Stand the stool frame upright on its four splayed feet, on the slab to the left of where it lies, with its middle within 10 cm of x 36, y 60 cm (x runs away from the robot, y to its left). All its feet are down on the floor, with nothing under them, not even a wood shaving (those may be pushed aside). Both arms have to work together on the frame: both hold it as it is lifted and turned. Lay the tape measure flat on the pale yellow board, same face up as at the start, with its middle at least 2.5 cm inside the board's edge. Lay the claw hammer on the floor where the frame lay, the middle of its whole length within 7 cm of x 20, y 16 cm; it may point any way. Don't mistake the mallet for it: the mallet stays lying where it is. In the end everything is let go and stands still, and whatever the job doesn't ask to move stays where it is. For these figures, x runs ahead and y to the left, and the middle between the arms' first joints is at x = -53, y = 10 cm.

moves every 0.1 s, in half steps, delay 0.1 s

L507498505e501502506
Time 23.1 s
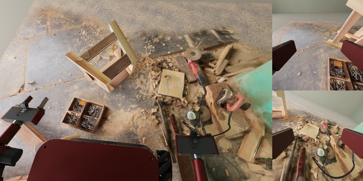C569 R566665265510536593595470501092e570648119 L353665301509538592600501490092e338659158

L524490520502504496500e500506524
L548484538501510492500e501512548
L573474553501514488500e501516574
L595462565501516488500e501516598
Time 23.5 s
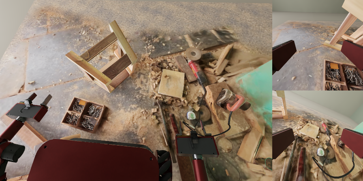C569 R566665265510536593595470501092e570648118 L361664306514538591599496486092e339661166

L613454574499520488500e503512618
L628442576499526488500e503504636
L640430573499530492500e504492648
L647420568500532498500e505480660
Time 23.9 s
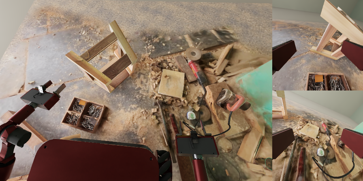C569 R566665265510536593595470501092e570648119 L387656321533539586594487470092e340662191

L642414559498532502500e505462664
L637410547499532508500e506446668
L624410538499532514500e503428664
L609410530500530520500e505410660
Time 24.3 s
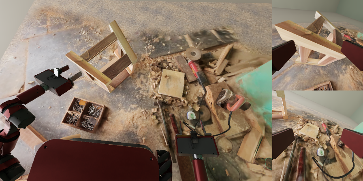C569 R566665265510536593595470501092e570648119 L417640333551543575585490448091e341653226

L589416524500526526500e504396648
L566422520501522532500e505384636
L544426518503516534500e503376620
L522430518505510534500e502374602
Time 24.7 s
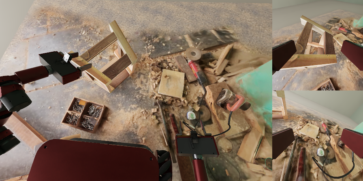C569 R566665265510536593595470501092e570648119 L434625337553556564575506434091e342631256

L504432518505506536500e500374584
L490436519505504534500e503380570
L482440518505500530500e501390554
L477444516504498526500e500402540
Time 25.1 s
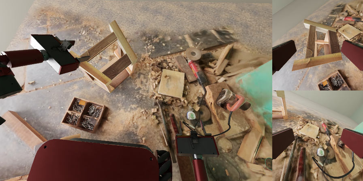C569 R566665265510536593595470501092e570648119 L434613341539566564568526432091e342606273

L479454514504498520500e499420528
L483464510503498514500e500442518
L490478505503498508500e501466510
L498488500e500486504
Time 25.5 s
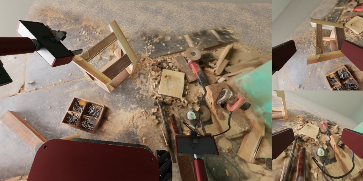C569 R566665265510536593595470501092e570648119 L430605344528570566566537434091e342591279

L502496498
L504498498
L504498498
L504496498
L502496498
hold
L504504504e504500500
L514514519e512504499
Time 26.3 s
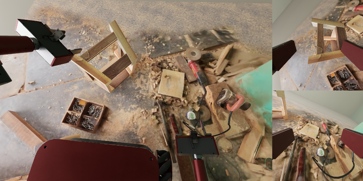C569 R566665265510536593595470501092e570648119 L429605344527570567566537435091e342590279

L524528538500500498500e522508500
L531544551498498496500e530514497
L536558563e538518496
L539568569e542520494
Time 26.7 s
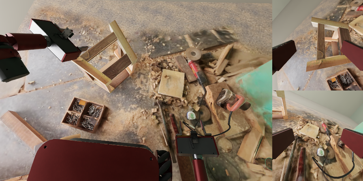C569 R566665265510536593595470501092e570648119 L433612354526570566567536435091e347592279

L535578569500500498500e544522494
L530586567e545522492
L524590562e547522490
L519592554e547520490
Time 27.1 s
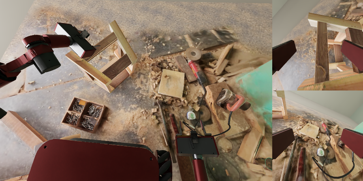C569 R566665265510536593595470501092e570648119 L440630369527570566567535435091e356596278

L514588545502500502500e543518488
L511578533502502504500e539514488
L506568524e533512491
L503550514500502502500e523508492
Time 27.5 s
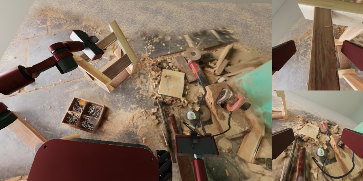C569 R566665265510536593595470501092e570648119 L442648379526570567566537435091e365600275

L501528508e514504497
L502510502e506502497
hold
hold
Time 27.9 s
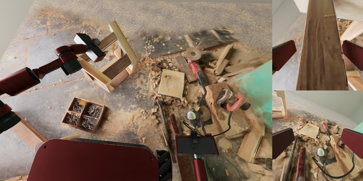C569 R566665265510536593595470501092e570648119 L443654380526570567566538435091e368601274

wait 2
L506496499
L512496497
L508498497500500500460
L502500500500500500460e509514493
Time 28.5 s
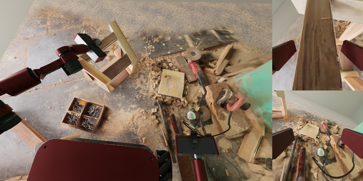C569 R566665265510536593595470501092e570648119 L444654380526570567565538434079e369601274

L500500500500500500460e507514493
L502500498500500500460
L500502500500500500460
L500502500500500500460
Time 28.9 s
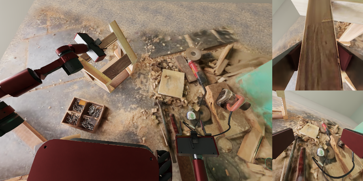C569 R566665265510536593595470501092e570648119 L444653380526569567565538435050e370602273

L502500498500500500460
L500498498
L502496496
L501490492504500500490
L501486490e502536484
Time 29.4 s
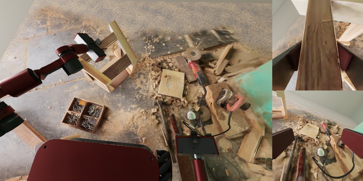C569 R566665265510536593595470501092e570648119 L444653379526569567566538435050e370603273

L501488488506500501490e508540479
L506486483508500501490
L510486481506500503490
L508486483506500503490
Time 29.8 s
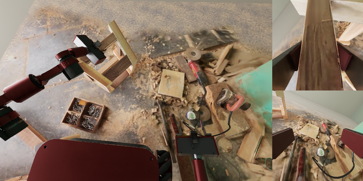C569 R566665265510536593595470501092e570648119 L444651376524567570565542437050e369610270

L507488487e509524485
L503492494504500502490e513522485
L504496496
L502496500
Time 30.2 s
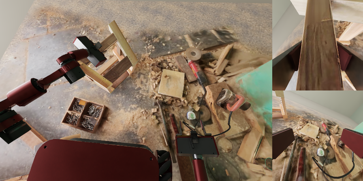C569 R566665265510536593595470501092e570648119 L445650373523566572564545438049e370613268

L500496502
L502496502
L502496502
hold
L496498500500498498490
L492498501500494498490
L484498503500488500490
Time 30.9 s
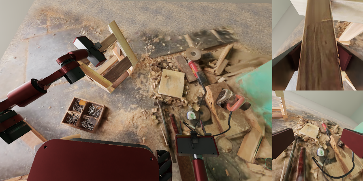C569 R566665265510536593595470501092e570648119 L445650373522565572565545439049e370614267

L478498504500484500490
L474496502500482500490
L474496500500480500490
L474498500500480500490e517508490
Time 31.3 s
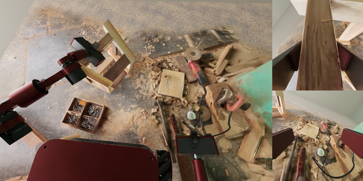C569 R566665265510536593595470501092e570648119 L440650373514566574571545446049e372614267

L474496500502480498490e517508490
L476496498502480498490
L476498496500480500490
L476496496500480500490
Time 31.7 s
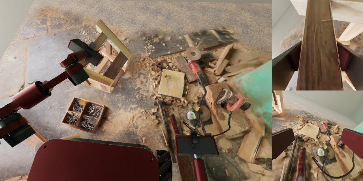C569 R566665265510536593595470501092e570648119 L433650373502566575579546459049e375616265

L474496496502480500490
L473496494502480498490
L475498492500480498490
L475498492500482500490
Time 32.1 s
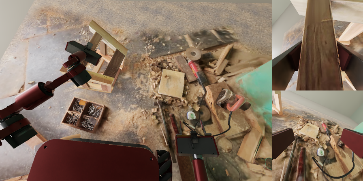C569 R566665265510536593595470501092e570648119 L428650371490566575584546471049e377616264

L477496494502484500490
L486498497502488498490
L486500499500490498490
L484500500500488498490
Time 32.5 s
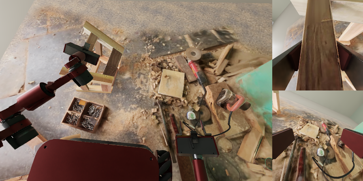C569 R566665265510536593595470501092e570648119 L423650370483566573586546479049e379616264

L484500500500490498490
L488500501500494496490
L488502503500494496490
L488504503500494496490
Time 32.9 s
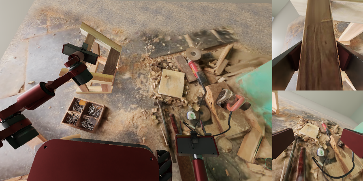C569 R566665265510536593595470501092e570648119 L420651370480567572588544484049e379615264

L490502505
L490502505500498496490
L492504503
L492504503498498498490
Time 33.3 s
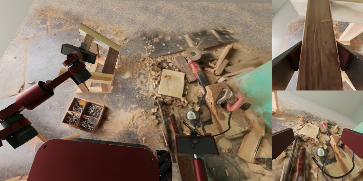C569 R566665265510536593595470501092e570648119 L418651371480568571589542485049e378616264

L494502505
L494502505500498498490
L496502502
L496502500
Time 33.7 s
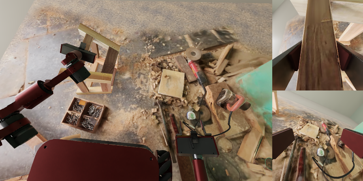C569 R566665265510536593595470501092e570648119 L417652371480569570590542485049e378615264

L496502502
L496504502500498498490
L496506500
L496506500498498496490
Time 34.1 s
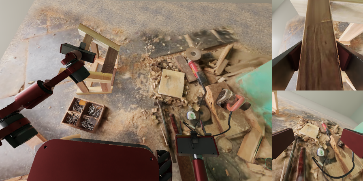C569 R566665265510536593595470501092e570648119 L417652371480569570590541485049e377615264

L496506502
L498506502
L498506500
L496508498
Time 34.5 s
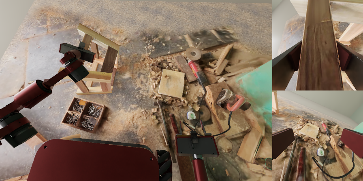C569 R566665265510536593595470501092e570648119 L416652372481569570590540485049e377615265

L496508500
L498508500
L500504498
hold
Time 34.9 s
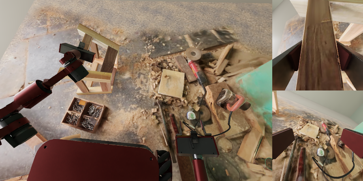C569 R566665265510536593595470501092e570648119 L416652372481569570590540485050e376615265

L498504498
L500504500
L500504500
hold
L500504498
L500504498
L500504498498498498540
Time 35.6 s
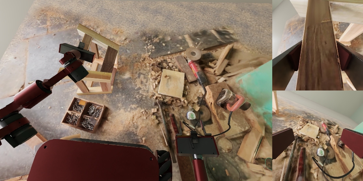C569 R566665265510536593595470501092e570648119 L415652372481569570591540486050e376616264

L500504500498498498540
L500504498500500500528
L498504498
L498504498
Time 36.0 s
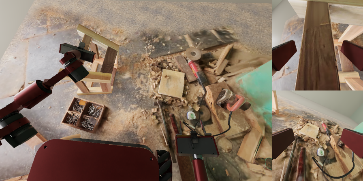C569 R566665265510536593595470501092e570648119 L416652372481569570591539486090e377616264

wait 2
L503492492
L506482481
L507468469500502498500
L508456461500504496500
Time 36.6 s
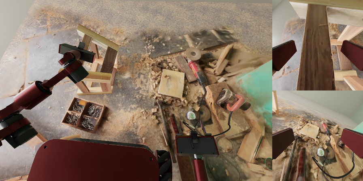C569 R566665265510536593595470501092e570648119 L418649369482569570591538486091e376617264

L504462482503510488500
L498472502504518482500
L493476515504522480500
L492480523506524475500
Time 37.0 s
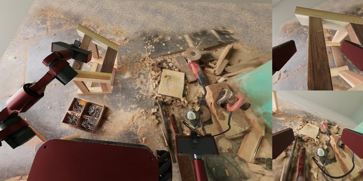C569 R566665265510536593595470501092e570648119 L419641367497569572593529477091e369621263

L490480525506524473500
L488482525506524475500
L491480527506524475500
L489480527506524475500
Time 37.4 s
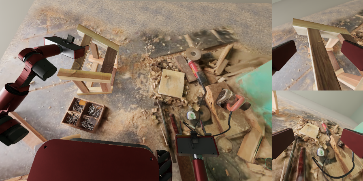C569 R566665265510536593595470501092e570648119 L418637372524564573591513460091e356624263

L490478525506524475500
L490478525506524473500
L490476525506524473500
L488478525506524475500
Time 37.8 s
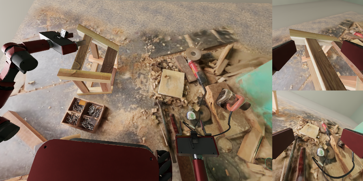C569 R566665265510536593595470501092e570648119 L417632377549553569582498443091e344622264

L490476525506522475500
L492476523504522476500
L494482517502516482500
L495488513501508486500
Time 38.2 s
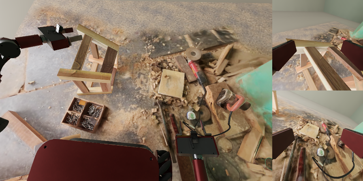C569 R566665265510536593595470501092e570648119 L415628382569540560569488429091e335616267

L499494506501504494500
hold
hold
hold
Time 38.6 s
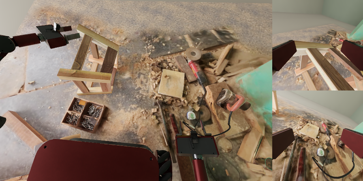C569 R566665265510536593595470501092e570648119 L413627384571537559567485428091e334614267

hold
L497510494492500497500e496500498
L488534477468496483500e485504495
L478556456445492469500e473510489
L470568441428492459500e464512485
L467562429419492453500e460512482
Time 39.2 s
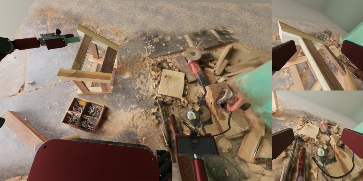C569 R566665265510536593595470501092e570648119 L412635377577540549564452439091e331615266

L469544425419490453500e460512480
L471526430426492457500e462512479
L475512446442494465500e471506487
L485504467466496479500e483504492
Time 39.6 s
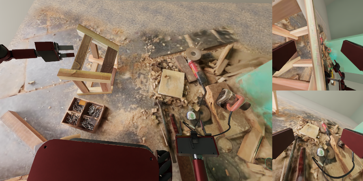C569 R566665265510536593595470501092e570648119 L405643362588536532542411485091e323617262

L493502489487500493500e496500498
hold
hold
hold
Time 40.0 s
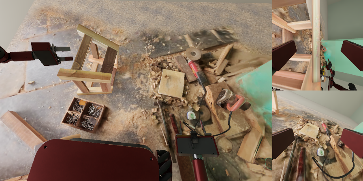C569 R566665265510536593595470501092e570648119 L403644359589534529537407495091e322618262

hold
L519510508e517500506
L558528521e554496521
L589540524e581492527
L578530515e566492522
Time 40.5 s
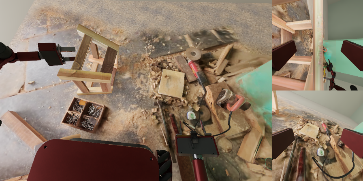C569 R566665265510536593595470501092e570648119 L411648362589535529537407495091e327617264

L537510505e529496507
L508502499
hold
hold
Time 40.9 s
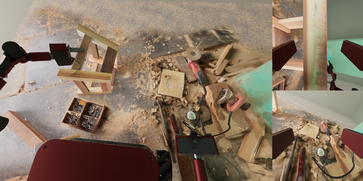C569 R566665265510536593595470501092e570648119 L419650363590534528537407495091e335616266

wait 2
L500500500500500500460
L500500500500500500460
L500500500500500500460
L500500500500500500460
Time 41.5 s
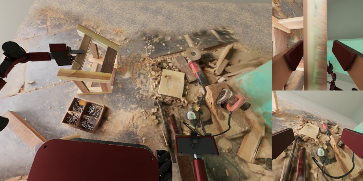C569 R566665265510536593595470501092e570648119 L419651363590534528537407495045e335616266

L500500500500500500465
L500498500500500500478
L500498500500500500478
L500500500500500500478
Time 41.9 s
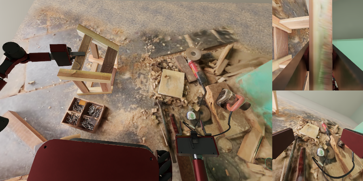C569 R566665265510536593595470501092e570648119 L419652363590535528537407495022e335616266

L500496500
L500494500
L500492500
L500490502
L500494502
L500496500
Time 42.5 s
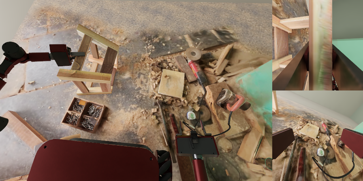C569 R566665265510536593595470501092e570648119 L419652362589535528538408495022e335616266

L502494500
L502494502
L502496502
hold
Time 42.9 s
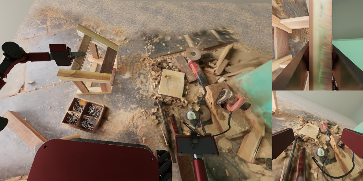C569 R566665265510536593595470501092e570648119 L418652362589536528538408495022e335616266

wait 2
L498494500500500496490
L496492500499500494490
L500500500500500500490
L500500500500500500490
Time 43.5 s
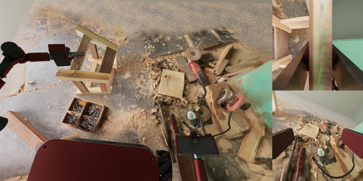C569 R566665265510536593595470501092e570648119 L417652362590535528538407495022e334616266

L498486504
hold
L504508500
L506504499
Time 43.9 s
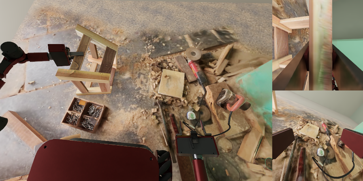C569 R566665265510536593595470501092e570648119 L417652363590534528537407495022e334616266

L502494500
L500488500
L500482500
L508482503500498498490
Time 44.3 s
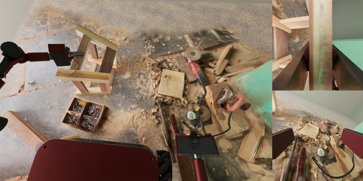C569 R566665265510536593595470501092e570648119 L417651363590535528537407496022e334616266

L517482506502498496490
L525490508501496494490
L529496507499494494490
L529498507499496494490
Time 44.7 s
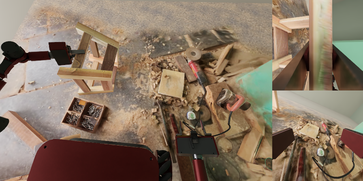C569 R566665265510536593595470501092e570648119 L421648364590532530535406497022e336617266

L527498508499496492490
L518496504
L518496504500496498490
L525498506500496498490
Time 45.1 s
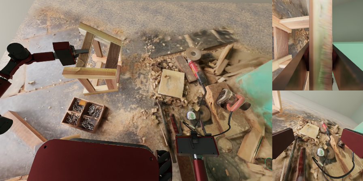C569 R566665265510536593595470501092e570648119 L425648365590529533531405498022e339618266

L528498503502496496490
L530496503500494496490
L524498504
L524500502500496498490
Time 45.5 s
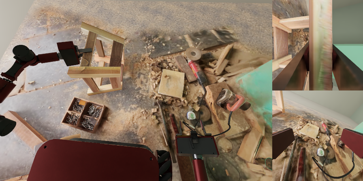C569 R566665265510536593595470501092e570648119 L431648366589527536530404500022e342620265

L528496501500494498490
L528498501500494500490
L528498501500494500490
L524496500
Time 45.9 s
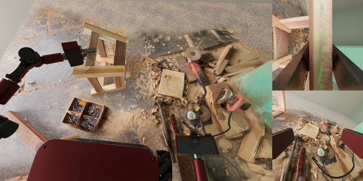C569 R566665265510536593595470501092e570648119 L436649367587527540529404501022e344622264

L524498498500496500490
L528498495500494500490
L528498495500494500490
L528498495500494500490
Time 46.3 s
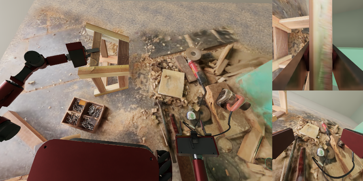C569 R566665265510536593595470501092e570648119 L442648366586528543530405502022e346624263

L524498496
L522498494500496498490
L524496494500494498490
L524498494500494500490
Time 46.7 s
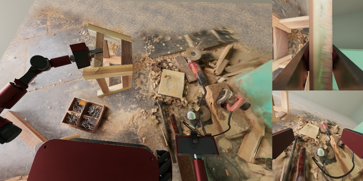C569 R566665265510536593595470501092e570648119 L447648365584528546529404504022e347625262

L520498494
L518498494500496500490
L516498497
L510498497
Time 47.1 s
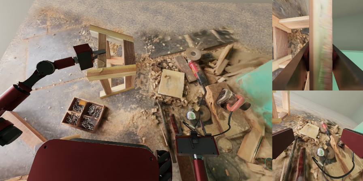C569 R566665265510536593595470501092e570648119 L451649364583528549530405505022e347626261

L508498497500496500490
L510500497
L512500495
L512500495500498498490
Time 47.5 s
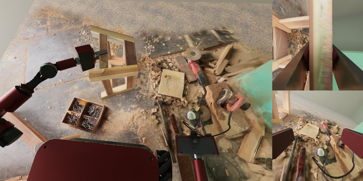C569 R566665265510536593595470501092e570648119 L452649363582529550530405505022e348627260

L510500497
L508498497498496498490
L508498497
L506500499
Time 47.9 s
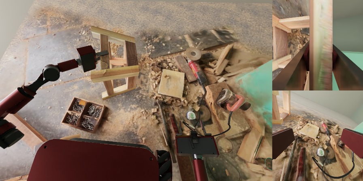C569 R566665265510536593595470501092e570648119 L454649362581529551530405505023e349628259

L504500500
L502502500
L500504498
L502502498
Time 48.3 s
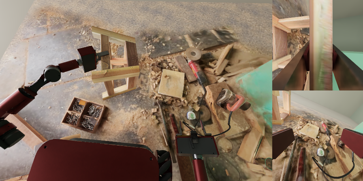C569 R566665265510536593595470501092e570648119 L455650362581528552530405505023e349629259

L502504500
L500506498
L500506498500498500490
L500506498
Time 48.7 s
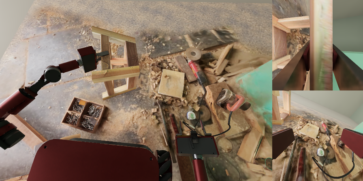C569 R566665265510536593595470501092e570648119 L455650362581527552529405505023e349629259

L500508498
L502508498
L500508498
L500508498
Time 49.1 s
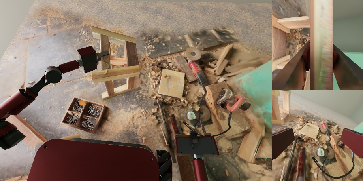C569 R566665265510536593595470501092e570648119 L455650362580527553529404504024e350630258

L500506498
L500504498
L500504498
L500506498
L500504498
L500504498
L500506498
L500504500
R493504507500500502500e499504508 L500504500
R470516527501496510500e497516528 L500506498
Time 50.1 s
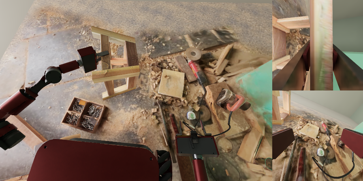C569 R565665265510536593595470501092e570648120 L455650362580527553529404504024e350630258

R439530552500492520500e495530555 L502506498
R411538577500490526500e494540583 L502504498
R384542593499486530500e492544605 L500504498
R365540605497484532500e490542626 L500506498
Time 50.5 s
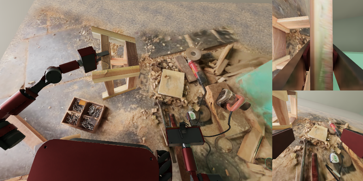C569 R550673278499537593599486507092e569654133 L455650362580527553529404504024e350630258

R354534612497482530500e491534641 L500504498
R352528612496478524500e494522649 L500504498
R358520610496478518500e495510655 L500506498
R375514602493482513500e494496651 L500506500
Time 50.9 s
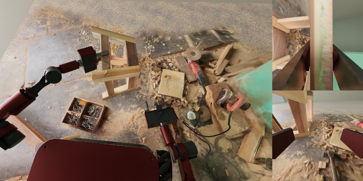C569 R518681301477538590597508522092e568661162 L455650362580527553529404504024e350630258

R396510594495484507500e495486641 L500504500
R422506584496488502500e498478623 L500504498
R444502570496492500500e500474602 L500506498
R465498554498494498500e499478576 L500504498
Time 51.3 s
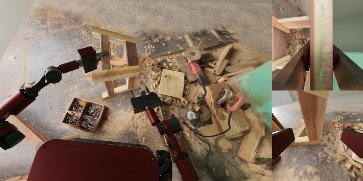C569 R498684320466541585594514531092e567658190 L455650362580527553529404504024e350630258

R483496532e500486544 L500504498
R495498513e500494516 L500506498
L502504498
L500504500
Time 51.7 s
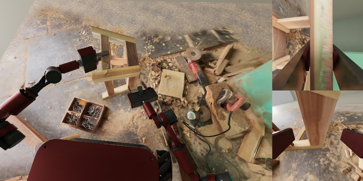C569 R494684325464541584593514533092e567655199 L455650362580527553529404504024e350630258

L500506498
L500504498
L500504498
L500506498
L500506500
L500504500
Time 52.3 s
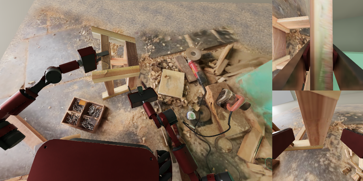C569 R494684325464541584593514533092e567655199 L455650362580527553529404504024e350630258

L500504498
L500504498
R495506509e499496512 L500506498
R481520532498498500500e487490533 L500506498
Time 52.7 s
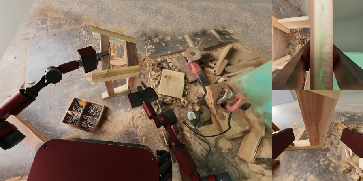C569 R494684326464541584593514533092e566655201 L455650362580527553529404504024e350630258

R471532555e471482555 L502504498
R472530565e466476564 L500504498
R478524560e467476557 L500504498
R488512541e478482540 L500504500
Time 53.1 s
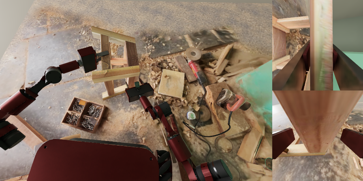C569 R489691337464542583593514533092e561652210 L455650362580527553529404504024e350630258

R496502516e491492515 L500506500
L502504498
L500504498
L500506498
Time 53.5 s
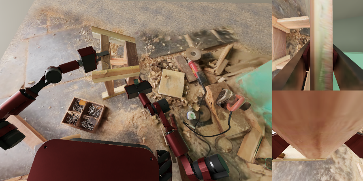C569 R488692341464542583593514534092e559650215 L455650362580527553529404504024e350630258

L500504498
L500504498
L500506498
L500504498
L500504500
L500506500
L500506498
R500500500502500500460 L502504498
R500500500502500500460 L500504498
R500500500500500500460 L500504498
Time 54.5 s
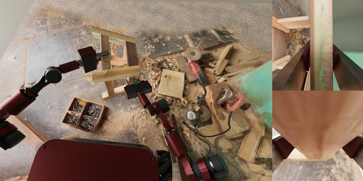C569 R487691341463541583593515534069e559650214 L455650362580527553529404504024e350630258

R500500500500500500460 L500504498
R500502500500500498460 L500506498
L500506498
L500504498
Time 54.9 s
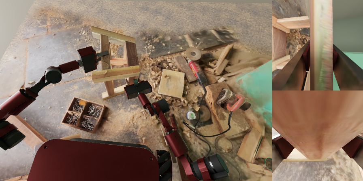C569 R487691341463541583593514534069e559650214 L455650362580527553529404504024e350630258

L500504500
L502504500
L502504498
L500506498
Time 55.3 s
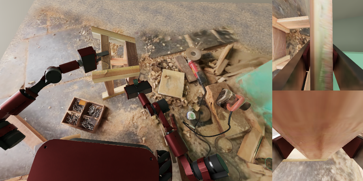C569 R487691341463541583593515534069e559650215 L455650362580527553529404504024e350630258

L500504498
L500504498
L500506498
R501486506 L500494504
R501474512 L501482510
R499468514502498496490 L493480507498498498490
R500462516501496494490 L486478505499496494490
R498460516501496494490 L482478504501496492478
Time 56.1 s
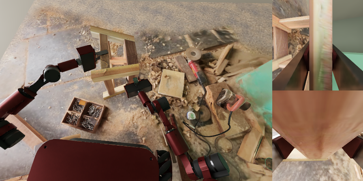C569 R488688342464543583593511535069e559649216 L453648363580527553529404506022e349630258

R495462515503496494490 L480478502501496490478
R493462513503496492490 L476480500503494490479
R493462511501496490490 L474482498503492488490
R493466511501496492490 L475486494501494488490
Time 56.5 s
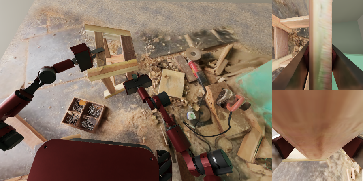C569 R487681345464545582592503539069e560646221 L449643363580520557521402505022e346632256

R493470509503496494490 L475488494501494490490
R493476507502496496490 L480492496501494492490
R493476507501496494490 L481494494501496492490
R490474505503496492490 L477492492503494490490
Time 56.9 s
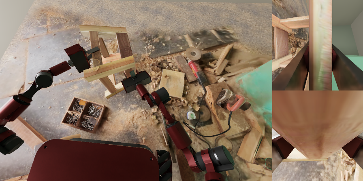C569 R485676346464546581590496543069e561643224 L444641362578514561514401505022e343637251

R492476505503496494490 L481494492503494490490
R492480503502496496490 L481498490501496492490
R490478503501496494490 L477496488501496490490
R490478503503496494490 L481496492503496492490
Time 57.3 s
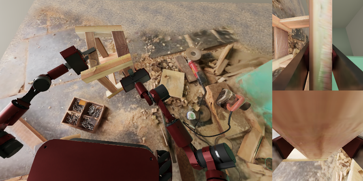C569 R484671347464547580588489546070e561641227 L439639360577507564506400503022e340640247

R492480503504496496490 L481498490503494492490
R490478503503496494490 L477496486503494490490
R490480503501498494490 L481498490501496492490
R490482501502496496490 L481500490501496492490
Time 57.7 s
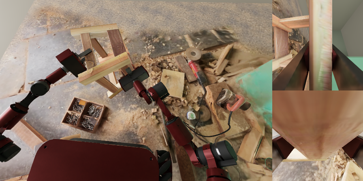C569 R482668347464548580585482549070e561639229 L435638358575500567500400501022e336643243

R488480501503496494490e490500503 L479500486503494490490
R490482501503498494490e486502499 L481500488503494492490
R490484499502496496490 L483500486503496492490
R488482499501496494490 L478500484503496490490
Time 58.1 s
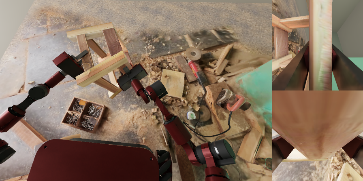C569 R480665347464548580582475552070e560638230 L430638355572494570493400499022e330643241

R490482499504498496490 L483502488503496492490
R490482499504496496490e490504499 L483500486505496493490
R488482499503496494490e488502499 L480500482505496491490
R488486497502498496490 L481502486503496494490
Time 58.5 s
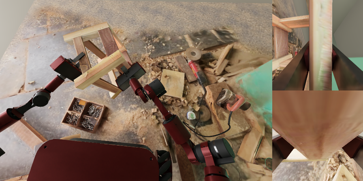C569 R478661346464549580578468554070e559637232 L426638352569488572486401496022e322640242

R490486497502496496490 L483502486503496494490
R488484497504496496490 L482502482505494491490
R490484497504498496490e488504497 L485502485505494493490
R490486497504498496490e485506495 L484504483505496493490
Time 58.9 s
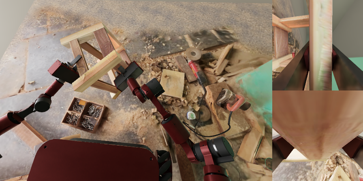C569 R475659345464549579574463556070e558636233 L423639349565482574481402493022e320642239

R487486495504496496490 L482502480505496493490
R490488497504496498490 L484502483503496494490
R490488497504496496490 L486504483505496493490
R487486495503496494490 L484504479505494491490
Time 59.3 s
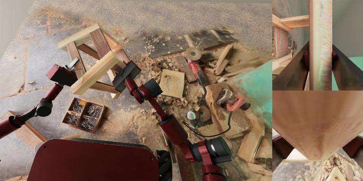C569 R473657344464549579570458558070e556637232 L419640346562477575476404490022e318644235

R489488495e483508494 L486504481505496493490
R489490495504498498490e483512490 L488506481505496493490
R487490491504496496490 L486506479505496493490
R489490493504498496490 L488506481504496496490
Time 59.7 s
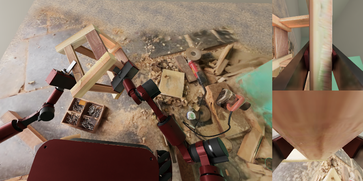C569 R470655343464549579565452559070e554637232 L416641342557471576470405486022e318646231

R489492495504498498490 L488506481506496495490e508516475
R489492493504496496490 L488510479505496493490
R491494493e487510491 L490508481505496493490
R491494493504498498490e485512487 L490508481506496495490
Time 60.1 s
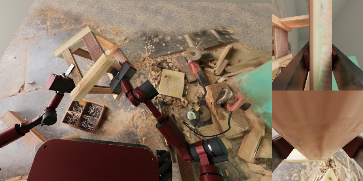C569 R468654341464548580561448560070e553637232 L413643338554466577466407483022e319649227

R491496491504498498490 L492510479506496495490
R491496493502498498490 L492510481504496496490
R493498493502498500490 L492508483504496498490
R493498493504500500490 L495508484504498498490
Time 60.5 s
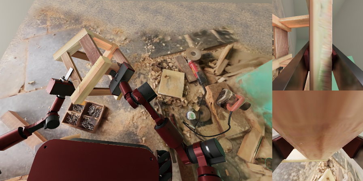C569 R467655339463548580557444560070e552639231 L411645334550463578463409480022e320650224

R493498495502500500490 L497508484504498498490
R495498494502498500490 L495508486504498498490e512512483
R498498498e491508491 L499504492
R496496498e487510489 L499502490504498500490
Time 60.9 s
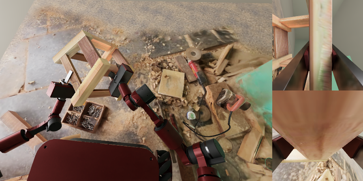C569 R466655337463547580555442560070e552640230 L410647332548460578461410478022e321652221

R494494497502500500490 L497502488504498498490
R496494496 L497504488
R496496496502500500490 L497504488504498498490
R496496498 L497502492
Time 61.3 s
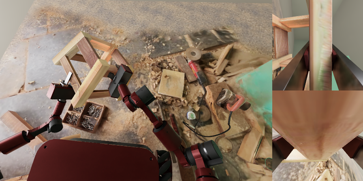C569 R465655336463547580553440560070e550641228 L409648330546458578460411477022e322653220

R498498500 L499502494
R500502498 L501502494
R500502498 L501504494
R500502500 L501504494
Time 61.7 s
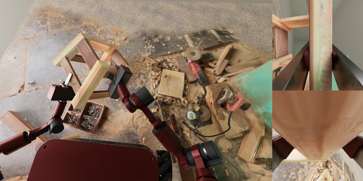C569 R464656336463547580552439560070e550641228 L409649329546458578459412476022e323653219

R500500500 L502502496
R500500498 L502502496
R500500498 L501502494
R500502500 L502502496
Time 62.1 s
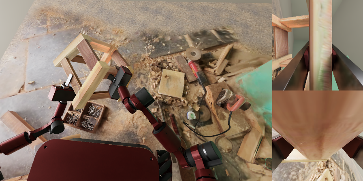C569 R465657335463547580552439560070e551642227 L409651329546458578459412476022e323654219

R498502500 L502504496
R500500498 L501504494e507506489
R500500498 L501504494e507506489
R500502498 L501504494
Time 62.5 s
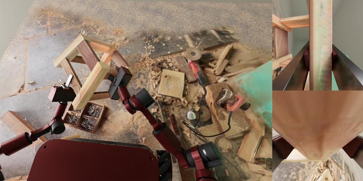C569 R464657335463547581552439559070e551642227 L409651328545457578459412475022e324654218

R500504498 L502504496
L502504496
L502502496
hold
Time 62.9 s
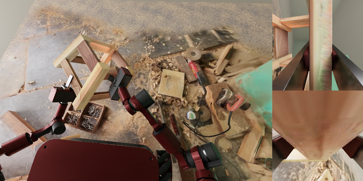C569 R464658335463546581552438559070e551643226 L409651328545457578460412475022e324654218

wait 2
L500502498500500500540
L502502498500500500540
L502502498500500502540
L502502498500500502530
L500502500500500502517
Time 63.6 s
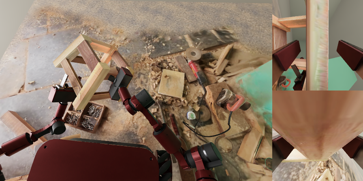C569 R465658335463546581553439559070e551643226 L409650328545456578459413474081e324654218

hold
hold
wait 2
L490506497495504507500
L480510496491506513500
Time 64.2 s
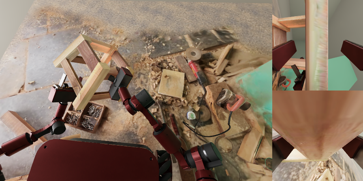C569 R465658335463546581553439559070e551643226 L409650327546457578459412475091e323654217

L474514496489506513500
L484510498493504509500
L484508498489504513500
L476510500486506517500
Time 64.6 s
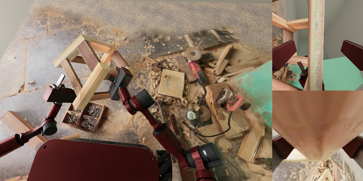C569 R465658335463546581553439559070e551643226 L405652327552467578467407483091e314652215

L480508500489506513500
L480508502487506515500
L474508502482510522500
L484504502487506513500
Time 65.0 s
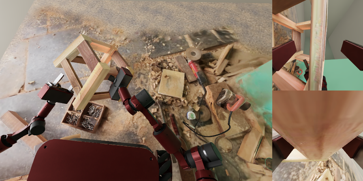C569 R465658335463546581553439559070e551643226 L401654327560482578478403494091e306649213

L484502503489504513500
L480504506484510520500
L478506506480510522500
L479502508480508522500e607564438
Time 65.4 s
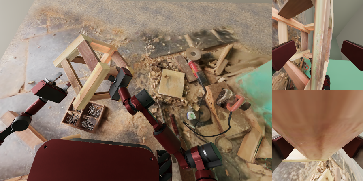C569 R465658335463546581553439559070e551643226 L396655328565499576492400505091e303648209

L480504506478510520500
L481500510482510524500
L483494514482510524500e504490542
L485494513482510524500e495482553
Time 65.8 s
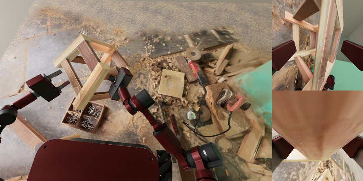C569 R465658335463546581553439559070e551643226 L392656330569522569510403522091e314654206

L485490515482508522500
L488490517482508524500
L490486517484510524500
L490484517482510524500
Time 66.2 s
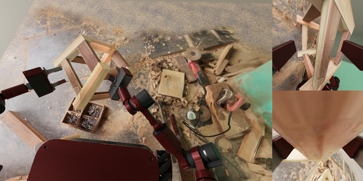C569 R465658335463546581553439559070e551643226 L390654333568543559528410533091e312648220

L494484519482510524500
L496480520484510522500
L500478522482510522500
L502474524482510524500
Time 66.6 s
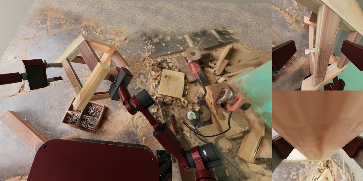C569 R465658335463546581553439559070e551643226 L389652336563562546546422543091e309636238

L506470526482510524500
L510466525482510522500
L519460528482510522500
L527454530482510522500
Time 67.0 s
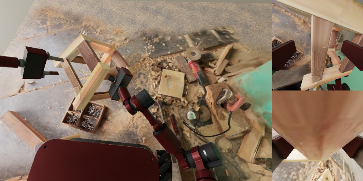C569 R465658335463546581553439559070e551643226 L389647341553579532562439549091e313619256

L539442534486508519500
L550436537489508515500
L560436535497504506500
L563436532
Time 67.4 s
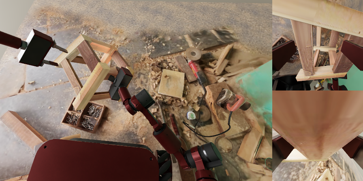C569 R465658335463546581553439559070e551643226 L398635348543588520572453551091e327601272

L565438528
L565442526
L569442524
L568442522
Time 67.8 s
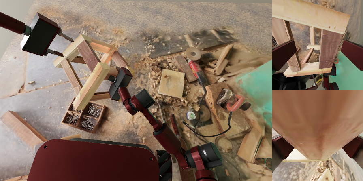C569 R465658335463546581553439559070e551643226 L412623354543588520572453551091e340590279

L539466510
L510492503e518496500
Le510504499
hold
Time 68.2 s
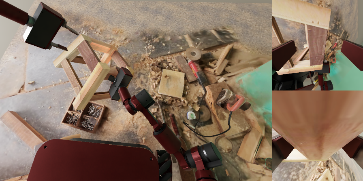C569 R465658335463546581553439559070e551643226 L419617357544588521572452551091e349584281

hold
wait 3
L523538508e522508498
L562614520498500502500e562528492
L568630516e571530489
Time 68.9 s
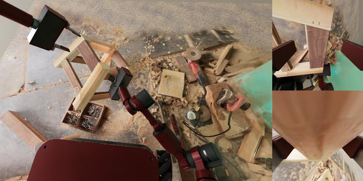C569 R465658335463546581553439559070e551643226 L422625358543588520572453551091e351585280

L536562503e536516495
L510510499
hold
hold
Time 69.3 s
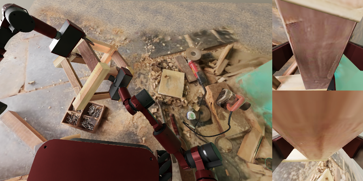C569 R465658335463546581553439559070e551643226 L430637359543588519572454551091e359589279

hold
L500500500500502500460
L500500500500502500460
L500500500500500500460
L500500500500500500460
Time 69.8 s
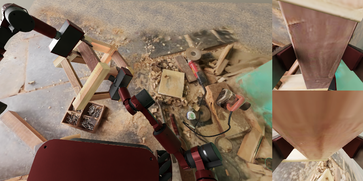C569 R465658335463546581553439559070e551643226 L430637359543589519573454550069e359589279

L500500500500500500460
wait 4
R499488506 L501490506
R499478510 L499480510
R498476516502500500490 L495478513502498498490
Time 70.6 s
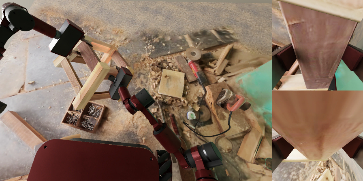C569 R465657335463547580553439559070e551642227 L430637359543589518573454550069e359588279

R498478522506498495490 L491482515505496493490
R498482520506498495490 L489488511505496493490
R496482520505496493490 L485492509505496491490
R494482525507496491490 L485492511507494489490
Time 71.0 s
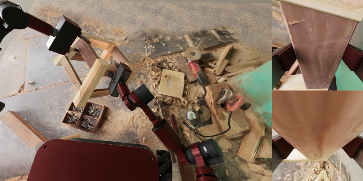C569 R464654339464546581549435558070e550639230 L428634362545586522570450550069e357589279

R496486520505496493490e489494507 L489496509505496491490e489532491
R496490518507496493490e488498503 L487500507507496491490e487540487
R494492523509496491490 L485502509509494489490
R494492523511494489490 L483508510509494487490
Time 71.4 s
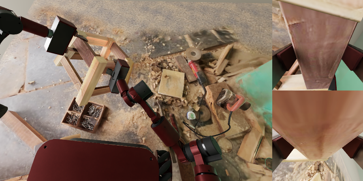C569 R463652344464544582542429556070e549637233 L425633364551581529565442550069e352597277

R496494522511494489490 L482510506511492487490
R498496522511494489490 L482514506511492487490
R498498520511494489490e490500499 L484516505509494487490
R498502520511494491490e487504495 L488518503511494487490
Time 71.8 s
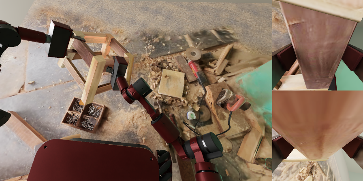C569 R463652348464541584532421552070e549635235 L422636365557573537556432548069e346608272

R498504518511494491490 L490520503511492487490
R500504516511494489490 L490522503511492489490
R500504518511494491490 L492520503511494489490
R500504518511494491490 L494524501511494487490
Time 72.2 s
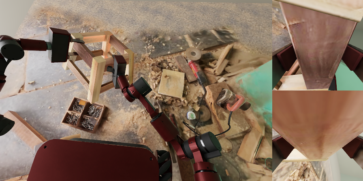C569 R463654352464537585522414547070e548635236 L420640366561565546547424545069e342619266

R502506518511494491490e494504497 L494524501511494487490
R503508516511494491490e491508493 L496526502511494489490
R503508514511494491490 L498526502511494489490
R501504510508496495490 L498516500507496493490
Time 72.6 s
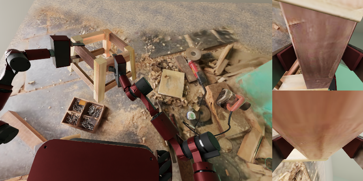C569 R464657355462534586512409540070e547635235 L419646366564555554538417540069e340628258

R501504510508496497490 L500516500507496493490
R503506512512496495490 L502520502511494491490
R503504510508496495490e493506493 L500518502507496493490
R503504510508496495490 L502518502505496493490
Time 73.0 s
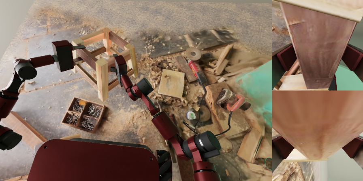C569 R465659358461530587505406535070e548635236 L419650367565548559532412536069e341635252

R505508512510496495490 L504522502509496493490
R503506508508496495490 L502520500507496493490
R503506508508496495490 L504520500507496493490
R505508510510496495490 L506522501509496493490
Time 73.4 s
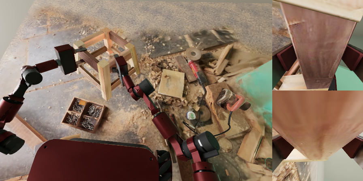C569 R466661359460528587500405531070e547635235 L419655367565542563527409532069e342639248

R505506508508496497490 L504518502508496495490
R505506508508496497490 L504518502508496495490
R505510510508496495490e494504497 L504522502509496493490
R503508508506496497490e492504497 L504518502505498493490
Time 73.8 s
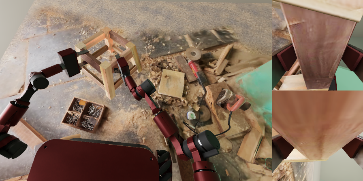C569 R468665361459524588494403524070e548635236 L421660367565534568521406527069e344643244

R505508506506498499490 L506518499506498495490
R504508504508498497490 L506518499508496495490
R504510504506498497490 L504518500506496495490
R502508504506498499490 L504518502506498495490
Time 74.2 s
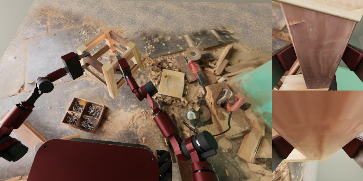C569 R469668362458522588491402520070e547635235 L422665367565529570518404523069e344645241

R502506504506496499490 L504514502506498497490
R502506504504498500490 L504512500
R502504504504498498490 L504510500504498496490
L502504502
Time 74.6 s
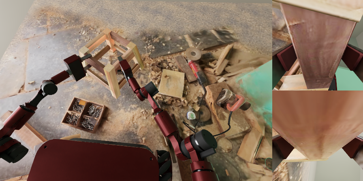C569 R471671363457520588488402517070e546635236 L423668366564526572515403521069e344645241

R500498502504498500490 L502506502
R500500504 L502506502504498498490
R500500504504498500490 L502504502
R500498504 L504504502504498498490
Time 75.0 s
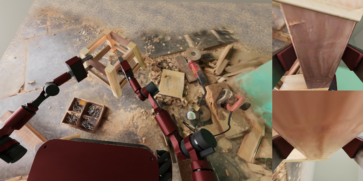C569 R471672363457520588487402515070e546634236 L424671366564523573514403519069e343645241

R500498504 L502502504
R498500500 L500502502
R498500498 L500502500
R498500498 L500502498
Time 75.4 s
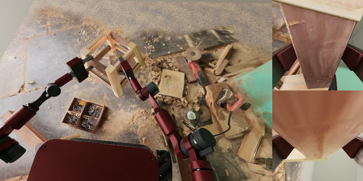C569 R472673364456519588486402514070e546634237 L424672366564522574513402518069e342644242

R498500496 L500502498
R498498496 L500502500
R498498498 L498500500
R496500498 L498500500
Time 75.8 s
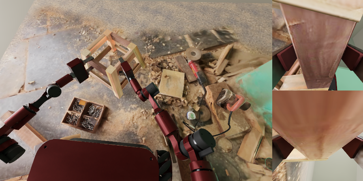C569 R472674363456519588485402514070e546634236 L424673366564522574512402518069e342644242

R496500498 L500502498
R498500498 L500502498
R498502496 L500504498e489494507
R498502496 L500504498
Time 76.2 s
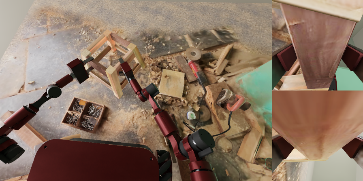C569 R472675363456518588485402513070e545635236 L424674365564521574513402517069e341644242

R498502498 L500504498
R498502498 L500502500
hold
hold
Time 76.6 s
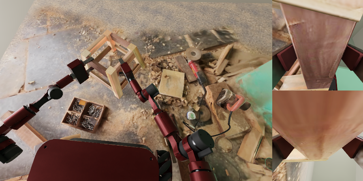C569 R472675363456518588485402513070e545635235 L424674365564521574513402516069e339644242

hold
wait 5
R498496500500500502523
R498498500500500502523
R498498498500500502513
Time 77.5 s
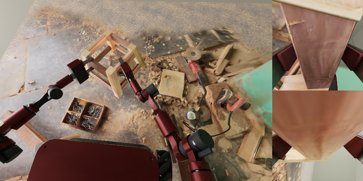C569 R471675362456517588486402513086e545635235 L424674365564521574513402516069e339644243

hold
hold
hold
R503498492 L500488500500500502490
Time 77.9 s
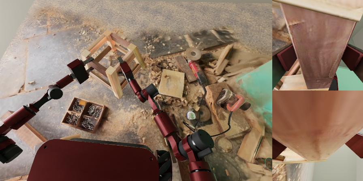C569 R471674362455517588487402512093e545635235 L424674365564521574513402516069e340644242

R509496485 L500476500501500508490
R509498485 L498480500501500508490
R509498485 L493484507503498506490
R508498483 L483482514503498508490
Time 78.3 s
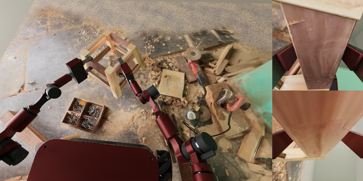C569 R472673360455517588488402512093e548638233 L423672365562525574516403519069e345647238

R508498483 L481482516505498508490
R510498483 L480482518505496508490
R507498487 L485486513505496506490
R509500487 L485490513505498506490
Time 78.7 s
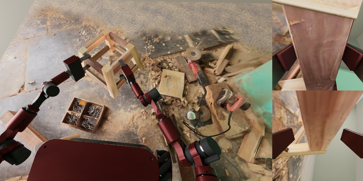C569 R473673356455517588488402512093e552640229 L419670368560527576519404519069e347647238

R510498483 L479494516507498505490
R512498481 L476494518506496503490
R510498483 L478494518506496503490
R508500483 L479492516507496505490
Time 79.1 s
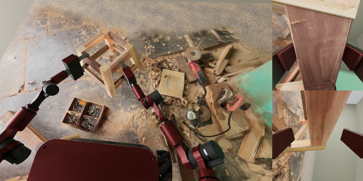C569 R475672353455517588488402512093e555643226 L416670370558526578518403519069e347647239

R509498485 L475492516507496505490
R511498485 L476492518507496505490
R509498487 L477492516507496505490
R505500489500500500479 L477494516507496505490
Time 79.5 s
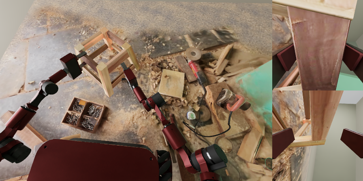C569 R477672349455517588488402512093e557645223 L412670373555525580518403518069e347646239

R503500492500500500479 L475494516507496507490
R505498493500500500494 L475492516507496507490
R506498495 L479492516507498505490
L479492514507498505490
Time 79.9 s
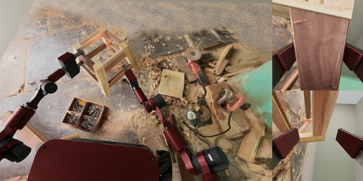C569 R478671348455517588488402512073e559646221 L407670376551525582519403518069e347646240

L475492516507496505490
L473492517507496505490
L479492514507496505490
L477492514507496505490
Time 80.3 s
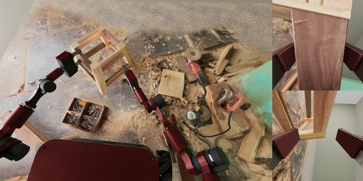C569 R478671348455517588488402512072e559646221 L402670379549524584519403517069e345645241

L475490514507496505490
L473490515507496505490
L479492512507496505490
L477492512507496505490
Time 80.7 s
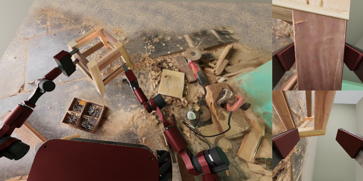C569 R478671348455517588488402512072e559646221 L397670381545523586519403516069e345645241

L475492512507496507490
L473492513507496507490
L479490512505496506490
L479492512505496506490
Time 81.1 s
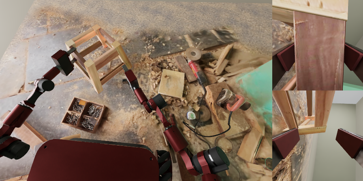C569 R478671348455517588488402512072e559646221 L392670383542523588519403516069e345644241

L475492510507496505490
L473492511507496507490
L479492510505496506490
L479492510505496506490
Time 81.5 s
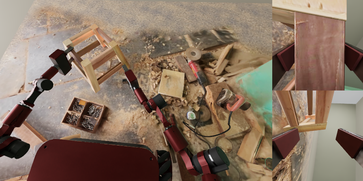C569 R478671348455517588488402512072e559646221 L387670385539522590520403515069e345644241

L475490510507496505490
L471492511507496505490
L479492510505496506490
L479492508505496506490
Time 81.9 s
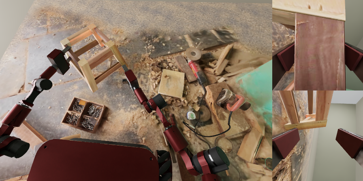C569 R478671348455517588488402512072e559646221 L382670386535521591520403515069e345644241

L475492508505496506490
L471492511505494506490
L479490508507496505490
L481490508507498505490
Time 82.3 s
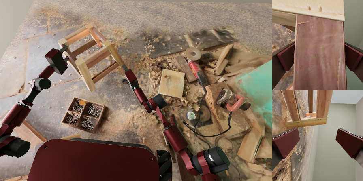C569 R478671348455517588488402512072e559646221 L378670388532520593520403515069e346644241

L475492508505496506490
L471492507505494506490
L480490506505496506490
L480492506505498506490
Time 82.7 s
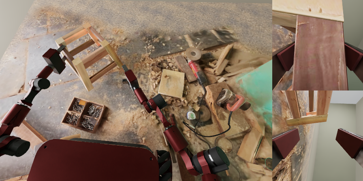C569 R478671348455517588488402512072e559646221 L373670389528519594520403514069e345644241

L474492506505496506490
L469490507505494506490
L478490506504496504490
L480492506505498506490
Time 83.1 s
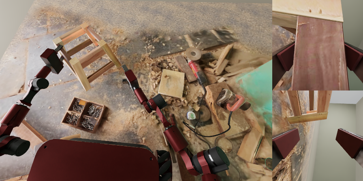C569 R478671348455517588488402512072e559646221 L368670390525519595520403514069e345644241

L474492506505496506490
L468490505505494506490
L478490504503496506490
L478492504502498504490
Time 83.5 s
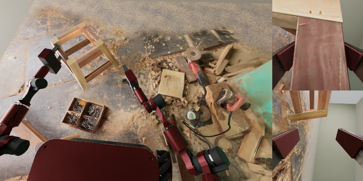C569 R478671348455517588488402512072e559646221 L363670390522518596520403514069e345644241

L474492504505496506490
L470492505505494506490
L480492504505498506490
L478490502505498506490
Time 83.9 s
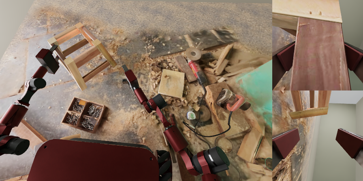C569 R478671348455517588488402512072e559646221 L358670391519517597520403514069e344644241

L472490503503496506490
L470492503503494506490
L480492502505496506490
L480492502505498506490
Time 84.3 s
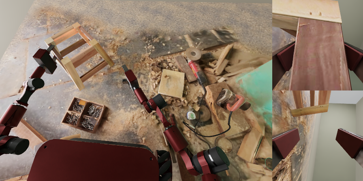C569 R478671348455517588488402512072e559646221 L353670391516517597520403514069e344644241

L472492503502496504490
L468492501503496506490
L478490502505498506490
L478492500505496506490
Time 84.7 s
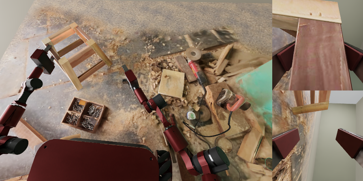C569 R478671348455517588488402512072e559646221 L348670390514516598520403514069e342644240

L472492499503496506490
L470492501502496504490
L478492502503496506490
L478492500503496506490
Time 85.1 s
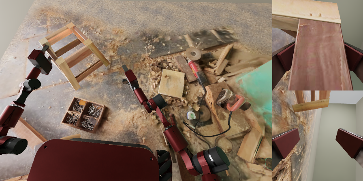C569 R478671348455517588488402512072e559646221 L343670390510516598519403514069e341645240

L474490498503498506490
L470492499503496506490
L476492498502496504490
L480490498
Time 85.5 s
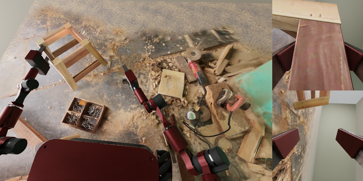C569 R478671348455517588488402512072e559646221 L338670389508516598519403514069e340645239

L474492498503498506490
L470494497503496506490
L478492498503496506490
L476492498503496506490
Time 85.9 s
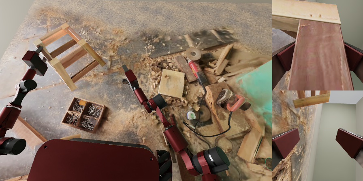C569 R478671348455517588488402512072e559646221 L333670388505516599519403514069e339645238

L474490496503498506490
L471492495503498506490
L476492496
L478492498502496504490
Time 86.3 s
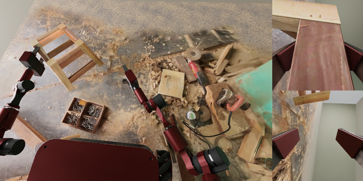C569 R478671348455517588488402512072e559646221 L328670387503515599519403514069e337646237

L474492496503496506490
L471492495503498506490
L476492496
L476496496500498504490
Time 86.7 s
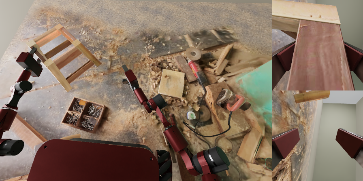C569 R478671348455517588488402512072e559646221 L323670386501515599519403514069e335646236

L474500496500496502490
L472500497
L472500497502498502490
L472500499
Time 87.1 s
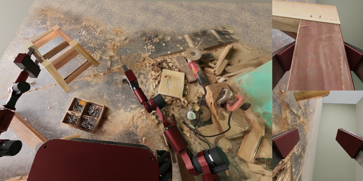C569 R478671348455517588488402512072e559646221 L318672385500515599517403515069e332646236

L476506502500500500490
L478510504500500498490
L486506503
L494500503500500500524
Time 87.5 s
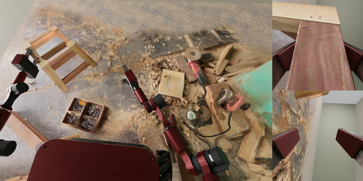C569 R478671348455517588488402512072e559646221 L313673385499515599516402515069e326644236

L498498502500500500523
L498496500502500500512
hold
hold
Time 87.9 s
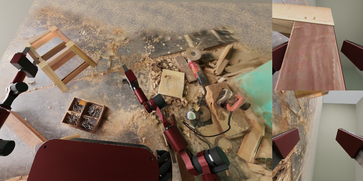C569 R478671348455517588488402512072e559646221 L312672386499513599516402513092e325643236

hold
L501502488
L500504478
L499506472
L500504480
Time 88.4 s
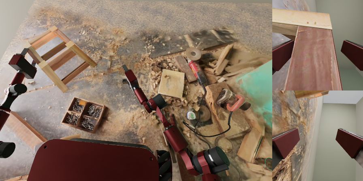C569 R478671348455517588488402512072e559646221 L311671383498513599516402513092e325645234

L502502482
L502498478
L502498478
L500500480
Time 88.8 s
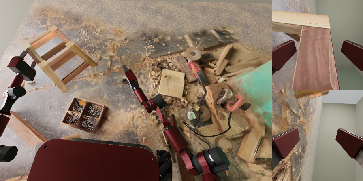C569 R478671348455517588488402512072e559646221 L311671378498513599516402513092e327648229

L500500482
L500500484
L501500486
L501500486
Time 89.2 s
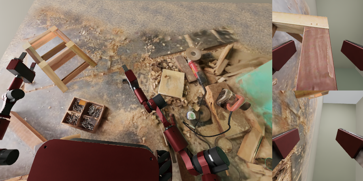C569 R478671348455517588488402512072e559646221 L311671375498513599516402513092e328651225

L501500488
L501500490
L501500490
L501500490
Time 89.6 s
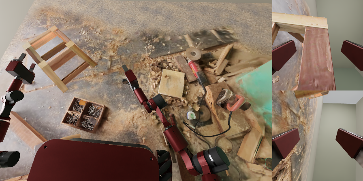C569 R478671348455517588488402512072e559646221 L311671372498513599516402513092e328652222

L501498492
L501500494
L501500494
L501500494
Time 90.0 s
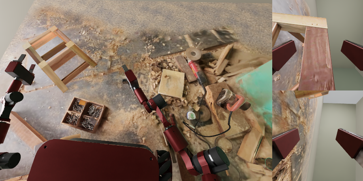C569 R478671348455517588488402512072e559646221 L311670371498513599516402513092e329653221

L499500494
L499500494
L501500494
L501500494
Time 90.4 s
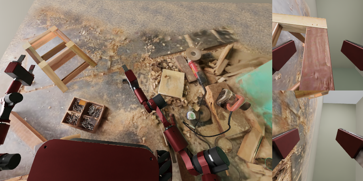C569 R478671348455517588488402512072e559646221 L311670370498513599516402513092e329653219

L499500494
L499500494
L501500494
L501500494
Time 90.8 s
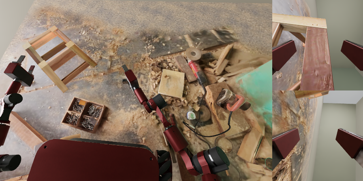C569 R478671348455517588488402512072e559646221 L311670368498513599516402513092e329654218

hold
hold
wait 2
R506506499498502500500e502502496
R526516496491506507500e509506487
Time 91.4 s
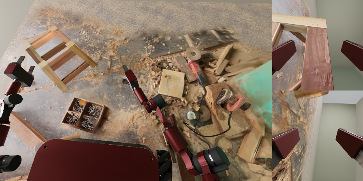C569 R478671348456517588488402513072e559646220 L311670368498513599516402513092e330654217

R551532491480514518500e518512476
R579548485470522525500e527516465
R600558476465526529500e534520455
R619568467459532536500e541522444
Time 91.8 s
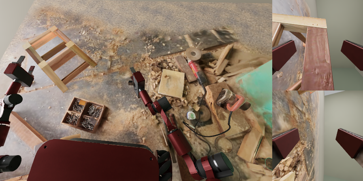C569 R491679345463526589505405530072e564649215 L311670368498513599516402513092e330654217

R636576453456538542500e546520437
R649576438454542543500e552518429
R659576423452548543500e553516423
R660570409454550545500e555510418
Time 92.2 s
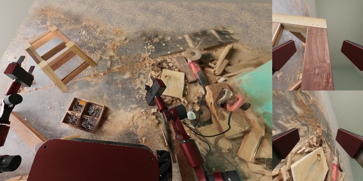C569 R517693336476545586540424551072e572653203 L311670368498513599516402513092e330654217

R659562397456552542500e556504416
R656550389458554540500e556498416
R650536383463554536500e555492418
R641526380465554531500e553488419
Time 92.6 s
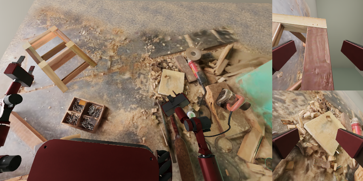C569 R555707311492569572584467542072e585653183 L311670368498513599516402513092e330654217

R627514381468550527500e549482427
R614502389474546523500e548480431
R597496398478542518500e541478440
R582492410481536514500e535478450
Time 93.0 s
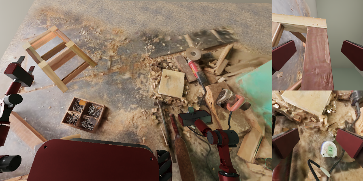C569 R582709287500583556599492511072e595650168 L311670368498513599516402513092e330654217

R561490428485528509500e528482461
R543490448489520507500e519486472
R525494471494512505500e511492485
R509498489e503496494
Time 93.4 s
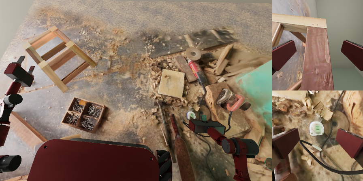C569 R594707273504588547600499492072e601646161 L311670368498513599516402513092e330654217

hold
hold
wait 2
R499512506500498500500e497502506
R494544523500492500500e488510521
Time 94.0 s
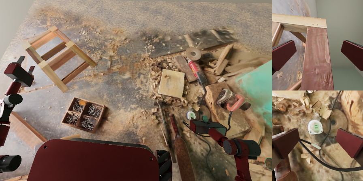C569 R594707272504588547600500491072e601646161 L311670368498513599516402513092e330654217

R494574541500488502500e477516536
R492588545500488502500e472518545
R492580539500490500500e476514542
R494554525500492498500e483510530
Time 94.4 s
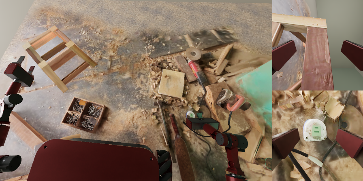C569 R593723280500588547600500499072e597649166 L311670368498513599516402513092e330654217

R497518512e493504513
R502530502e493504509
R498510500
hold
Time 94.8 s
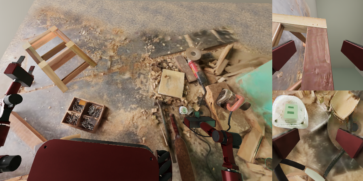C569 R593728282500589546600499502072e595650170 L311670368498513599516402513092e330654217

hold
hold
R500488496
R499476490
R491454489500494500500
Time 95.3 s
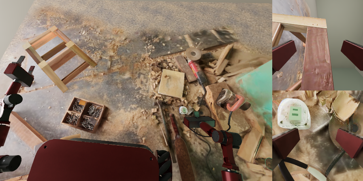C569 R592726281499588547600500502072e596650169 L311670368498513599516402513092e330654217

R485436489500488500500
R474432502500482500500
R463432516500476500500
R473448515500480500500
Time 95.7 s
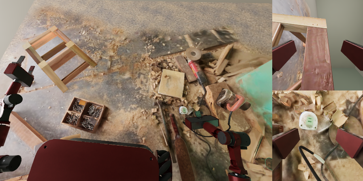C569 R588713281494589546599500513072e600647168 L311670368498513599516402513092e330654217

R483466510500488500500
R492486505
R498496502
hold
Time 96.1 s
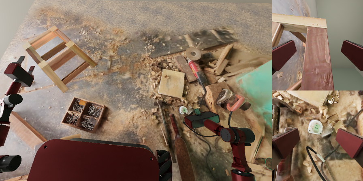C569 R584707283490588546598500521072e601646172 L311670368498513599516402513092e330654217

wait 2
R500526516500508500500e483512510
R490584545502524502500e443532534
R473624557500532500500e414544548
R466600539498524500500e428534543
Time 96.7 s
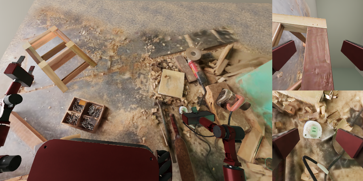C569 R584719288496588547600500509072e596649175 L311670368498513599516402513092e330654217

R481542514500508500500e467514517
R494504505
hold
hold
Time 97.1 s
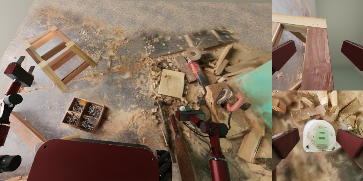C569 R580728292499588547600500502072e587653180 L311670368498513599516402513092e330654217

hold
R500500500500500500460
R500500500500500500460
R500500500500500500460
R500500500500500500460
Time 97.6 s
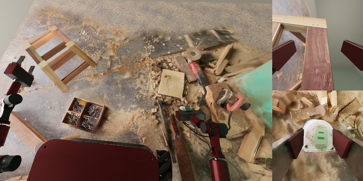C569 R580728292499588547600500502048e587653180 L311670368498513599516402513092e330654217

R500500500500500500460
R500488502
R498476504
R494458525500502500490
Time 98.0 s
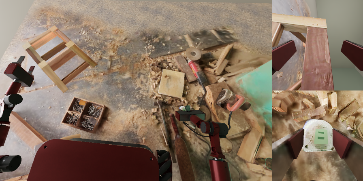C569 R580726292499589547600500502048e587653181 L311670368498513599516402513092e330654217

R490442543500504500490
R484434568500506500490
R478436584500506500490
R476438589502506500490
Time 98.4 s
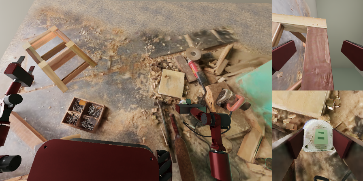C569 R578714303501589546600500499048e586651190 L311670368498513599516402513092e330654217

R478440584502508500490
R482456562
R488470541
R494486519
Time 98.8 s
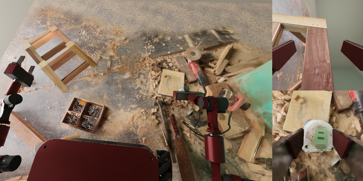C569 R574703318503588547600500495048e581647205 L311670368498513599516402513092e330654217

R499496506
hold
hold
hold
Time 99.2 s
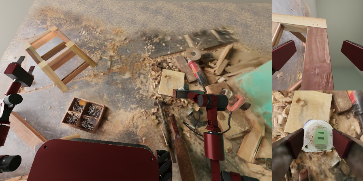C569 R573702320503588547600500494048e580646208 L311670368498513599516402513092e330654217

R490508505e497498508
R466526521498498504490e492490525
R447546539497498506490e486480547
R447556551496500504490e484470562
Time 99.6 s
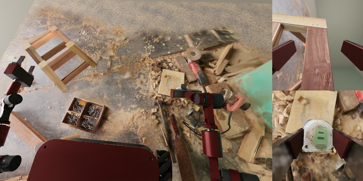C569 R569707323501589546600501495048e579645211 L311670368498513599516402513092e330654217

R463556558498502502490e483462570
R494546559500506498490e483458570
R521530556502510496490e486458564
R535514549503510494490e489464549
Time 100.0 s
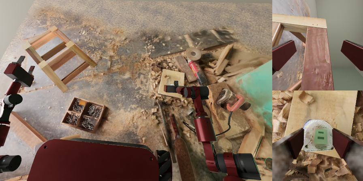C569 R564719334502589545600502492048e576638224 L311670368498513599516402513092e330654217

R529504531504508496490e493476531
R511500513e497492510
hold
hold
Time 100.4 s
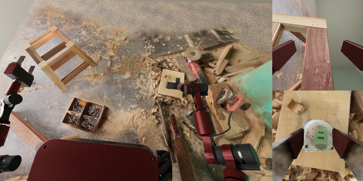C569 R568720340506589546599500487048e575634231 L311670368498513599516402513092e330654217

hold
hold
R500500500500500500519
R500500500500500500519
R500500500500500500511
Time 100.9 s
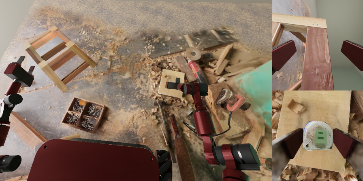C569 R568720340506589546599500487061e575634231 L311670368498513599516402513092e330654217

hold
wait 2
R500488498
R500478496
R499458488
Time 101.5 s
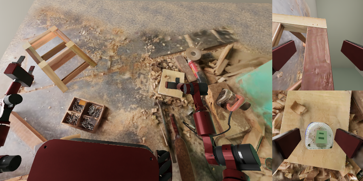C569 R567718340505589546599500488067e576634230 L311670368498513599516402513092e330654217

R500442478
R501438472500498498466
R501440466500500498466
R499456472500500500490
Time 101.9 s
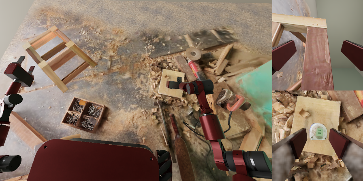C569 R566706335506588546599500488039e583634226 L311670368498513599516402513092e330654217

R502474482e510510481
R501488492e499510490
hold
hold
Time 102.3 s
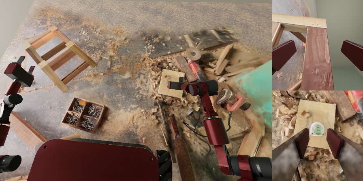C569 R567700332506588547599500488034e586635222 L311670368498513599516402513092e330654217

hold
R495502490e501504494
R481510468496496500500e504514480
R466516437492490503500e507524463
R455518410490488503500e509534445
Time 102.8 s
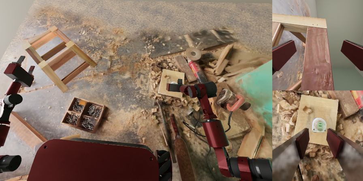C569 R564702327504589545600500490034e587637219 L311670368498513599516402513092e330654217

R451518386488486503500e510538431
R449512368486484503500e511540421
R457506359486484501500e512536414
R464500357488484499500e514532412
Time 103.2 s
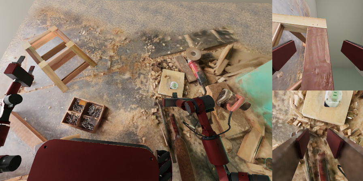C569 R553704301498593536600502501034e589645204 L311670368498513599516402513092e330654217

R473494358490484497500e512526412
R480490371492486497500e511520421
R488488393492490497500e510514433
R492490418494492497500e507508451
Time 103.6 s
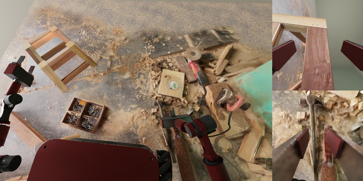C569 R547702273496596529599501512034e591650188 L311670368498513599516402513092e330654217

R495494452498494498500e505504469
R500498482e503502486
R502500496
hold
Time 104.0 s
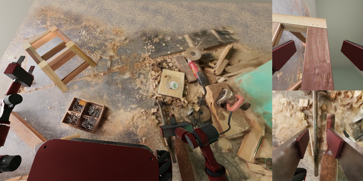C569 R547701264496596527599500516034e592651181 L311670368498513599516402513092e330654217

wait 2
R496516504e496502498
R491556511498500502500e485508493
R489600513e477514486
R489622509e474518480
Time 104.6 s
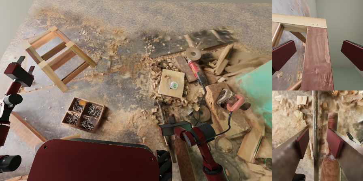C569 R546709266495596527599500516034e590652180 L311670368498513599516402513092e330654217

R494614501500498500500e476516482
R497576494e485510485
R498530496e493504495
R498506498
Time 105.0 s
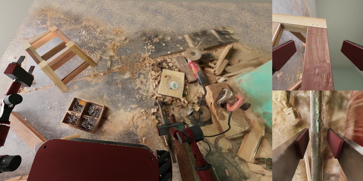C569 R545729266495596526599500516034e586655177 L311670368498513599516402513092e330654217

hold
hold
hold
R500500502500500498466
R500500500500500498466
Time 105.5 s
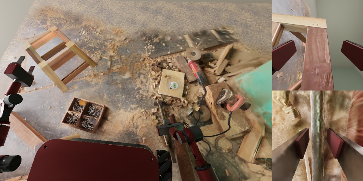C569 R545730266495596526599500517026e586655177 L311670368498513599516402513092e330654217

R500500500500500500483
R502500500500500500483
R500500500502500500483
R500488500
R500474500
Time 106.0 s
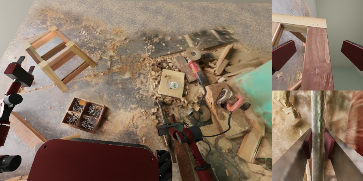C569 R545729266496596527599500517018e586655177 L311670368498513599516402513092e330654217

R499454508
R498436516
R494434539
R492436559
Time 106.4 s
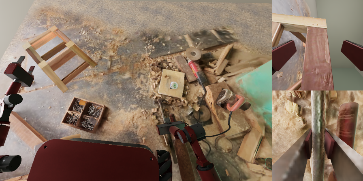C569 R545719268496596527599500517018e586653181 L311670368498513599516402513092e330654217

R487438576
R485442580
R485444578
R487448576
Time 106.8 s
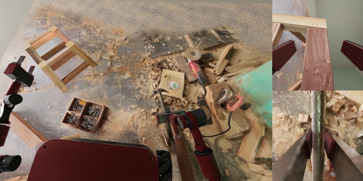C569 R542706283496596527599500516018e583651196 L311670368498513599516402513092e330654217

R491462553
R491474535
R496488516
R498496504
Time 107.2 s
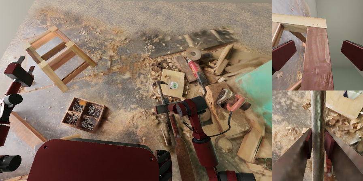C569 R540699294496596527599500516018e580648207 L311670368498513599516402513092e330654217

hold
hold
R486506503498496500490e495500507
R449524509496490504490e478498520
R399544518495484509490e457498534
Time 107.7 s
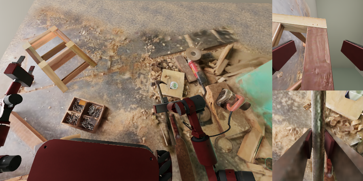C569 R538701294495596526598500518018e577647209 L311670368498513599516402513092e330654217

R361560521495478509490e436494550
R343566521495476507490e423488557
R341568517496474504490e413482560
R353564520500476502490e411476559
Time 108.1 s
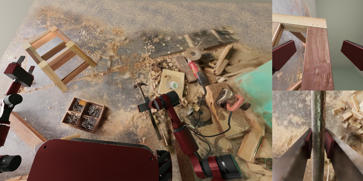C569 R508714298486597520594507534018e564645219 L311670368498513599516402513092e330654217

R374558522504480498490e411470555
R404544529506482495490e418468550
R429532531507486493490e427470539
R457520530507492493490e446474527
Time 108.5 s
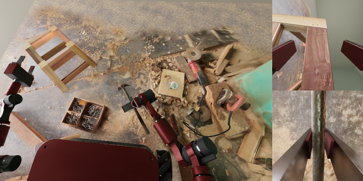C569 R485726304485597520588504548018e547640230 L311670368498513599516402513092e330654217

R476508518506494495490e469484515
R493502507e490494505
hold
hold
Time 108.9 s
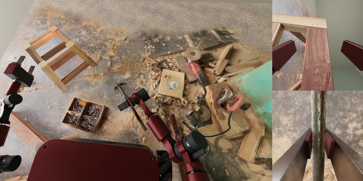C569 R480728307487596523586500551018e541637233 L311670368498513599516402513092e330654217

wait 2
R500506500
R500512500
R498508500500500500525
R498502500500500500525e491508491
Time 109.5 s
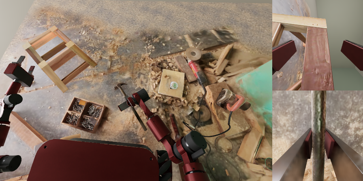C569 R480729307487596523586500551025e540637233 L311670368498513599516402513092e330654217

R500500500500500500511e495508490
hold
hold
hold
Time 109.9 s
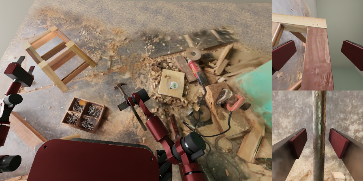C569 R479729308486596524586500551043e539638232 L311670368498513599516402513092e330654217

R503494494
R509486487
R517472470
R528462455496500498500e541530464
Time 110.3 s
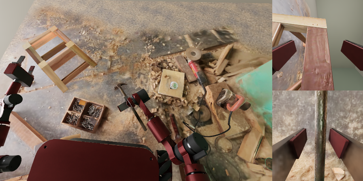C569 R480726305486596524586500551043e542639231 L311670368498513599516402513092e330654217

R535456444494500497500e538532460
R540456436491502495500
R544454432491500495500
R542450432491500495500
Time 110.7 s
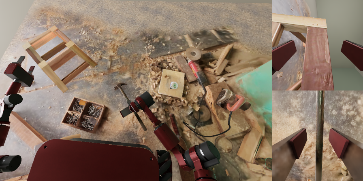C569 R487716293489598519586500551043e552644225 L311670368498513599516402513092e330654217

R544456438491500495500
R539458442494500497500
R526470457496500496500
R518482474
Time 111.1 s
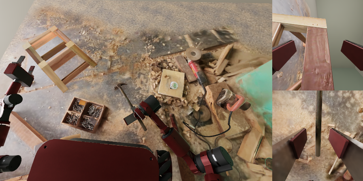C569 R495707280492599513586500551043e562645222 L311670368498513599516402513092e330654217

R509492489
hold
hold
hold
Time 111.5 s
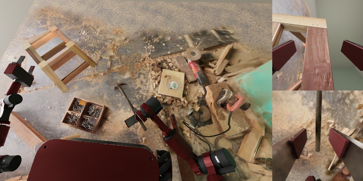C569 R497705277493599513586500551043e564646219 L311670368498513599516402513092e330654217

R519552472494500497500e508512481
R558646412483502490500e530534437
R566658393481502490500e533536427
R535576442491502495500e519518462
R507514489
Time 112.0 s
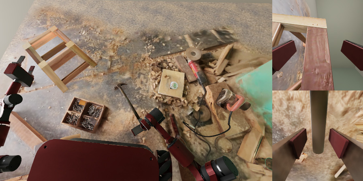C569 R507729262499600503587500550043e568650211 L311670368498513599516402513092e330654217

hold
hold
hold
R500500500500500500460
R500500500500500500460
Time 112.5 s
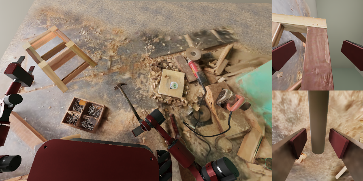C569 R507730261499600503587500550043e569651210 L311670368498513599516402513092e330654217

R500500500500500500481
R500500500500500500481
R500500500500500500481
R495492507502500502490
R491484515504498504490
R485470528509498505490
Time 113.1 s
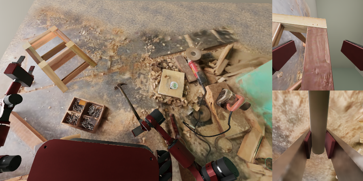C569 R507729262498600504587500550020e569651210 L311670368498513599516402513092e330654217

R478458538513498507490e490504497
R483466532511498507490e487506493
R488478517506500503490
R493488509
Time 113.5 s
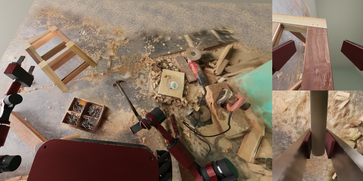C569 R503722269494599511586500551020e568651210 L311670368498513599516402513092e330654217

R498498502
hold
hold
R491502509500500502490e495498507
R467508533503498506490e480492524
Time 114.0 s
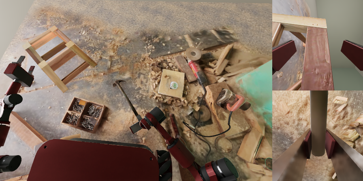C569 R503721269494599512586500551020e566650211 L311670368498513599516402513092e330654217

R442516564505498510490e460484544
R424518590509496511490e443476558
R418514608513498511490e434466567
R425508618515500511490e430460567
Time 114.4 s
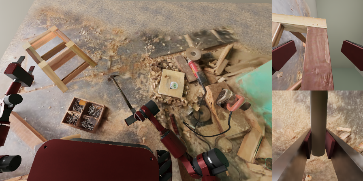C569 R490725285487598516586503552020e558646220 L311670368498513599516402513092e330654217

R435498621517502508490e431458561
R450490609518502504490e438460550
R466486590516502502490e453466537
R481490554510502503490e470480521
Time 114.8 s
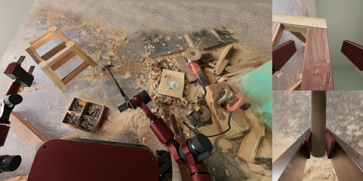C569 R478725309482594529586500552020e545639232 L311670368498513599516402513092e330654217

R494496521e491492507
R498500502
hold
hold
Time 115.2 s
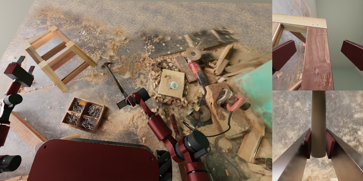C569 R476724314481593532586500551020e542636234 L311670368498513599516402513092e330654217

hold
R500510500
R500520500
R500522500
R500522498e470516479
R498512498500500500536e476514482
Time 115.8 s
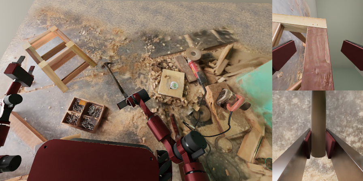C569 R476727314481593532586500551020e540637233 L311670368498513599516402513092e330654217

R498506496498502500536
R500502500500500500521
hold
hold
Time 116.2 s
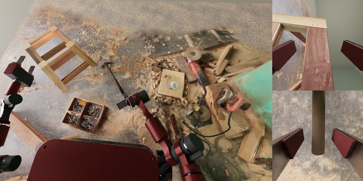C569 R475728314481593532586500551055e538639231 L311670368498513599516402513092e330654217

hold
R504488496
R505478491
R512458481
R517440472e538522476
R519434472e534522475
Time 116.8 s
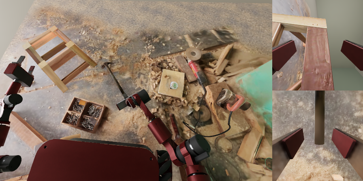C569 R476721311480593532586500551055e543640230 L311670368498513599516402513092e330654217

R521436470
R514454481
R509472489
R505486493
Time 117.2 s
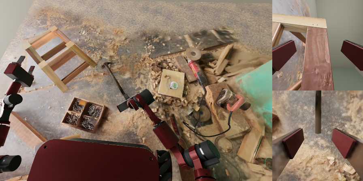C569 R480709306480593533586500551055e550642227 L311670368498513599516402513092e330654217

hold
hold
hold
hold
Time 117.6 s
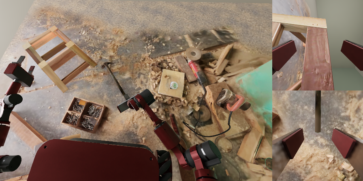C569 R480708305481593533586500551055e551642227 L311670368498513599516402513092e330654217

hold
hold
hold
hold
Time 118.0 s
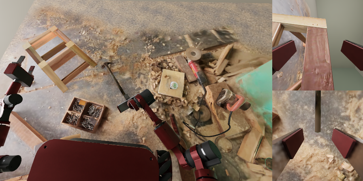C569 R480708305481593533586500551055e551643227 L311670368498513599516402513092e330654217

hold
hold
hold
hold
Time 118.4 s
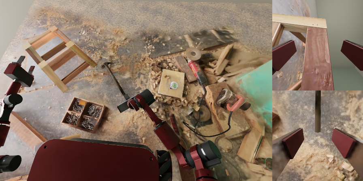C569 R480708305481593533586500551055e551643227 L311670368498513599516402513092e330654217

hold
hold
hold
hold
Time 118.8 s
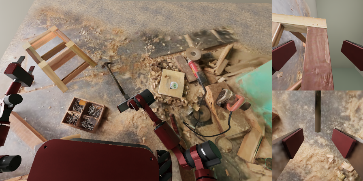C569 R480708305481593533586500551055e551643227 L311670368498513599516402513092e330654217

done
